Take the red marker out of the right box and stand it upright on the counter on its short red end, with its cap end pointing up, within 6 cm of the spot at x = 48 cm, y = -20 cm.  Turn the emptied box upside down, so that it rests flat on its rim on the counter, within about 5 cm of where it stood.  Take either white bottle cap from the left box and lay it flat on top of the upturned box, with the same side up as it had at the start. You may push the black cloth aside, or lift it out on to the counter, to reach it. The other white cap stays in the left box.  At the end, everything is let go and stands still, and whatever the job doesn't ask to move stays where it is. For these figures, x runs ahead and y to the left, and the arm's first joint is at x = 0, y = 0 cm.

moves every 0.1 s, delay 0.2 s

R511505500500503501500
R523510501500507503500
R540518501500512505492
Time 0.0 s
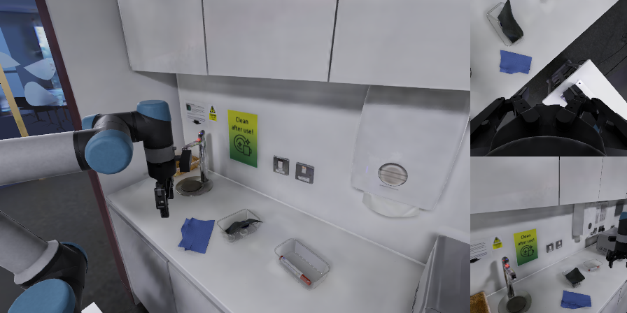C524 R449607397497600501509501400085

R553524501500516507492
R569531502500521509486
R581537502500525511486
R590541502500528512483
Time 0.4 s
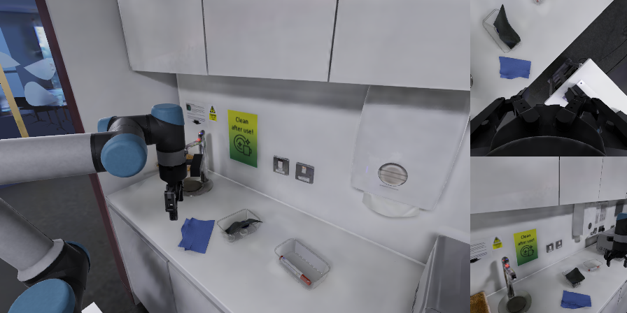C524 R457610397494600501501501400083

R595544502500529513487
R598546502501530513484
R599546502501530513486
R600547502501531513484
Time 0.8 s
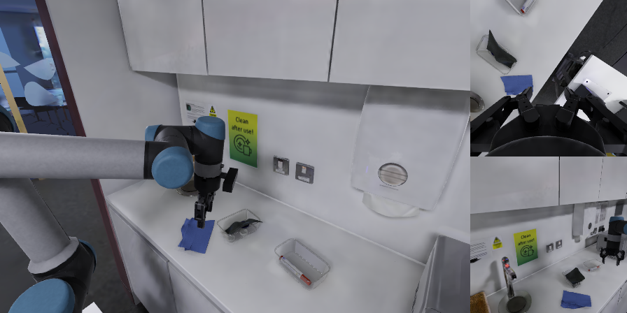C524 R478619398485599503479500402069

R600547502500531513487
R601547502500531514483
R601547502500531514487
R600548502500531514484
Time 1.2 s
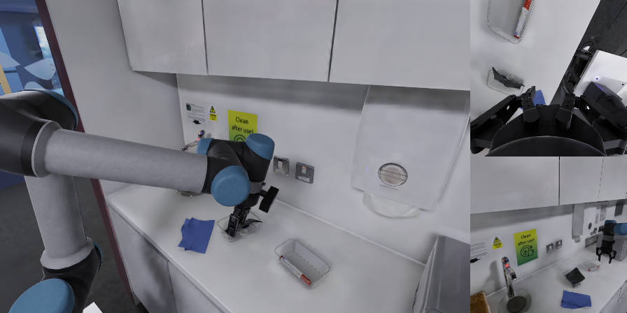C524 R502630399476597509455497411056

R600548502500531514487
R595546502500529513485
R591544502500528513488
R577538502500524511488
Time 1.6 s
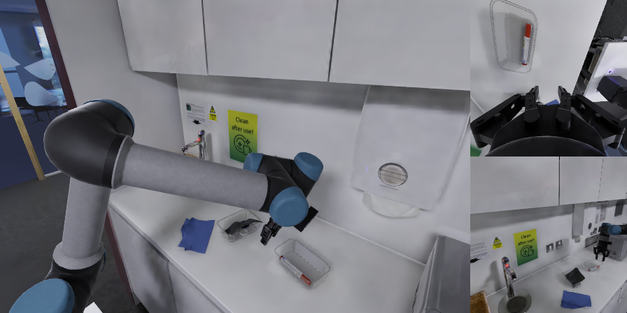C524 R526640399469594516434491425043

R564532502500520509491
R546524501500515507494
R532517500500511505500
R519511500500507504500
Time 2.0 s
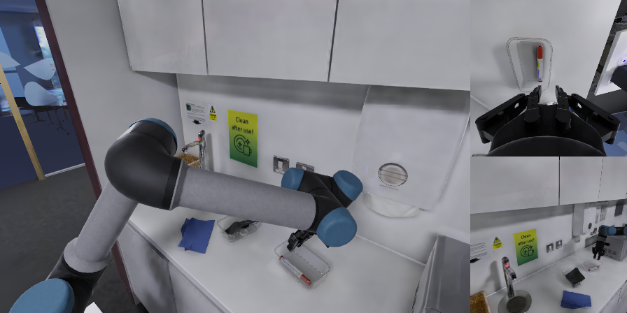C524 R546649400465591523421485440032

R511507500500504502500
R505505500
R502504499
R500503499
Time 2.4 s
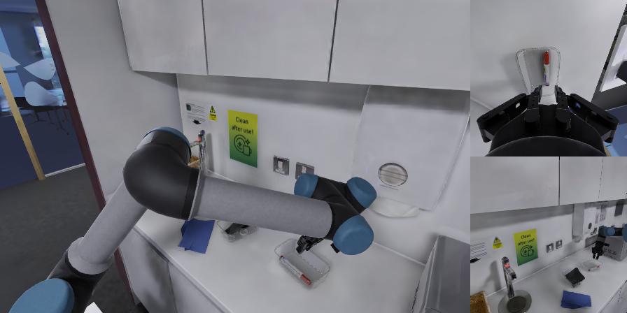C524 R552652400464590526418483446029

R500502499
R500502499
hold
hold
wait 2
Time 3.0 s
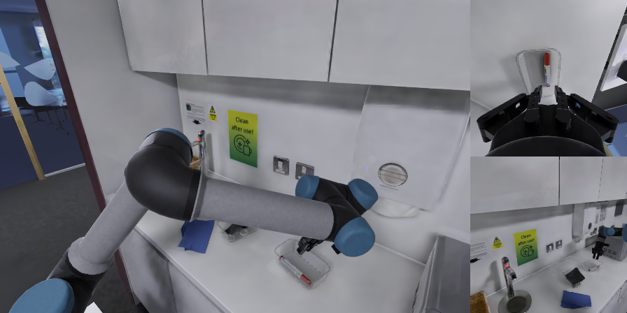C524 R553653400464589526418482446029

hold
R499507501499499502500
R498515502498499504500
R497531503496498507500
R495544504494498509500
R493550503494498508500
R492553502495498507500
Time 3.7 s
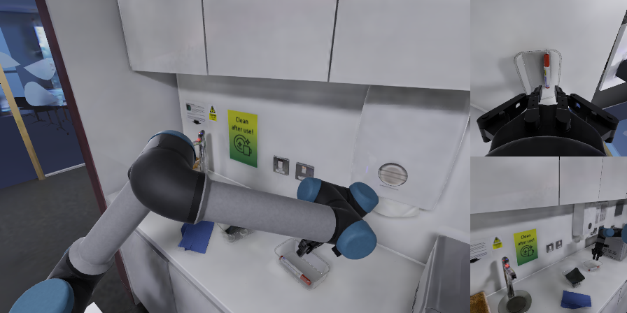C524 R553657400461589525419479446029

R493547502498498503500
R494540503500499500500
R499530506504499494500
R503523508508499489500
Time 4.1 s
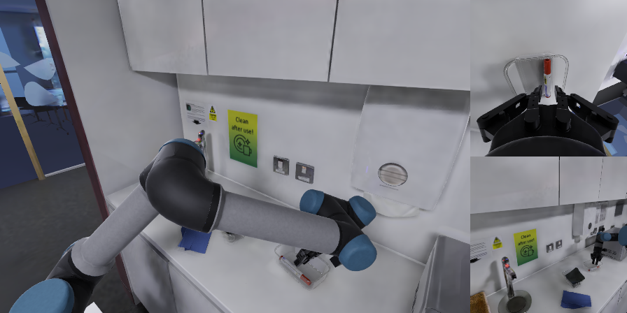C524 R551668400455587521421472446029

R505515509510499485500
R507509509512500482500
R506504507511500484494
R505501505509500487494
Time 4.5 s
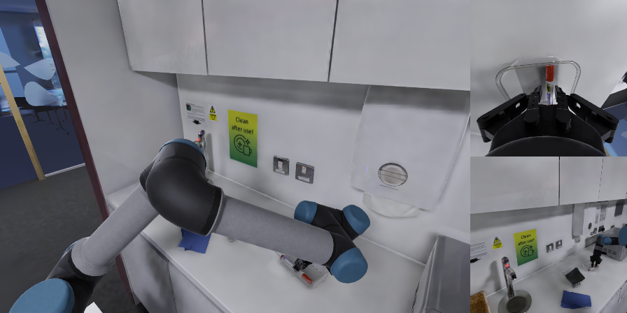C524 R551675402461589525419481444029

R503499503506500491494
R502497502503500494490
R501497501502500497500
R500496501
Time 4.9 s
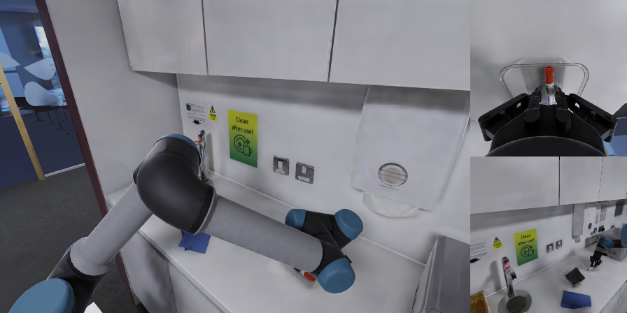C524 R553677403471590532418494444025

R500496500500499499477
R500497500500499499479
R500497500500500499481
R500498500500500500481
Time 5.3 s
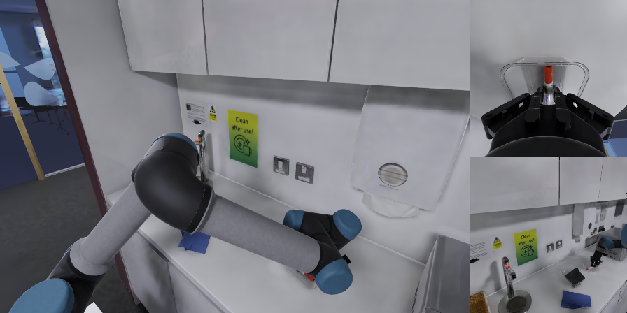C524 R553676404473590533418496443019

R500499500500500500483
R500500500500500500483
R500501500500500500483
hold
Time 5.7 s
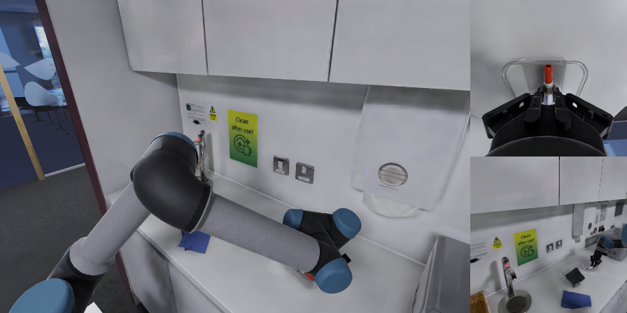C524 R553675404473591533418497443017

R500492500499500499490
R500484500498499498490
R500464500495499496490
R500446500493498493490
R498429499490497490490
R496417498488497487490
R480420493479494478490
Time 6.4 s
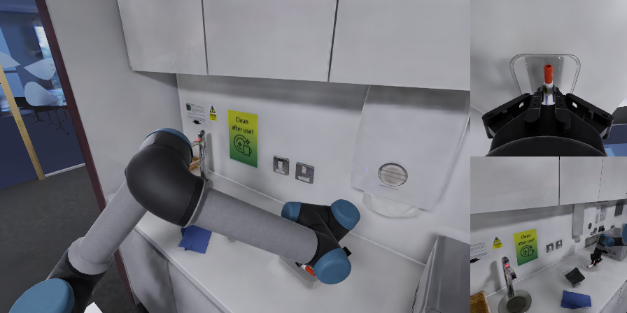C524 R553668403476592530418497443017

R464425487471492470490
R446443481463490462490
R432458476458489456490
R423470473455488453490
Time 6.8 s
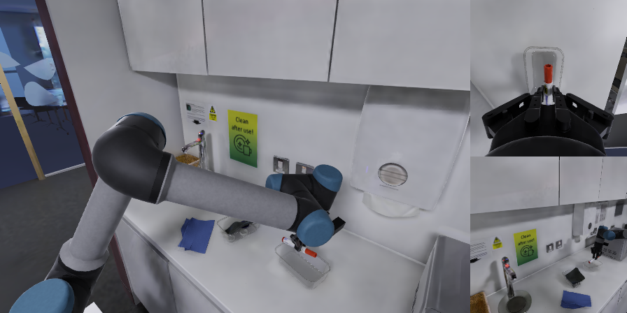C524 R549650402491599514421501439017

R418477472454488451490
R418486472454488451490
R418493472455488451490
R428510476459489456490
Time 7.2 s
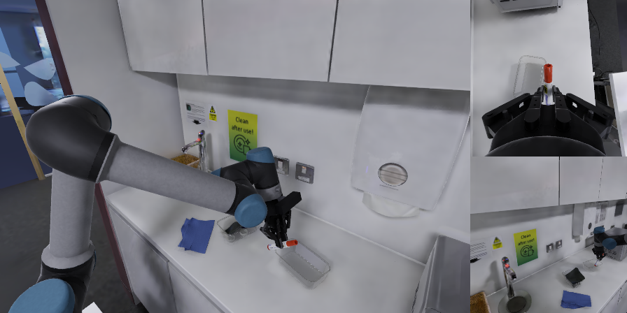C524 R532642396528593478429505429017

R436526479463490460490
R449540484471492469490
R460551487477494475490
R471549491484496483490
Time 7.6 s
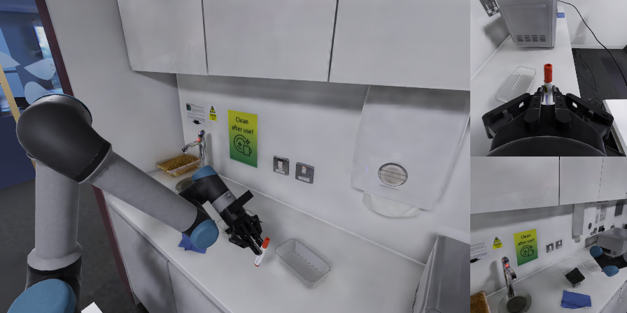C524 R515644391562563454438503421017

R481545493490497489490
R488535496494499494490
R493527497497499497490
R496518499
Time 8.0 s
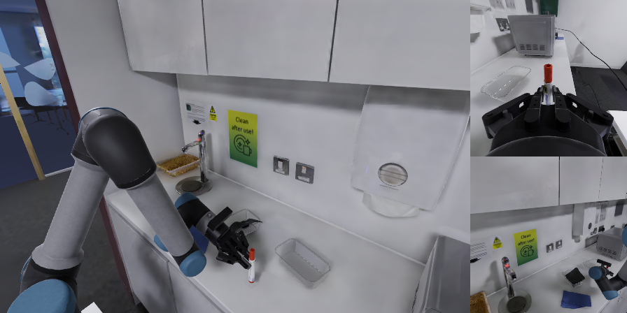C524 R508655388573544448442501418017

R498512499
R498507500
R499505500
R499503500
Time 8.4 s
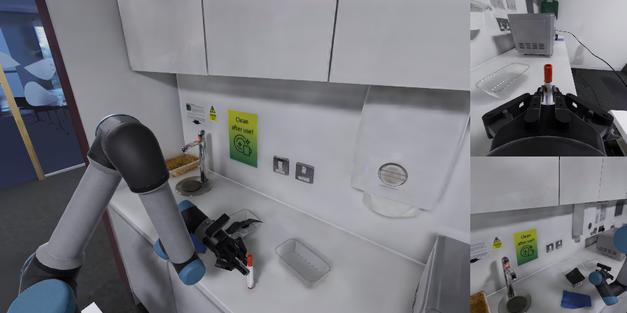C524 R507660388575542448443501418017

R499503500
R499502500
hold
hold
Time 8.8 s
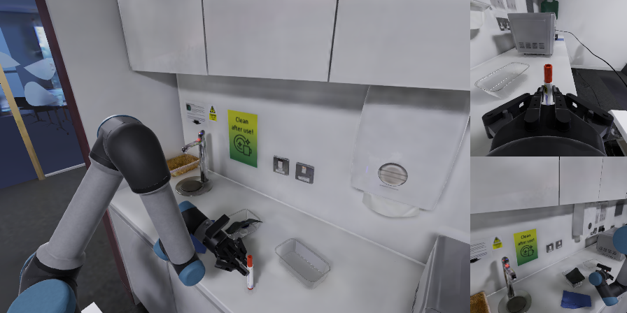C524 R507660388575542448443501418017

hold
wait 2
R500500500500500500525
R500500500500500500525
R500500500500500500525
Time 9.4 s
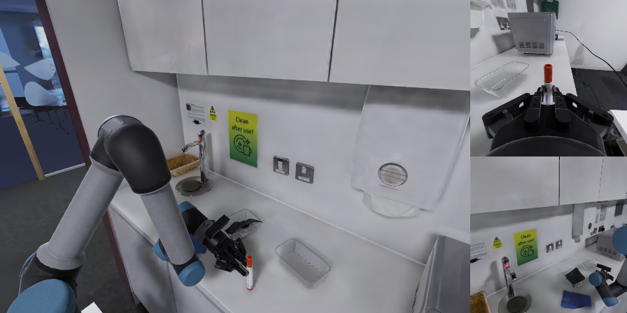C524 R507661388575542448443500418017

R500500500500500500525
R495493504500500500523
R489487508500500500508
R483471517503502501500
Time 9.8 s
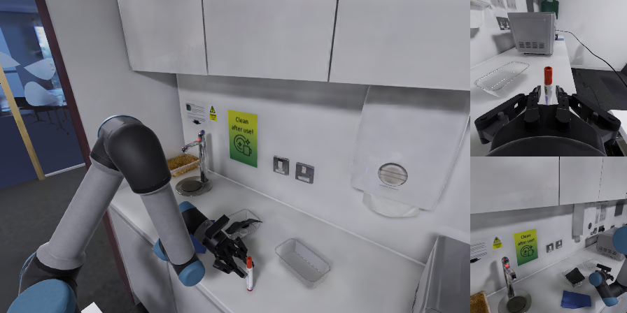C524 R507661388575542448443500418038

R478457524507505501500
R497447530521513501500
R517441532534521501500
R540437534548529502500
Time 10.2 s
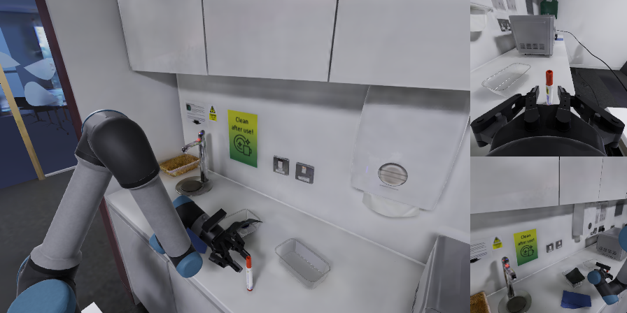C524 R503655391573544448441502419042

R557435535559536502500
R566440529566541503500
R571445523571544503500
R571462509573545504500
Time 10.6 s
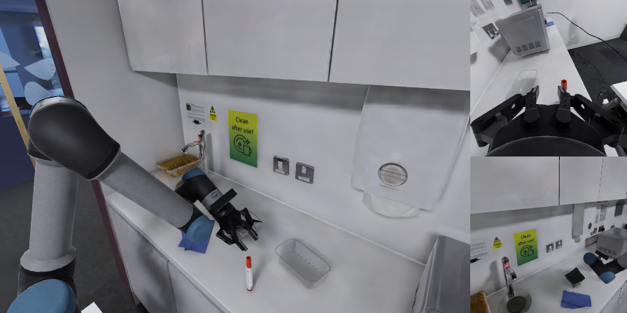C524 R512642400562562453426527438042

R570477498575546504500
R568498482576546504495
R566514469576546503495
R564526458576546503493
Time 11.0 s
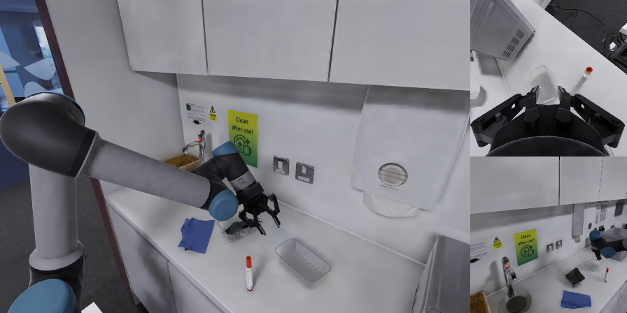C524 R528634403547586478412546493042

R562535451575546503490
R557537450571543503493
R552537451566539503500
R542531457555533502500
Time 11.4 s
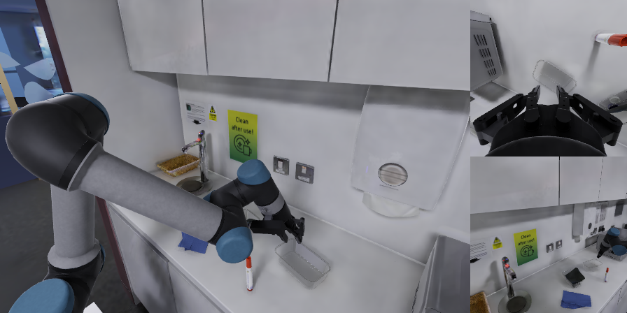C524 R544640395544588518420529552037

R534526464545527502500
R524519473533519501500
R517514481523513501500
R510509488514508501500
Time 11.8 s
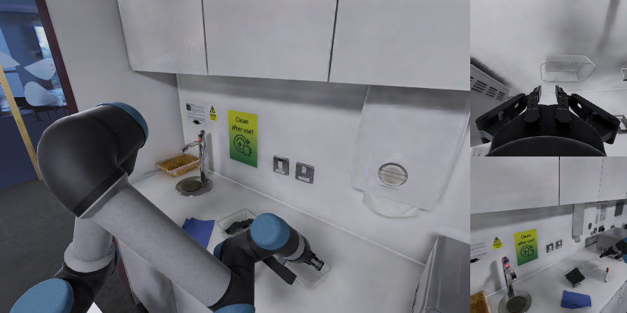C524 R555648384552573544440495580032

R505505493508504501500
R503503496504502500500
R501501498
hold
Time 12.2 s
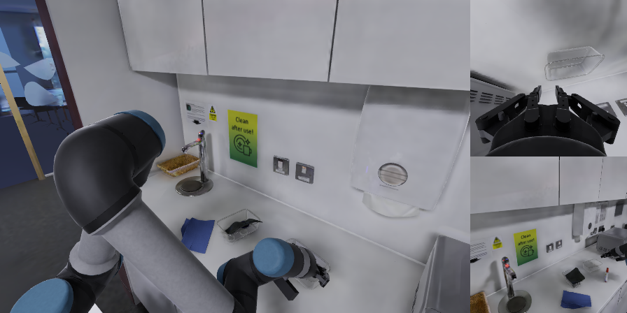C524 R558650381555567550447482583032

hold
hold
hold
hold
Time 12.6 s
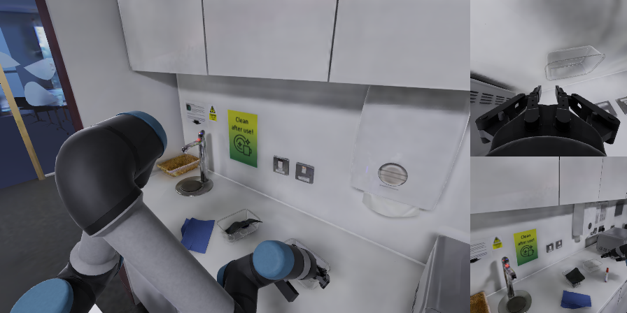C524 R558651381556566550447482583032

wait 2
R504508503502500497500
R508516507505500494500
R516529513509500488500
R522541519512500483500
R522542519511500485500
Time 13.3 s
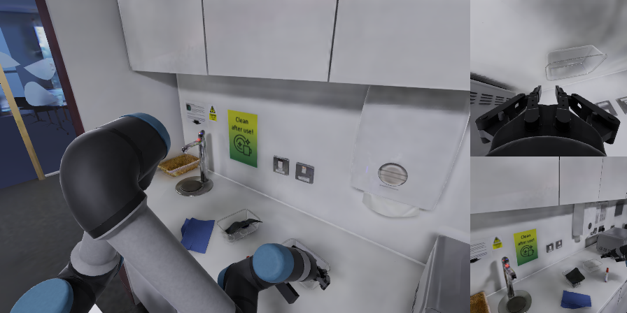C524 R559652381557564551447481583032

R520541518508500488500
R514532515505500492500
R511525512503500496500
R507515508
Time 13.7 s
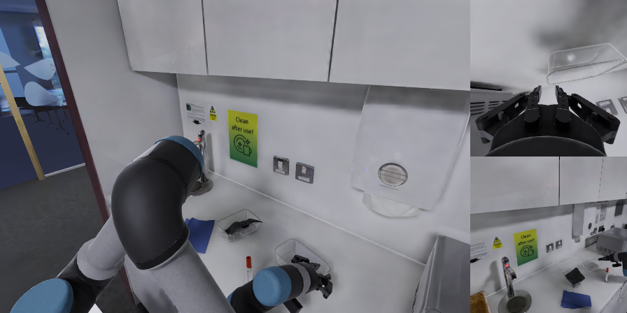C524 R565662385564552556445481581032

R504509506
R503504504
R502501503
R501500502500500499468
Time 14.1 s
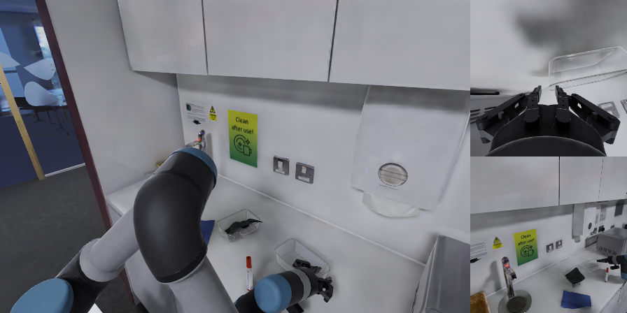C524 R566667387566549557445480581032

R501499502500500499468
R501499501500500499468
hold
R500499500499500500476
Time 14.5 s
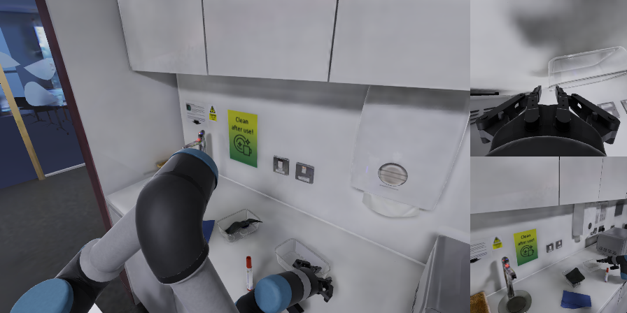C524 R567667387566549557445480581028

R500499500499500500492
R500491500502501503500
R499483500505503505500
R494474502514507516500
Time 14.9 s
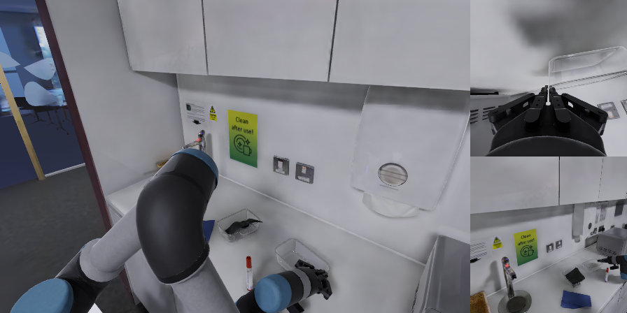C524 R567667388566549557444481581003

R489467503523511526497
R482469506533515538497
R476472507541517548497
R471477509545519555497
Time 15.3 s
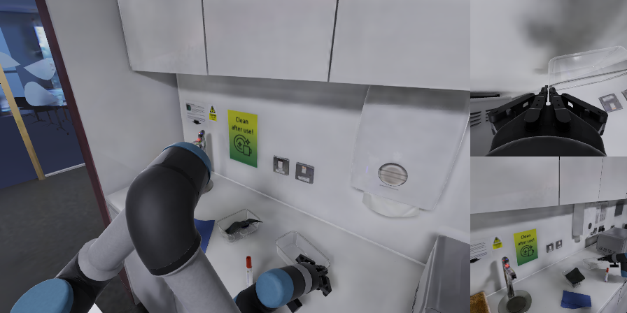C524 R566662388563550559451467581003

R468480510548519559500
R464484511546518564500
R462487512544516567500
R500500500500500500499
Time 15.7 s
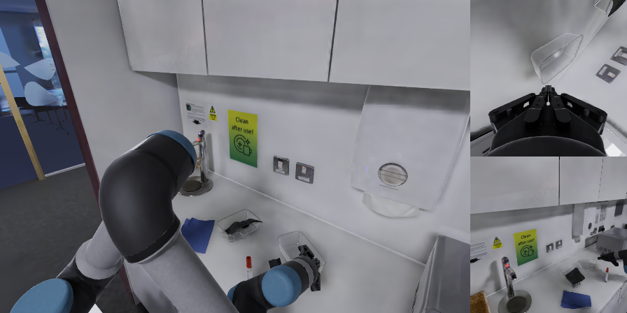C524 R560657391551552569486426566001

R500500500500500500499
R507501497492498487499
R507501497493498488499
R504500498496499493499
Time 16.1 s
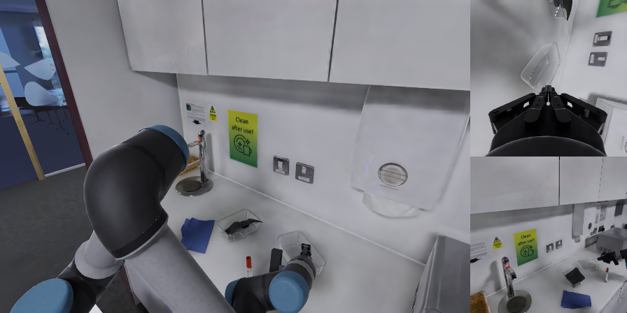C524 R555655392541551576513414550001

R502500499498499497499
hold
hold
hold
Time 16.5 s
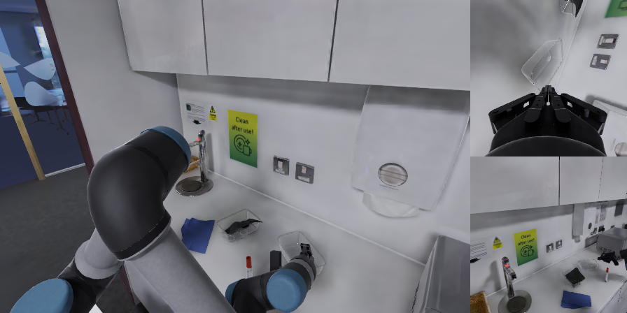C524 R556655392544551574506416554001

hold
hold
R499499500497499497499
R499498499493497494499
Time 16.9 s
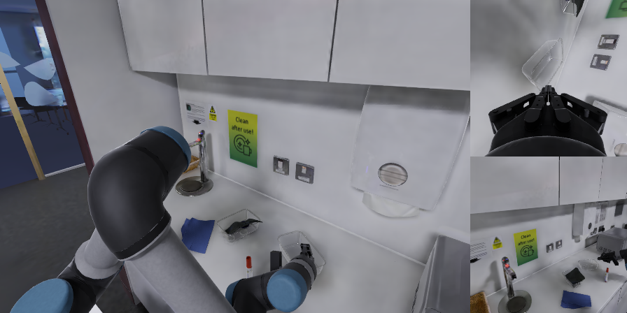C524 R556656392544551574505416555001

R499496498483493485514
R499493497474489477510
R498491496464484469520
R498489496457481463520
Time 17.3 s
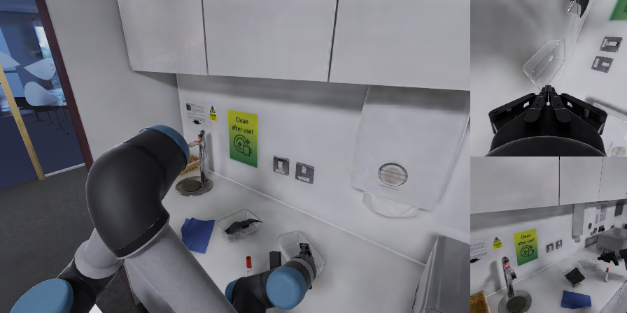C524 R556655391544553572500420560001

R497488496455480463520
R497488496457481464515
R498489496463484469515
R498490496470487474510
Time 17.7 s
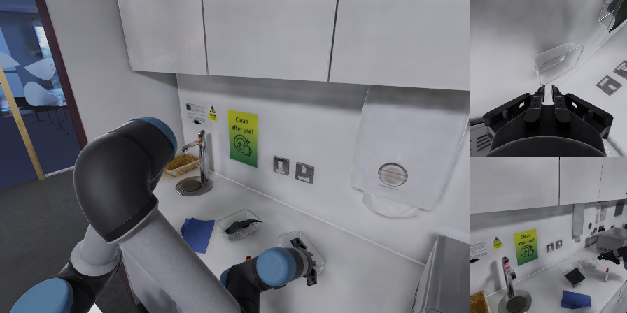C524 R556654391551562560471447580019

R499492497478490481508
R499494498485493487500
R499495499491496492500
R499496500495498495500
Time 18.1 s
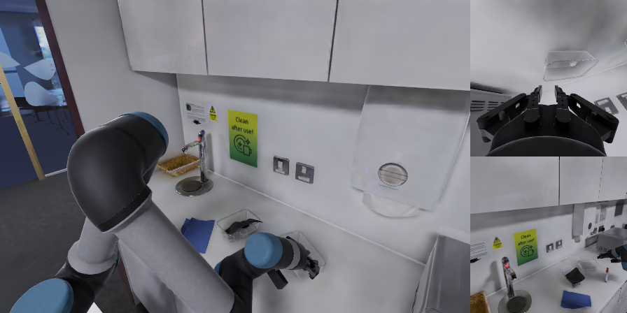C524 R556652390559564549452478585030

R499497500497499497500
R499498500
R499498500
R499498500
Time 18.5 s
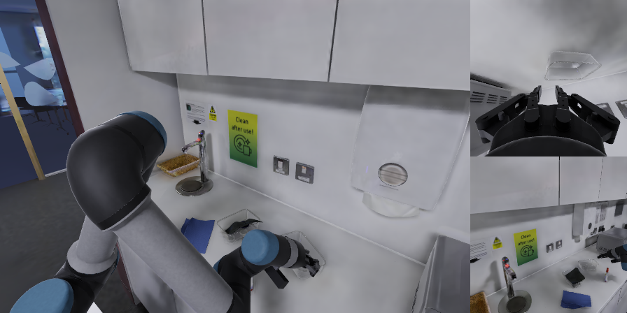C524 R556651389560564547449486585032

hold
hold
hold
hold
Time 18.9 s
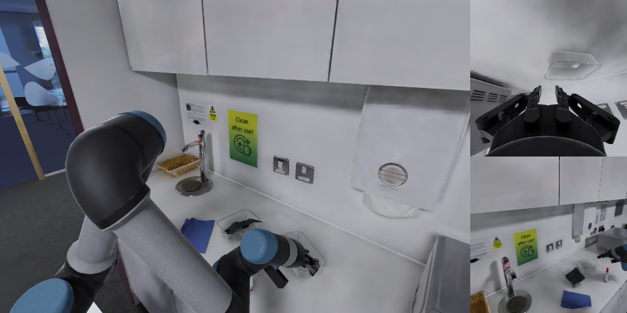C524 R556651389561564547449487585032

hold
R503508503503501498500
R506516507506502496500
R512531513511503492500
R516543517515504489500
R517545517513503490500
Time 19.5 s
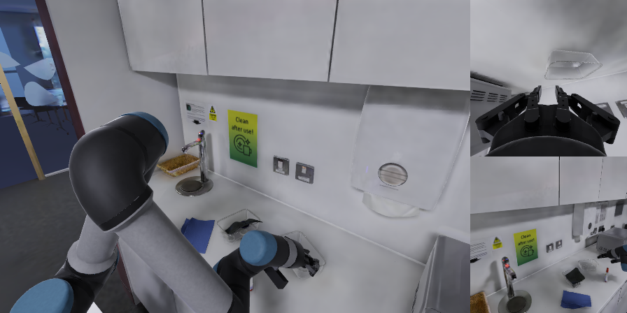C524 R556652390563562547449486585032

R516544516510502492500
R512535512506501495500
R509527509504500497500
R505518506
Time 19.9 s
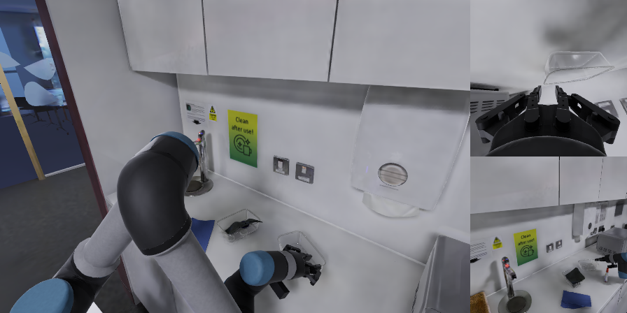C524 R560661394569552551450482585032

R503511504
R502507503
R501504502
R501503501500500501468
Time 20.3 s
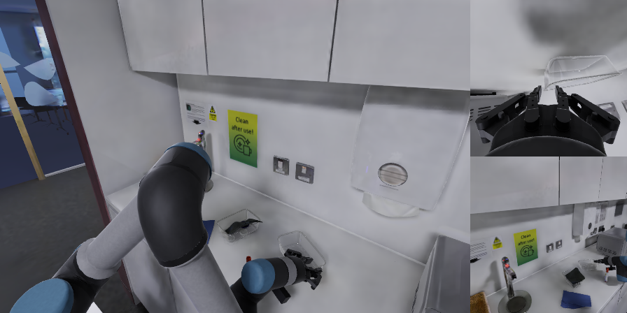C524 R562666395570549552450481584032

R501502501500500501468
R500502500500500501468
hold
R500501500500500500476
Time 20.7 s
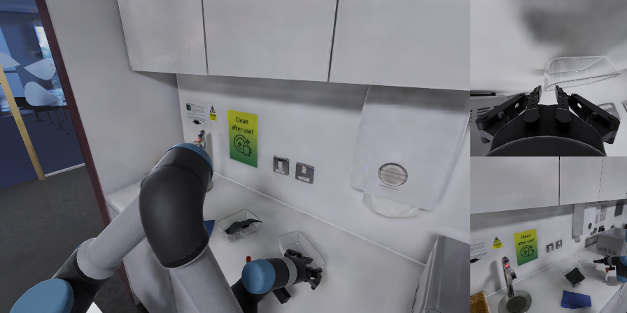C524 R562666396570549553450481584028

R500501500500500500492
hold
hold
R502492499503499502500
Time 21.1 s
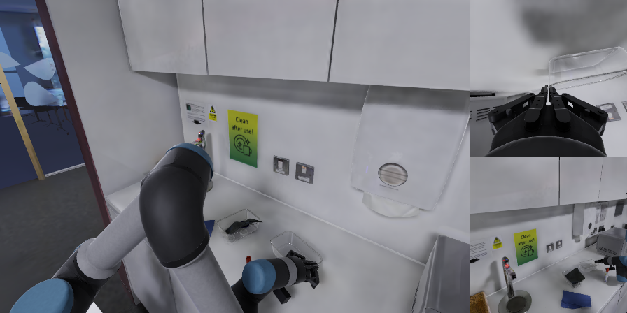C524 R562667396569549553450480584004

R504484499505498505497
R501474499515499516497
R498465499524501526497
R490466500533506537497
R483469501538509544497
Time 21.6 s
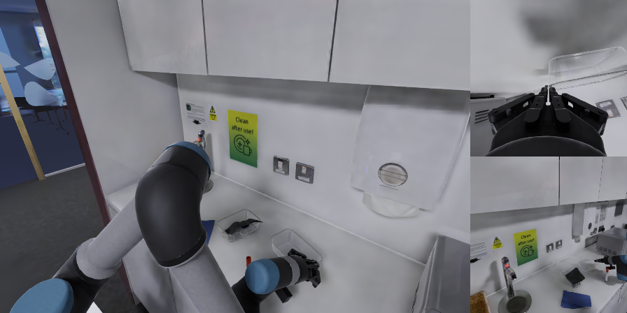C524 R562665396566550556450473583004

R478473502541512550497
R474476503542514553497
R471480504540514557497
R469484504538514560497
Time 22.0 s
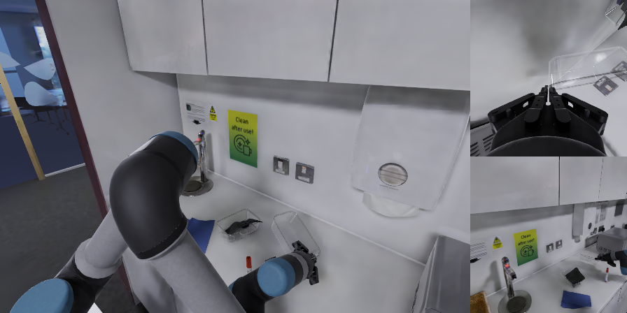C524 R559658396552552568471436571004

R466489504534512563497
R464494504530510565497
R462497503526507567497
R462499503523505567497
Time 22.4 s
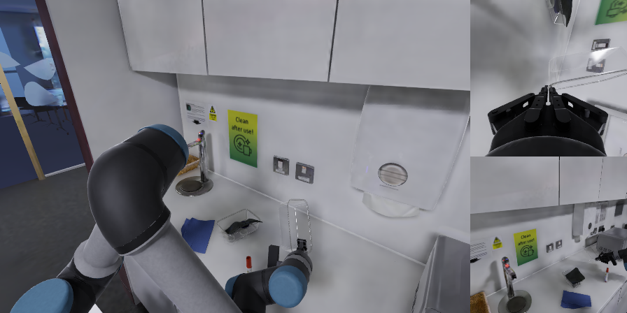C524 R552655398534550580517413547004

R462500503521503567497
R462501503520502567497
R463505503518502567497
R464509503516501568497
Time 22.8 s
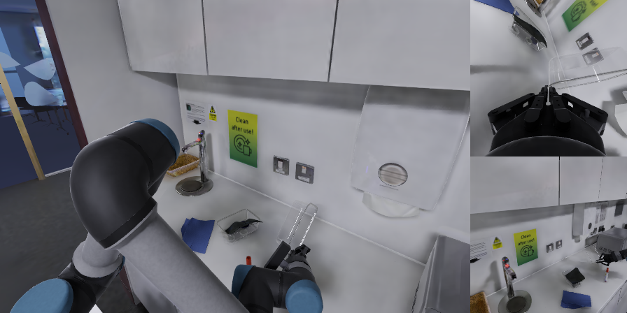C524 R543656399511545589565430528004

R469519502511500566497
R474527502507498564497
R481532501504497553497
R486535500502497543497
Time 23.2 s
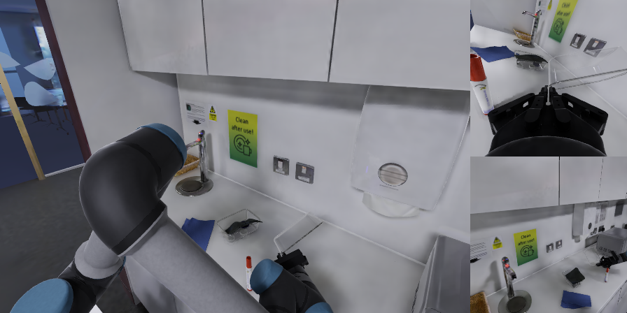C524 R534660400489532594594472520003

R491530500501497528497
R494524500500498517497
R497516500500499509497
R498509500500500504497
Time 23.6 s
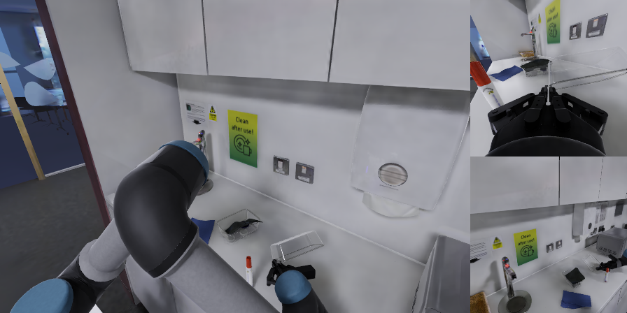C524 R530667400476523594597509522003

R499504500
hold
hold
hold
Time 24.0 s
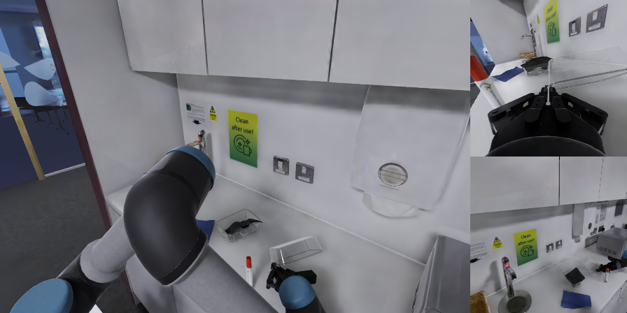C524 R530670400474521594596514523003

R500500500500500500529
R500501500500500500529
R500501500500500500529
R500501500500500500529
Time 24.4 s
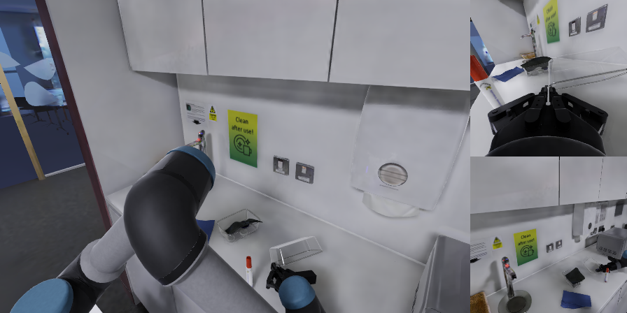C524 R529670400474521594596515523003

R502502495496497496522
R505504490493494492507
R508506483488490487500
R511507477484487482500
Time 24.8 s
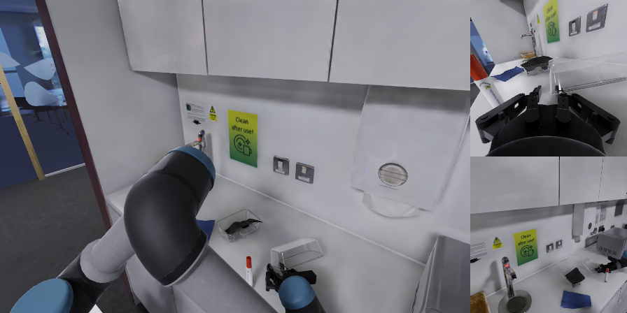C524 R530671400474522594596514523032

R513507473478487480500
R515506470474489480500
R515505469470492482500
R515503469467495483500
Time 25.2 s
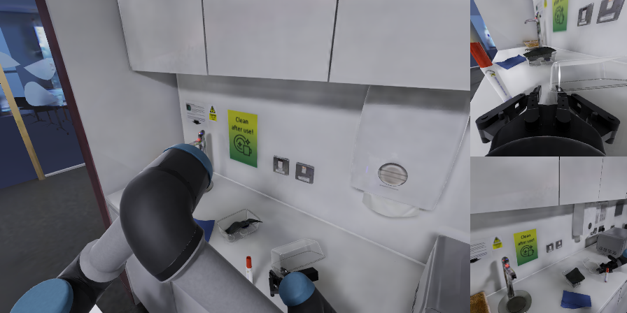C524 R531673395469537588595506531032

R515502469466498484500
R514501469465499485500
R515500467464500485500
R515499466464500485500
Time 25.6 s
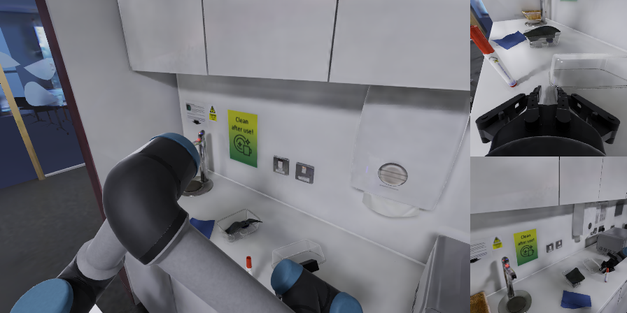C524 R534675388472562573593501536032

R516490462463500485500
R517482459463500485500
R513460470466498485500
R507440483471495485500
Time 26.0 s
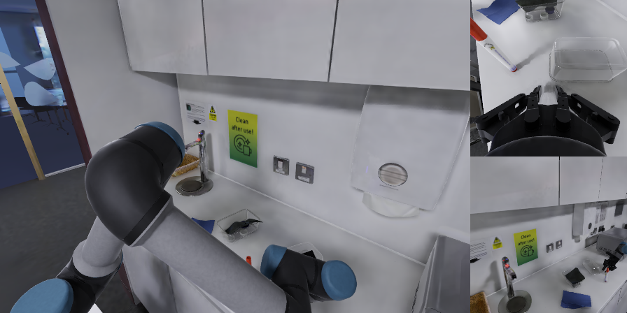C524 R538675380480584550593501536032

R494431512483481483500
R482429537495467481500
R470438561506452481500
R461448577514440481500
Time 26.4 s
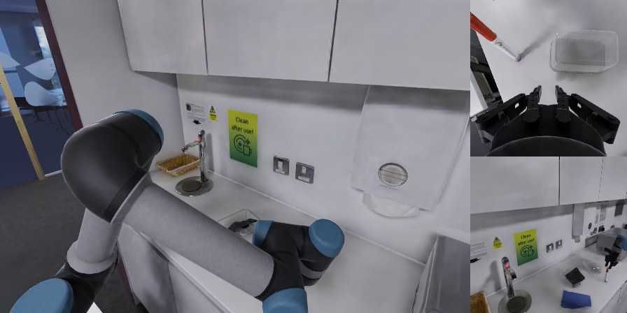C524 R539664375489595528591498541032

R455462588519432481500
R451472594522427481500
R449480598524425481500
R448485600525423481500
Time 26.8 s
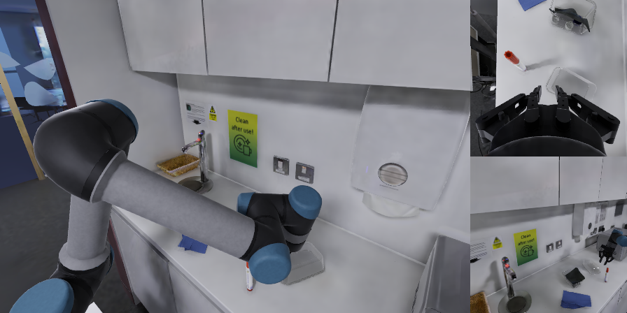C524 R532652392490594532562481576032

R450489595524427482505
R453491589522431483505
R461493575519443486506
R468495562516452488506
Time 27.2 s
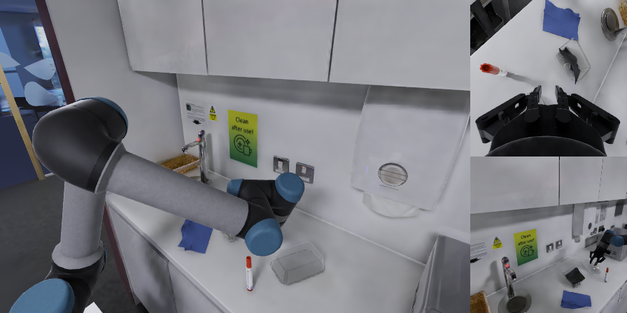C524 R520648416481589542502458591032

R477496545512466491500
R484497532508476494500
R490498519505485496500
R495498511503492498500
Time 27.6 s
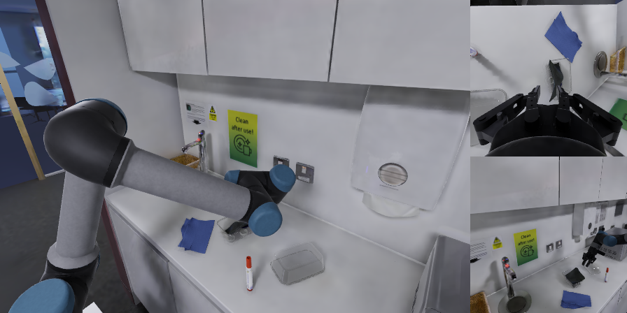C524 R511647432472585544461448576037

R497498506501496499500
R499498503
R500499502
hold
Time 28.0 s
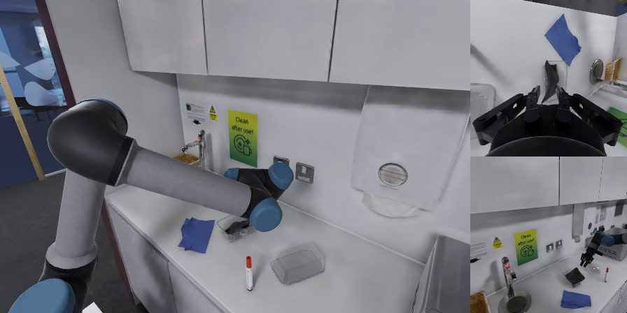C524 R510647435470585544453447571038

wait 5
R497507503
R494514507
R489525513
R486534518500499500500
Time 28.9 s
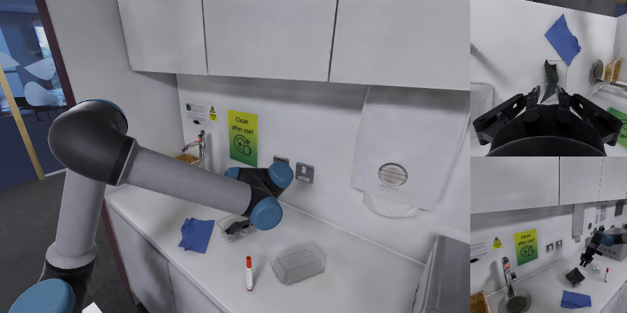C524 R510647436470585544452447570038

R485537519
R485538519
R487531515
R490524512
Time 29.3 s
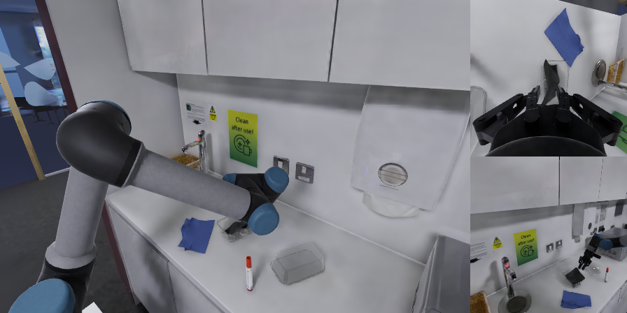C524 R507654439470585543452447570038

R493516508
R495509505
R497505503
R498503501
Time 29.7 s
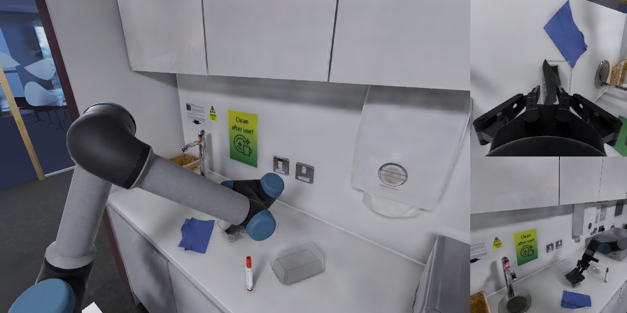C524 R505660442470585543452447570038

R499502501501500500462
R499501500501500500462
R499501500501500500462
hold
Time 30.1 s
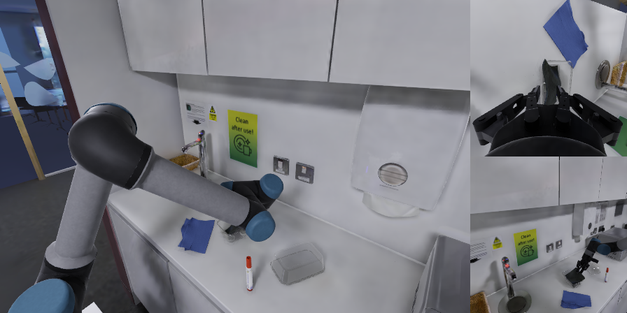C524 R504660443470585543452447570038

R500500500500500500471
R500499499500500500485
R501490499499500500486
R501480499499500500487
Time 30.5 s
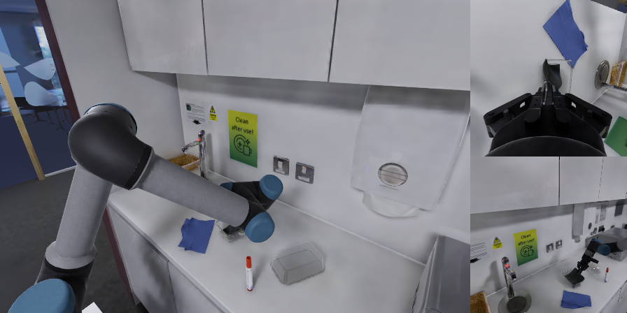C524 R504661443470585544452447569014

R501458499497500499487
R501438500497500498490
R499421504496503497490
R497410507495505496490
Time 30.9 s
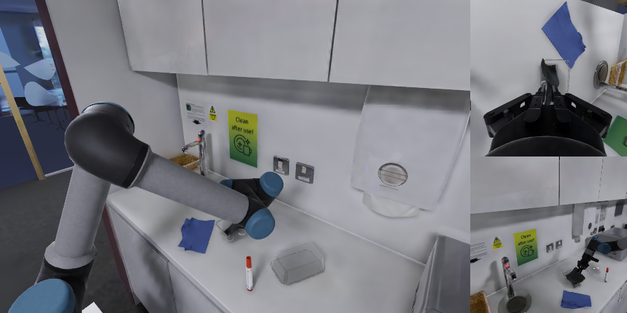C524 R504657443469585543452447570014

R488420527494519497490
R479434546494532497490
R471456564495544498490
R466473576496552498490
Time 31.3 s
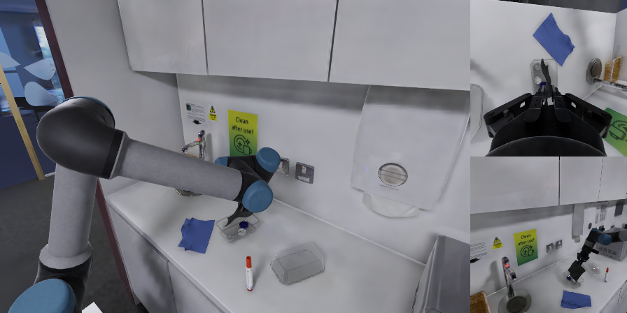C524 R503638445474587541455451575014

R462486582497557499490
R460493586498559499490
R461505586500562498490
R462514587503565497490
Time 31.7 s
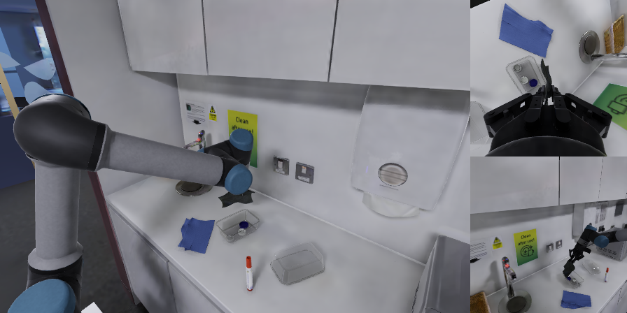C524 R496631462492590543487456589014

R469538578510567494490
R475559569516568490490
R482577554521564486490
R486588540524558483490
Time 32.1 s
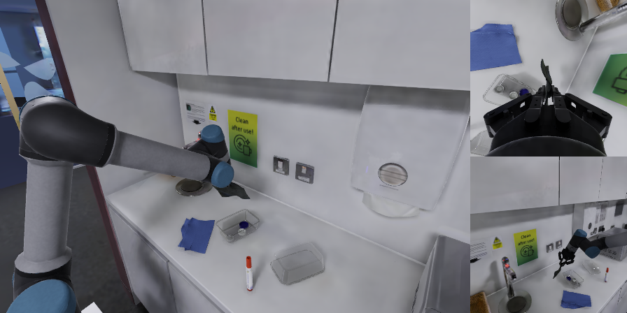C524 R488635481516589542530455584014

R485585522522544484490
R482578508519531485490
R480565497514518488490
R479555491511510490490
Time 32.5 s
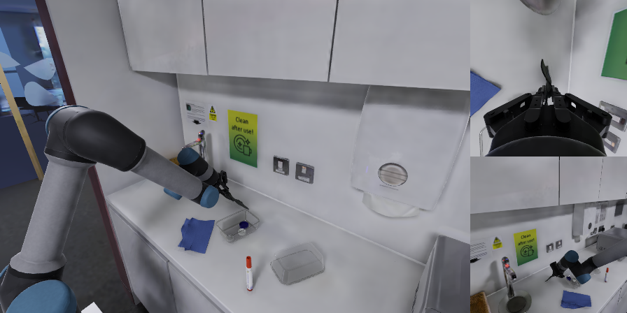C524 R485654492548578540557438553014

R482541490507505492490
R486530492505502494490
R490518495503501496490
R494510497
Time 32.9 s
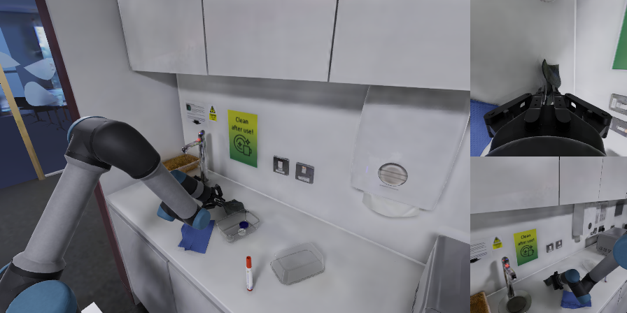C524 R481668491559569542557428540014

R497505499
R498503499
R499502500
hold
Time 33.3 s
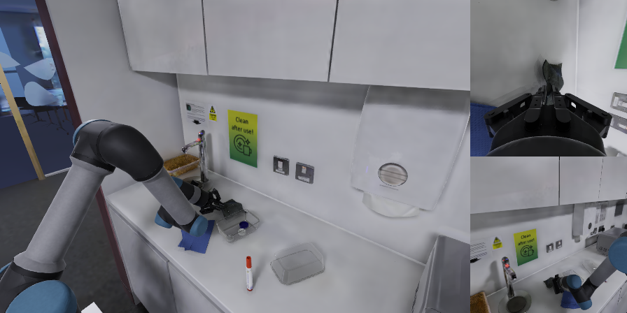C524 R479672490561567543555426538014

hold
R499500500499500500517
R500500500499500500517
R500499500500500501517
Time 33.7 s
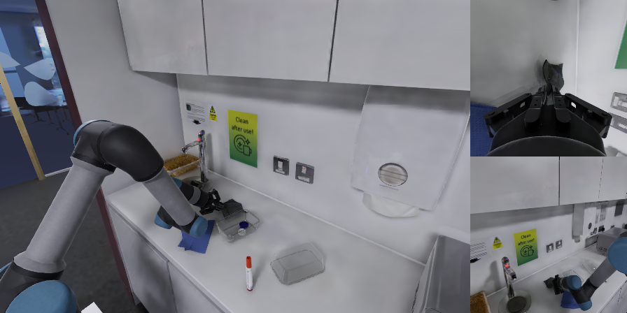C524 R479672490561566543555425538014

R500499500500500500517
R495494497500500500515
R490489493
R483477483499500502500
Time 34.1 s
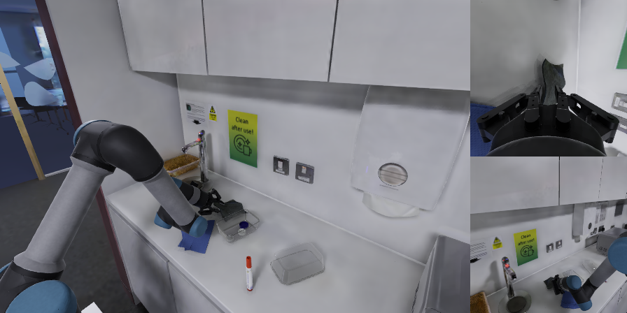C524 R479672490561567542555426538030

R477465474497500505500
R490453466492500512500
R505443462487500520500
R526448454481500527500
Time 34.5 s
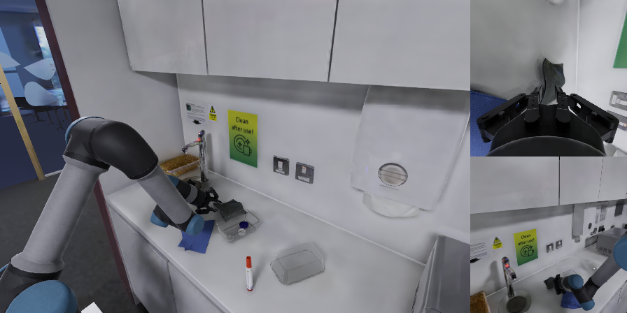C524 R475668486560569541556427539030

R542456447478500532500
R555472439476500535510
R562485434476501536510
R563494436477501534515
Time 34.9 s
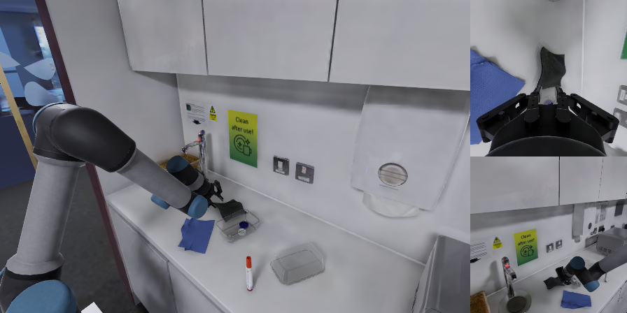C524 R480657476544585530569447549030

R561500439479501532515
R552502448483501527512
R543503457486500522508
R531503469490500516506
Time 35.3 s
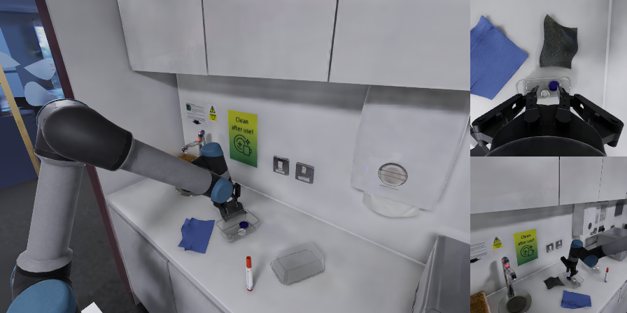C524 R494656461518598511580479556041

R523502478493500511500
R514501487496500507500
R509501493498500504500
R506500497
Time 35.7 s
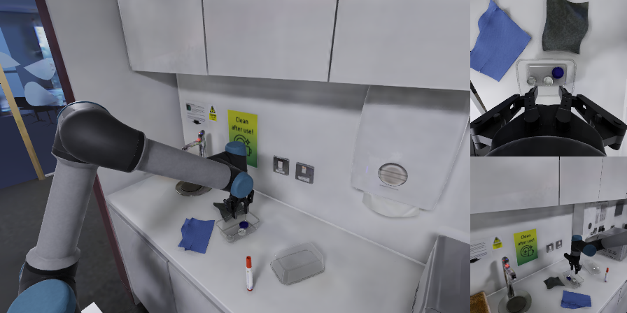C524 R503656453502600501582497557047

R504500498
R503500499
R502500500
R502500500
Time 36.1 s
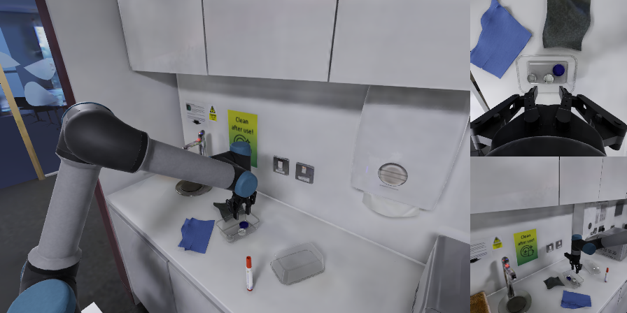C524 R504656451500600500582500557048

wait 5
R499504501500505499500
R498509502500510499500
R496525504500516500500
R494541505500521500500
R494549504500518500500
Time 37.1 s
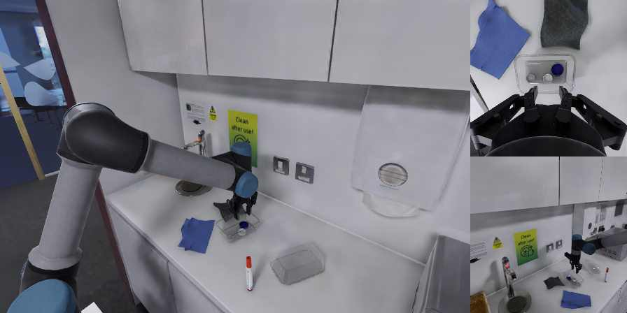C524 R505657451500600500584500554048

R495552503500513500500
R496546501499507500500
R496540500499503500500
R497530500
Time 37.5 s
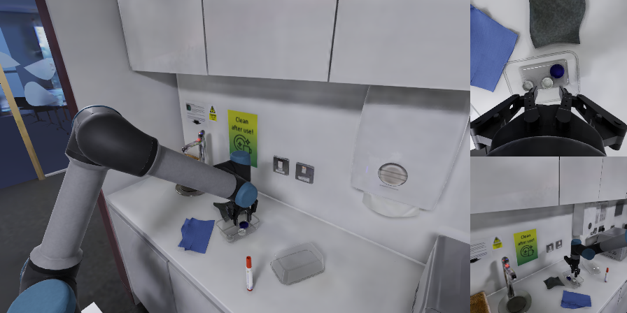C524 R504667452500600500591500541048

R497523500
R497515500
R497510499
R497506499
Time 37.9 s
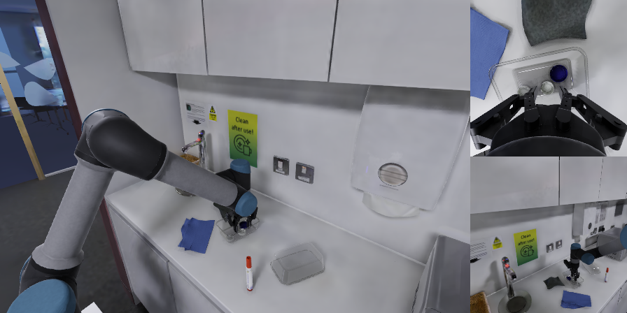C524 R504675453500600500592500539048

R498503499
R498502499
R498501499
R498501500500500500460
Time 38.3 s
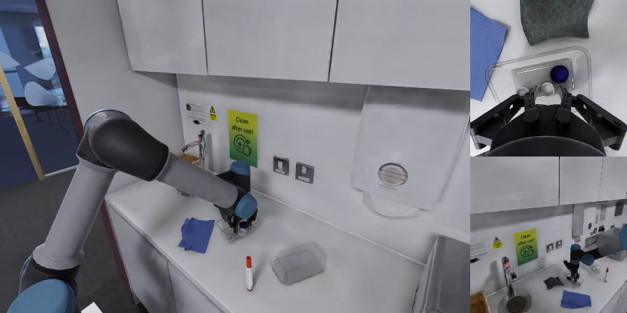C524 R504676453500600500592500539048

R498501500500500500460
R499500500500500500460
hold
R500499500500500500460
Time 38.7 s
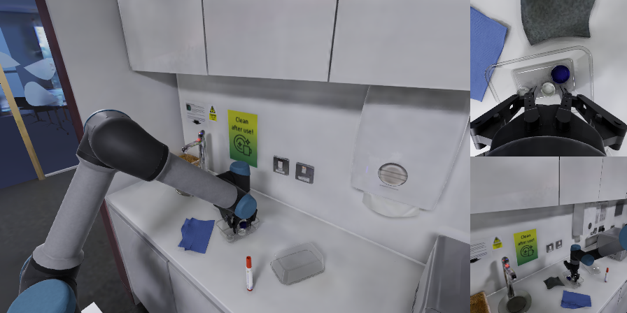C524 R503677452500600500592500539044

R500499500500500500471
R500490500500500500470
R500482500500500500470
R500460500
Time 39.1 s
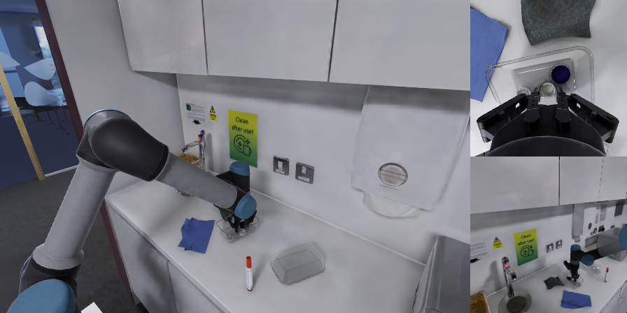C524 R503677452500600500592500539030

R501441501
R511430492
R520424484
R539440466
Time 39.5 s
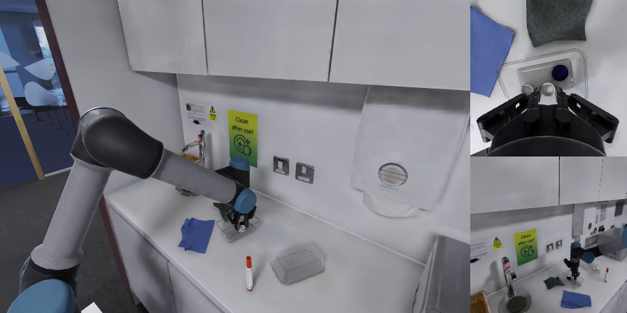C524 R503670452500600499592500539030

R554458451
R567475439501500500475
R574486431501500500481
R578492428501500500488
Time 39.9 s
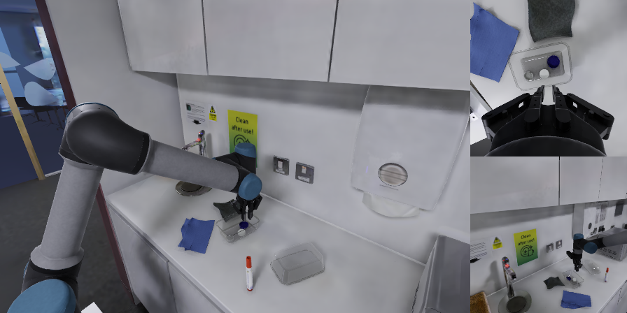C524 R510656446500600499592500540015

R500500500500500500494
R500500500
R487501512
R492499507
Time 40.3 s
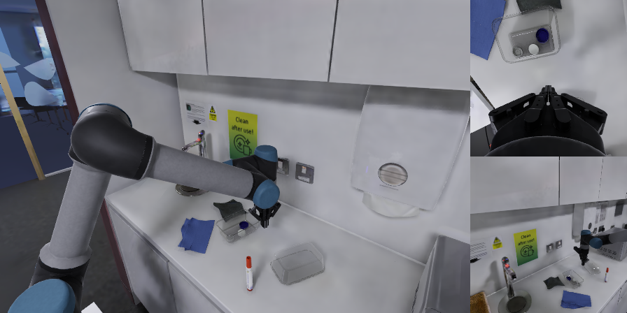C524 R524654433500600500592500540001

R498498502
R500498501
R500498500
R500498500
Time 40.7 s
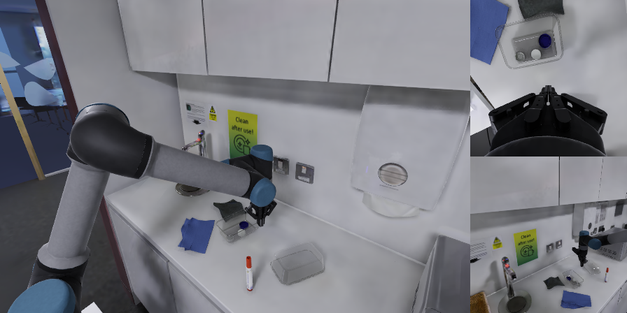C524 R521654435499600500592501540001

R495499502498506500499
R489500504495511500499
R475504509489525501499
R463506513484537501499
R451509517479549502499
R443511519475557502499
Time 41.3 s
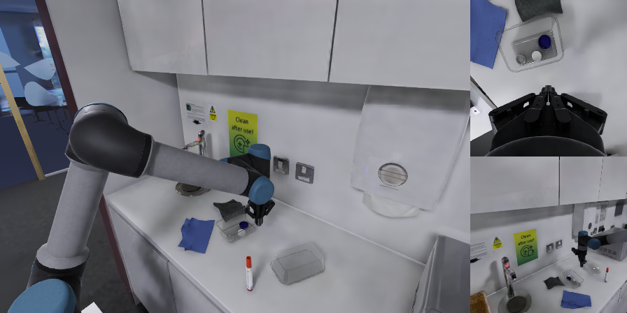C524 R518654436499600496595502530001

R439513521473561503499
R437513522472563503499
R443520518474556502499
R450526514478548502499
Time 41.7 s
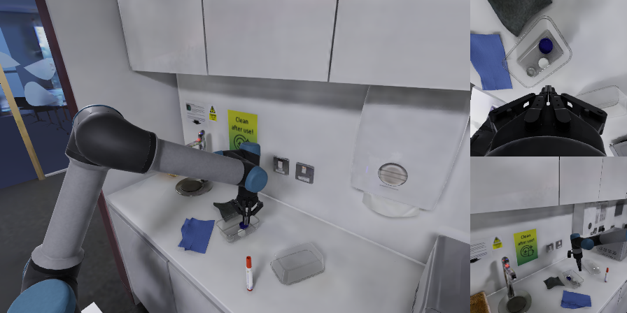C524 R505656441491597479599506485001

R464535506484533501499
R476541501490521501499
R486540498494511501499
R492538497497506501499
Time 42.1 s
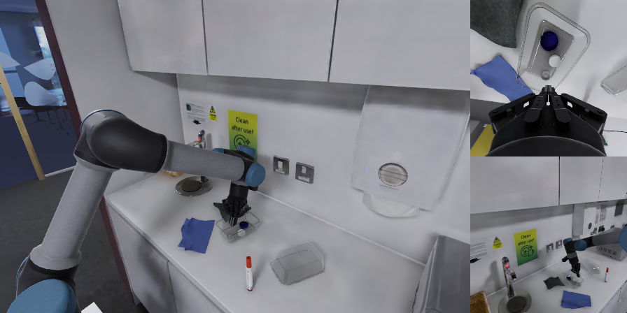C524 R493662444478592468584501446001

R496531498499503501499
R498525498
R499517499
R499512499
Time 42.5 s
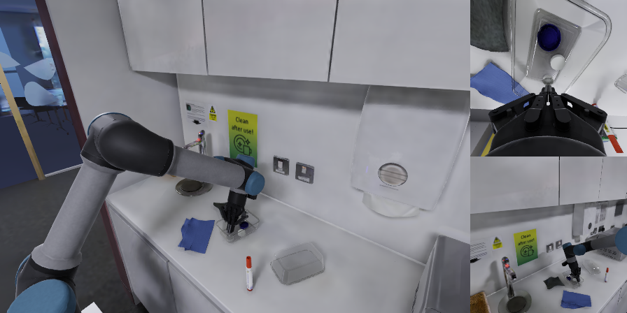C524 R491670444475591466580500440001

R500508499
R500505499
R500504499
R500504499
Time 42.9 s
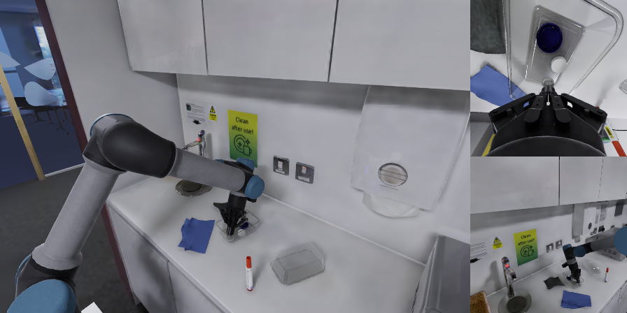C524 R491673444475591466580500440001

R500503499
R500502500
hold
hold
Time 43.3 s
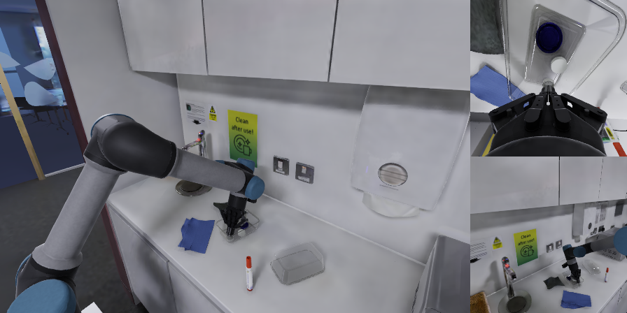C524 R491673444475591466580500440001

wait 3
R500500500
R500501500
R500502500
R500503500
R500503500
R500502500
R501502503
R502502505
R503503508
R503502510
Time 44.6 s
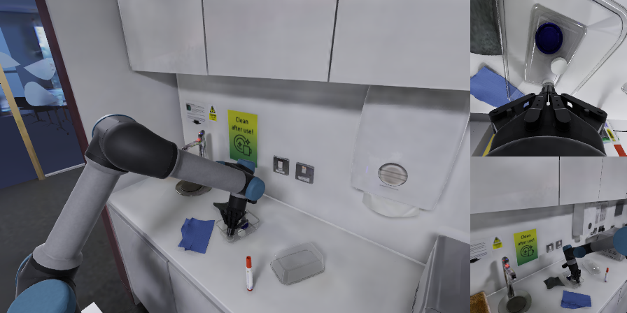C524 R491674444474591467580500440001

R503501512
R503501512
R502501510
R502501510
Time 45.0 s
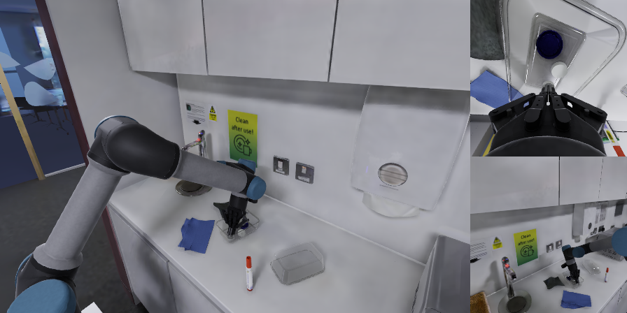C524 R492675446475591467580500439001

R502500509
R502500509
R501500508
R501500508
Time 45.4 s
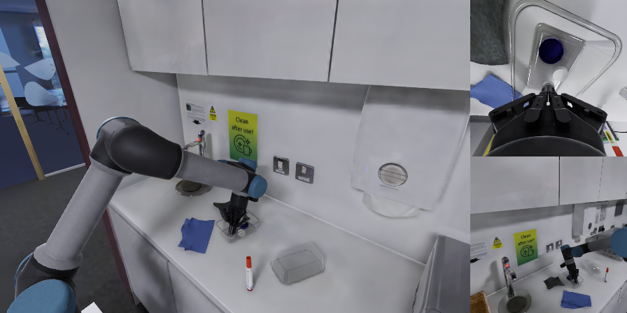C524 R493675448475591467580500439001

R501500508
R501500507
R501501507
R501501506
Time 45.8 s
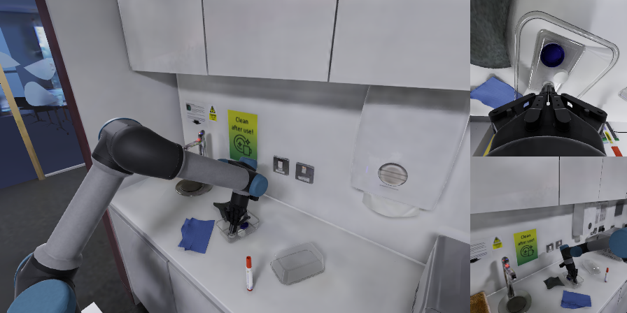C524 R493675450475591467580500439001

R501501506
R500500505
R500500505
R500500505
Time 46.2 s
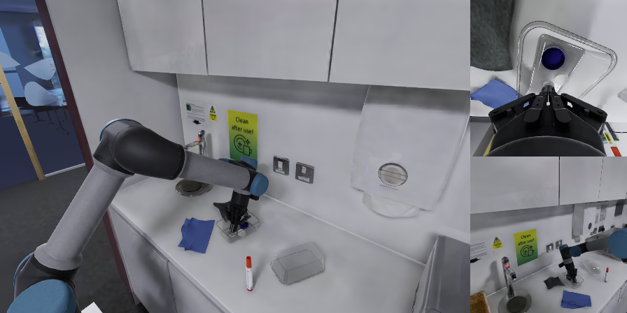C524 R494675451475591467580500439001

R500500505
R500500505
R500500505
R500500505
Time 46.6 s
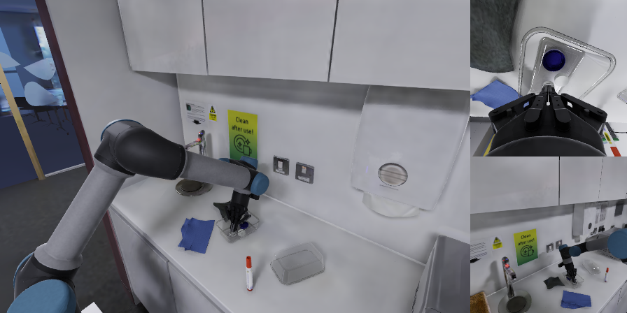C524 R494675452475591467580500439001

R500500505
R501500505
R500501504
R500501503
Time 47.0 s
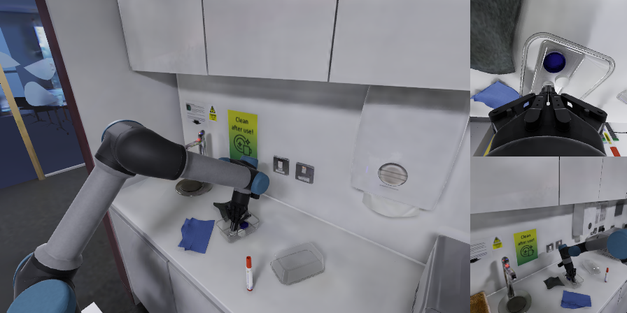C524 R494675453474591467580500439001

R499501502
hold
R499500501
R500500500
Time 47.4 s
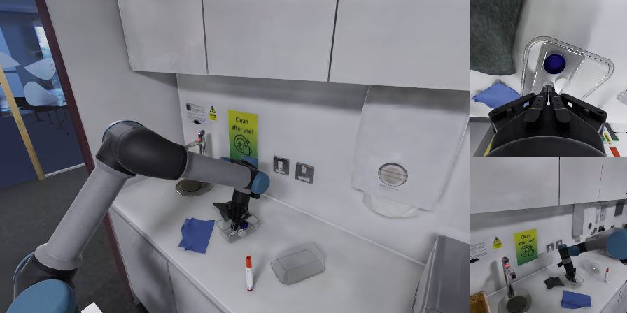C524 R495675453474591466580500440001

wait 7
R500492500
R500484500
R500470500
R501457500501499500499
R502456500505485500514
R503458499510471500507
R504469498515456500515
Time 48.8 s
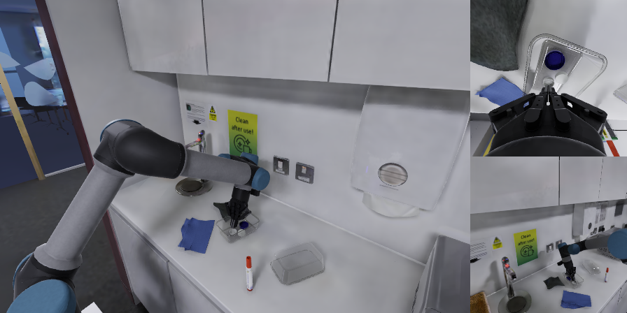C524 R494670453474590466580501440001

R504479498518446501515
R504486497520440501517
R504491497521436501513
R504493497522435501521
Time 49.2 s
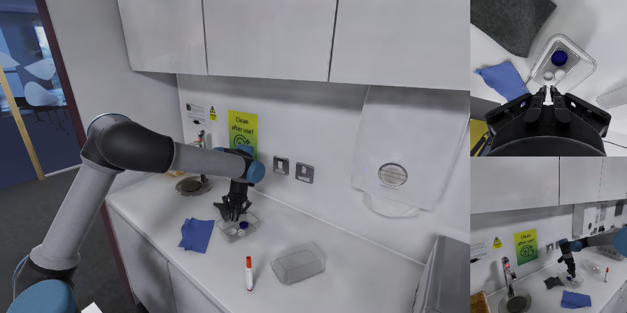C524 R495662453483594470595507468012

R504494497522434501517
R504494497521438501519
R504494498519442500515
R503495498516451500514
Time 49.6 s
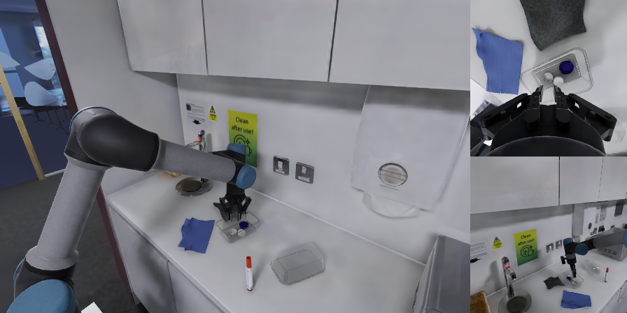C524 R496661453495598482597509523027

R503495498514459500510
R502496499510471500508
R502496499507479499505
R501496499505488499500
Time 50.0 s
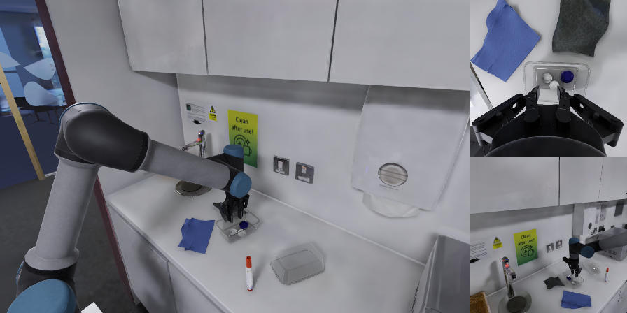C524 R497661452499600495578504563040

R501497499503493499500
R501497499502497499500
R500497499
R500497500
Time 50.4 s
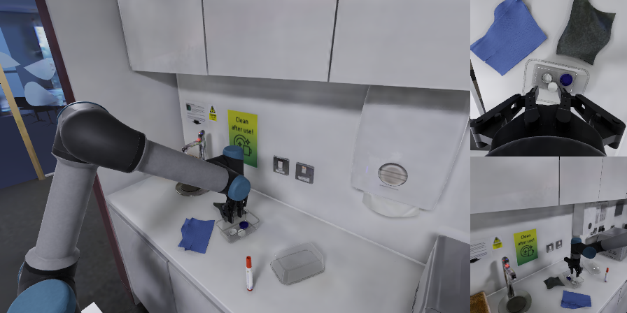C524 R497661452499600499569501573044

R500497500
R500498500
hold
hold
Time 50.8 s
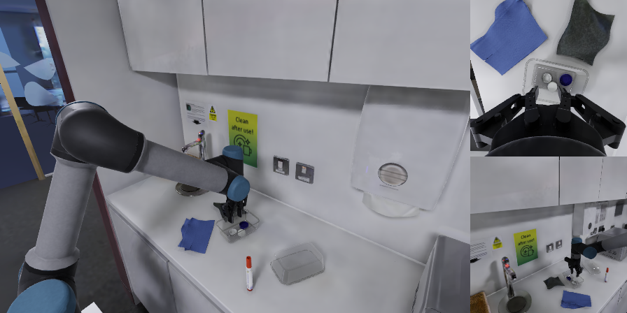C524 R497660452500600500568500573044

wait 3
R499502500500495500500
R498503501500490500500
R494506502500477500500
R490509504500467500500
R489523504499465501500
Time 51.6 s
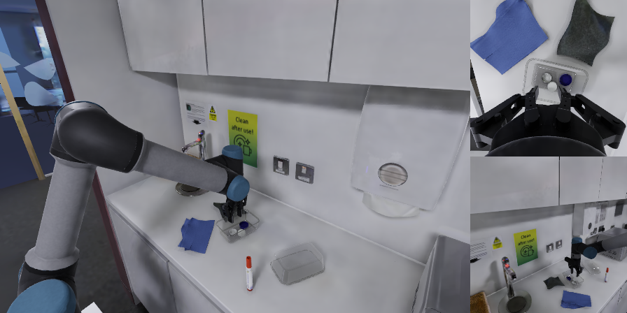C524 R497660452500600500566500575044

R489535504499467501500
R492542503499476501500
R494544502500484500500
R496539502500491500500
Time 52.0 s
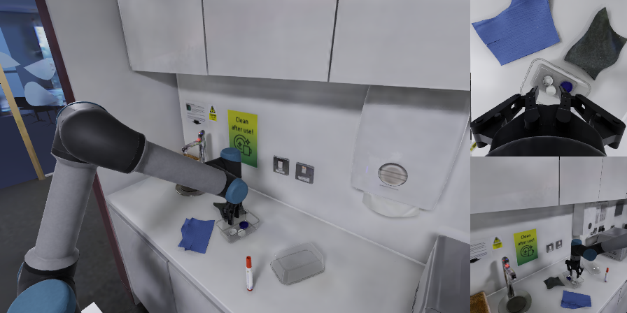C524 R495664453500600500544500590044

R497534501500495500500
R498527501
R498521501
R498515500
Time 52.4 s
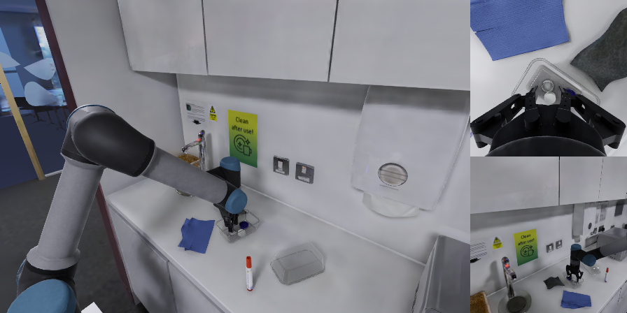C524 R494673453500600500535500594044

R498510500
R498507500
R498505500
R498504500500500501460
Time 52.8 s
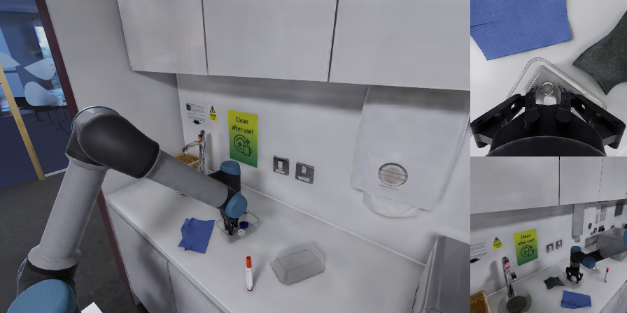C524 R494676453500600500534500594044

R498503501500500500460
R499502501500500500460
hold
R500500500500500500464
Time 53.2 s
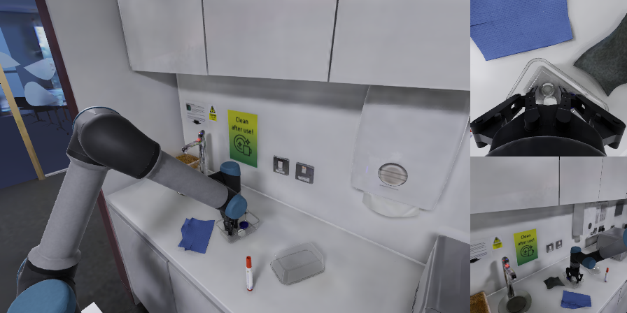C524 R494677453500600500534500594040

R500499500500500500473
R500499499500500500472
R500499499500500500472
hold
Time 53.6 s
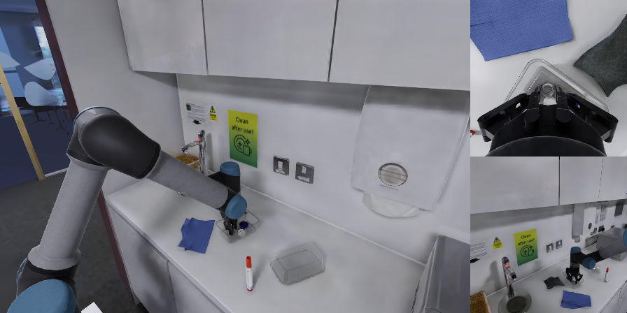C524 R494677453500600500534500594028

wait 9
R500490499
R500481499
R500464500
R501449500
R506438497
R510431493
R529443479
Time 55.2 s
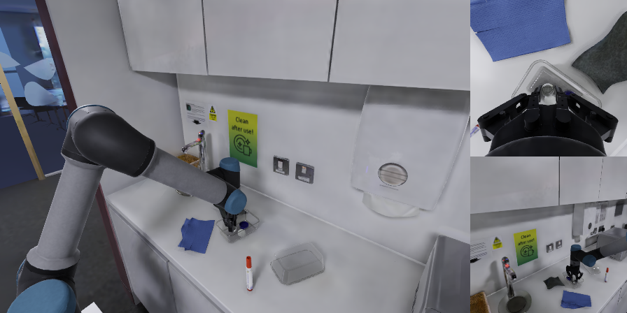C524 R493671453500600500534500594028

R546457465
R561472453
R571483445
R576489441
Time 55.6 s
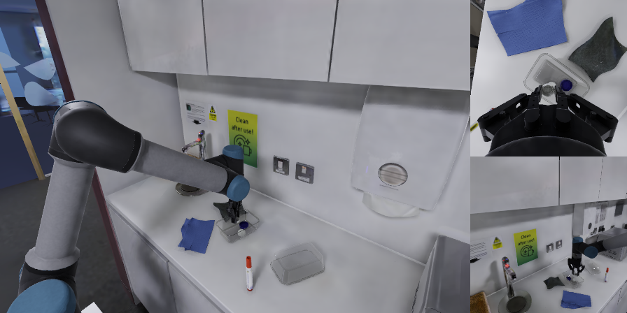C524 R499658449500600500534500594028

R579493439
R580496437
R580498437
R580498436
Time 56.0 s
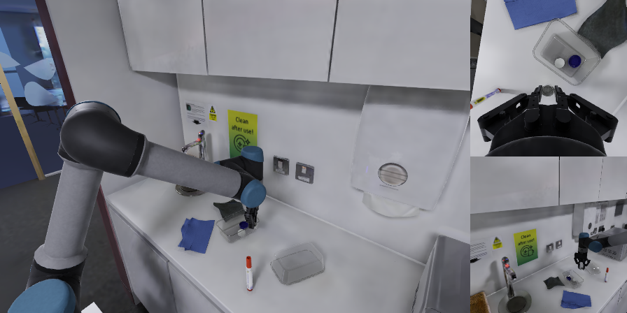C524 R516655435500600500534500594028

R580499436
R577502438
R574505441
R556515455
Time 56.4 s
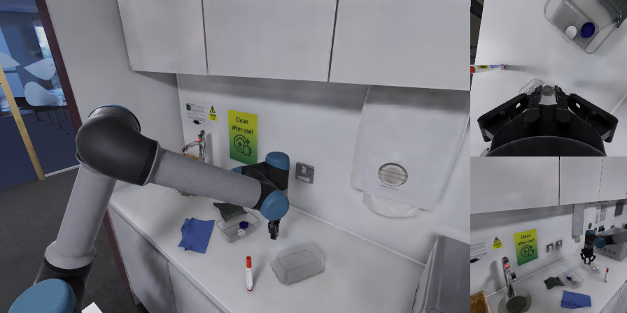C524 R535655420500600500534500594028

R539524469
R523525481
R513522490
R507514494
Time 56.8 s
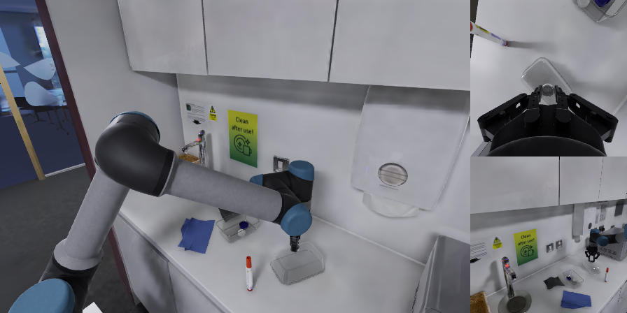C524 R549659409500600500534500594028

R504508497
R503504498
R502502498
R502501498
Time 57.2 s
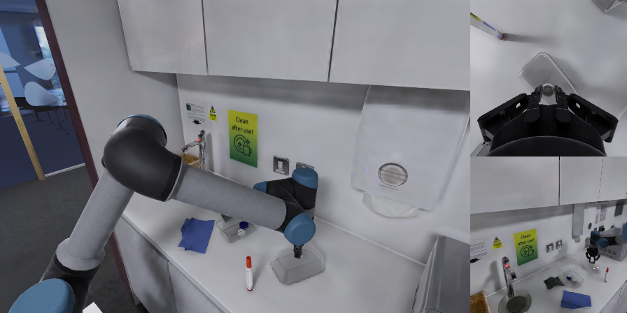C524 R551663407500600500534500594028

hold
hold
hold
hold
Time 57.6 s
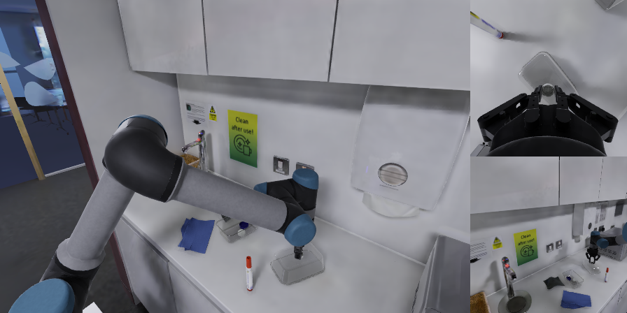C524 R551664407500600500534500594028

hold
hold
R500499501500500500522
R500499501500500500522
R500499501500500500522
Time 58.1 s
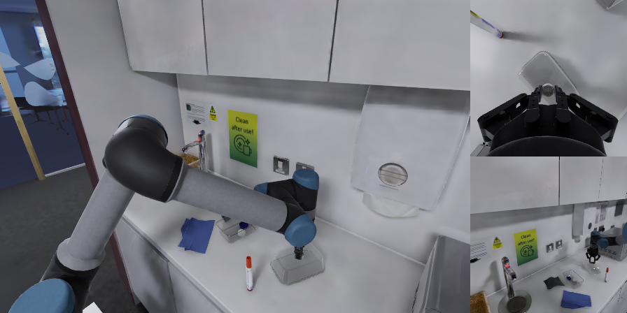C524 R551664407500600500534500594028

R499500501500500500522
R499490501500500500527
R499481501500500500512
R499461501500500500515
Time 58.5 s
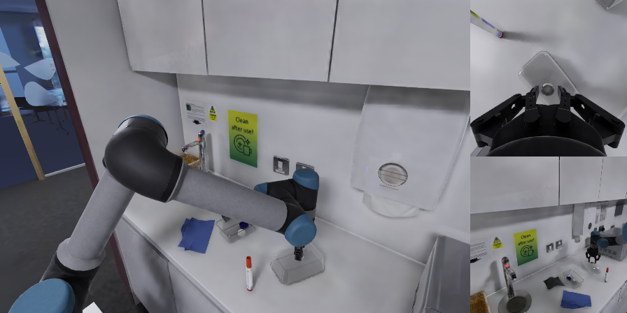C524 R551664407500600500534500594046

R500442501500500500515
R500437500500500500518
R500437500500500500515
R500449500500500500512
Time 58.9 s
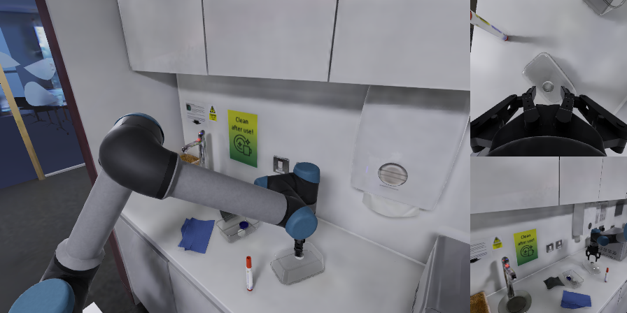C524 R551656407500600500534500594057

R500461500500500500507
R500474500500500499505
R500484500
R500490500
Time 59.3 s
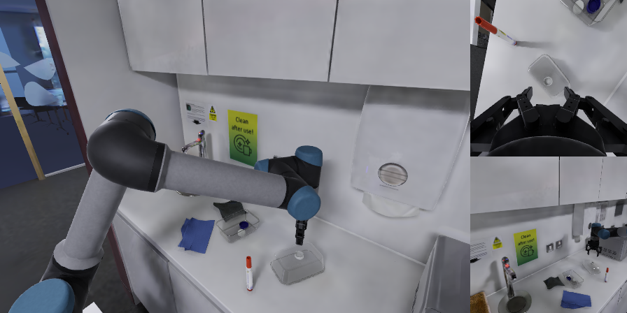C524 R551644407499600500534500594071

R500494500
R500495500
R500497500
R500498500
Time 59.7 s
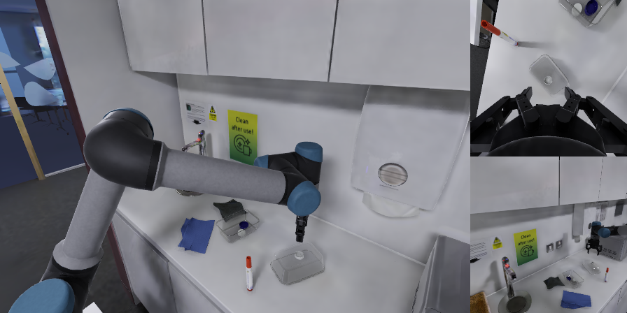C524 R551642407500600500534500594072

hold
hold
hold
hold
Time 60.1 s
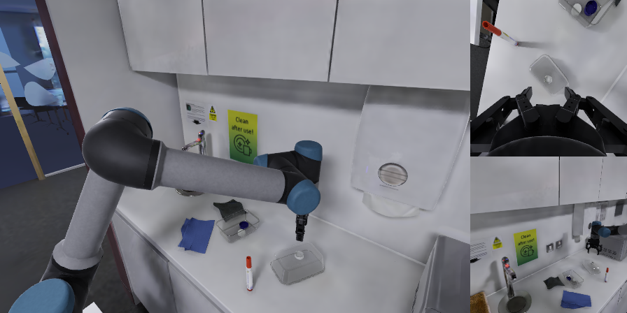C524 R551641407500600500534500594072

hold
hold
hold
hold
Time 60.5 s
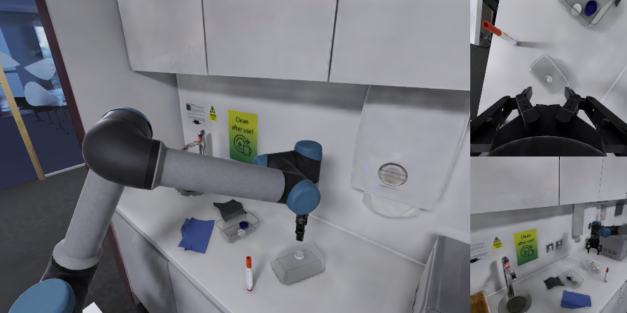C524 R551641407500600500534500594072

hold
hold
hold
hold
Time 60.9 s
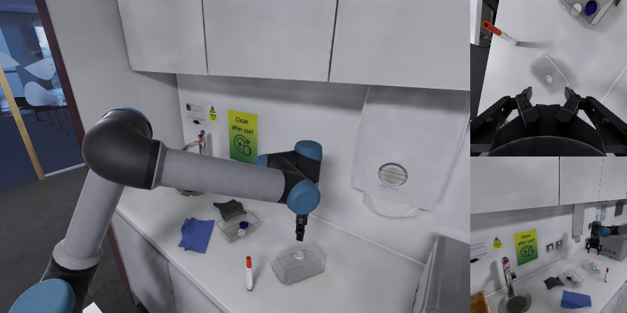C524 R551641407500600500534500594072

hold
hold
hold
hold
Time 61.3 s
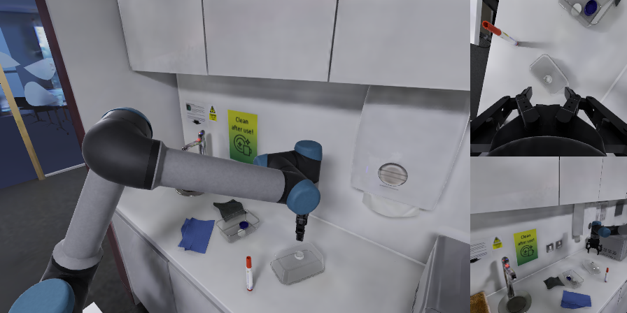C524 R551641407500600500534500594072

done
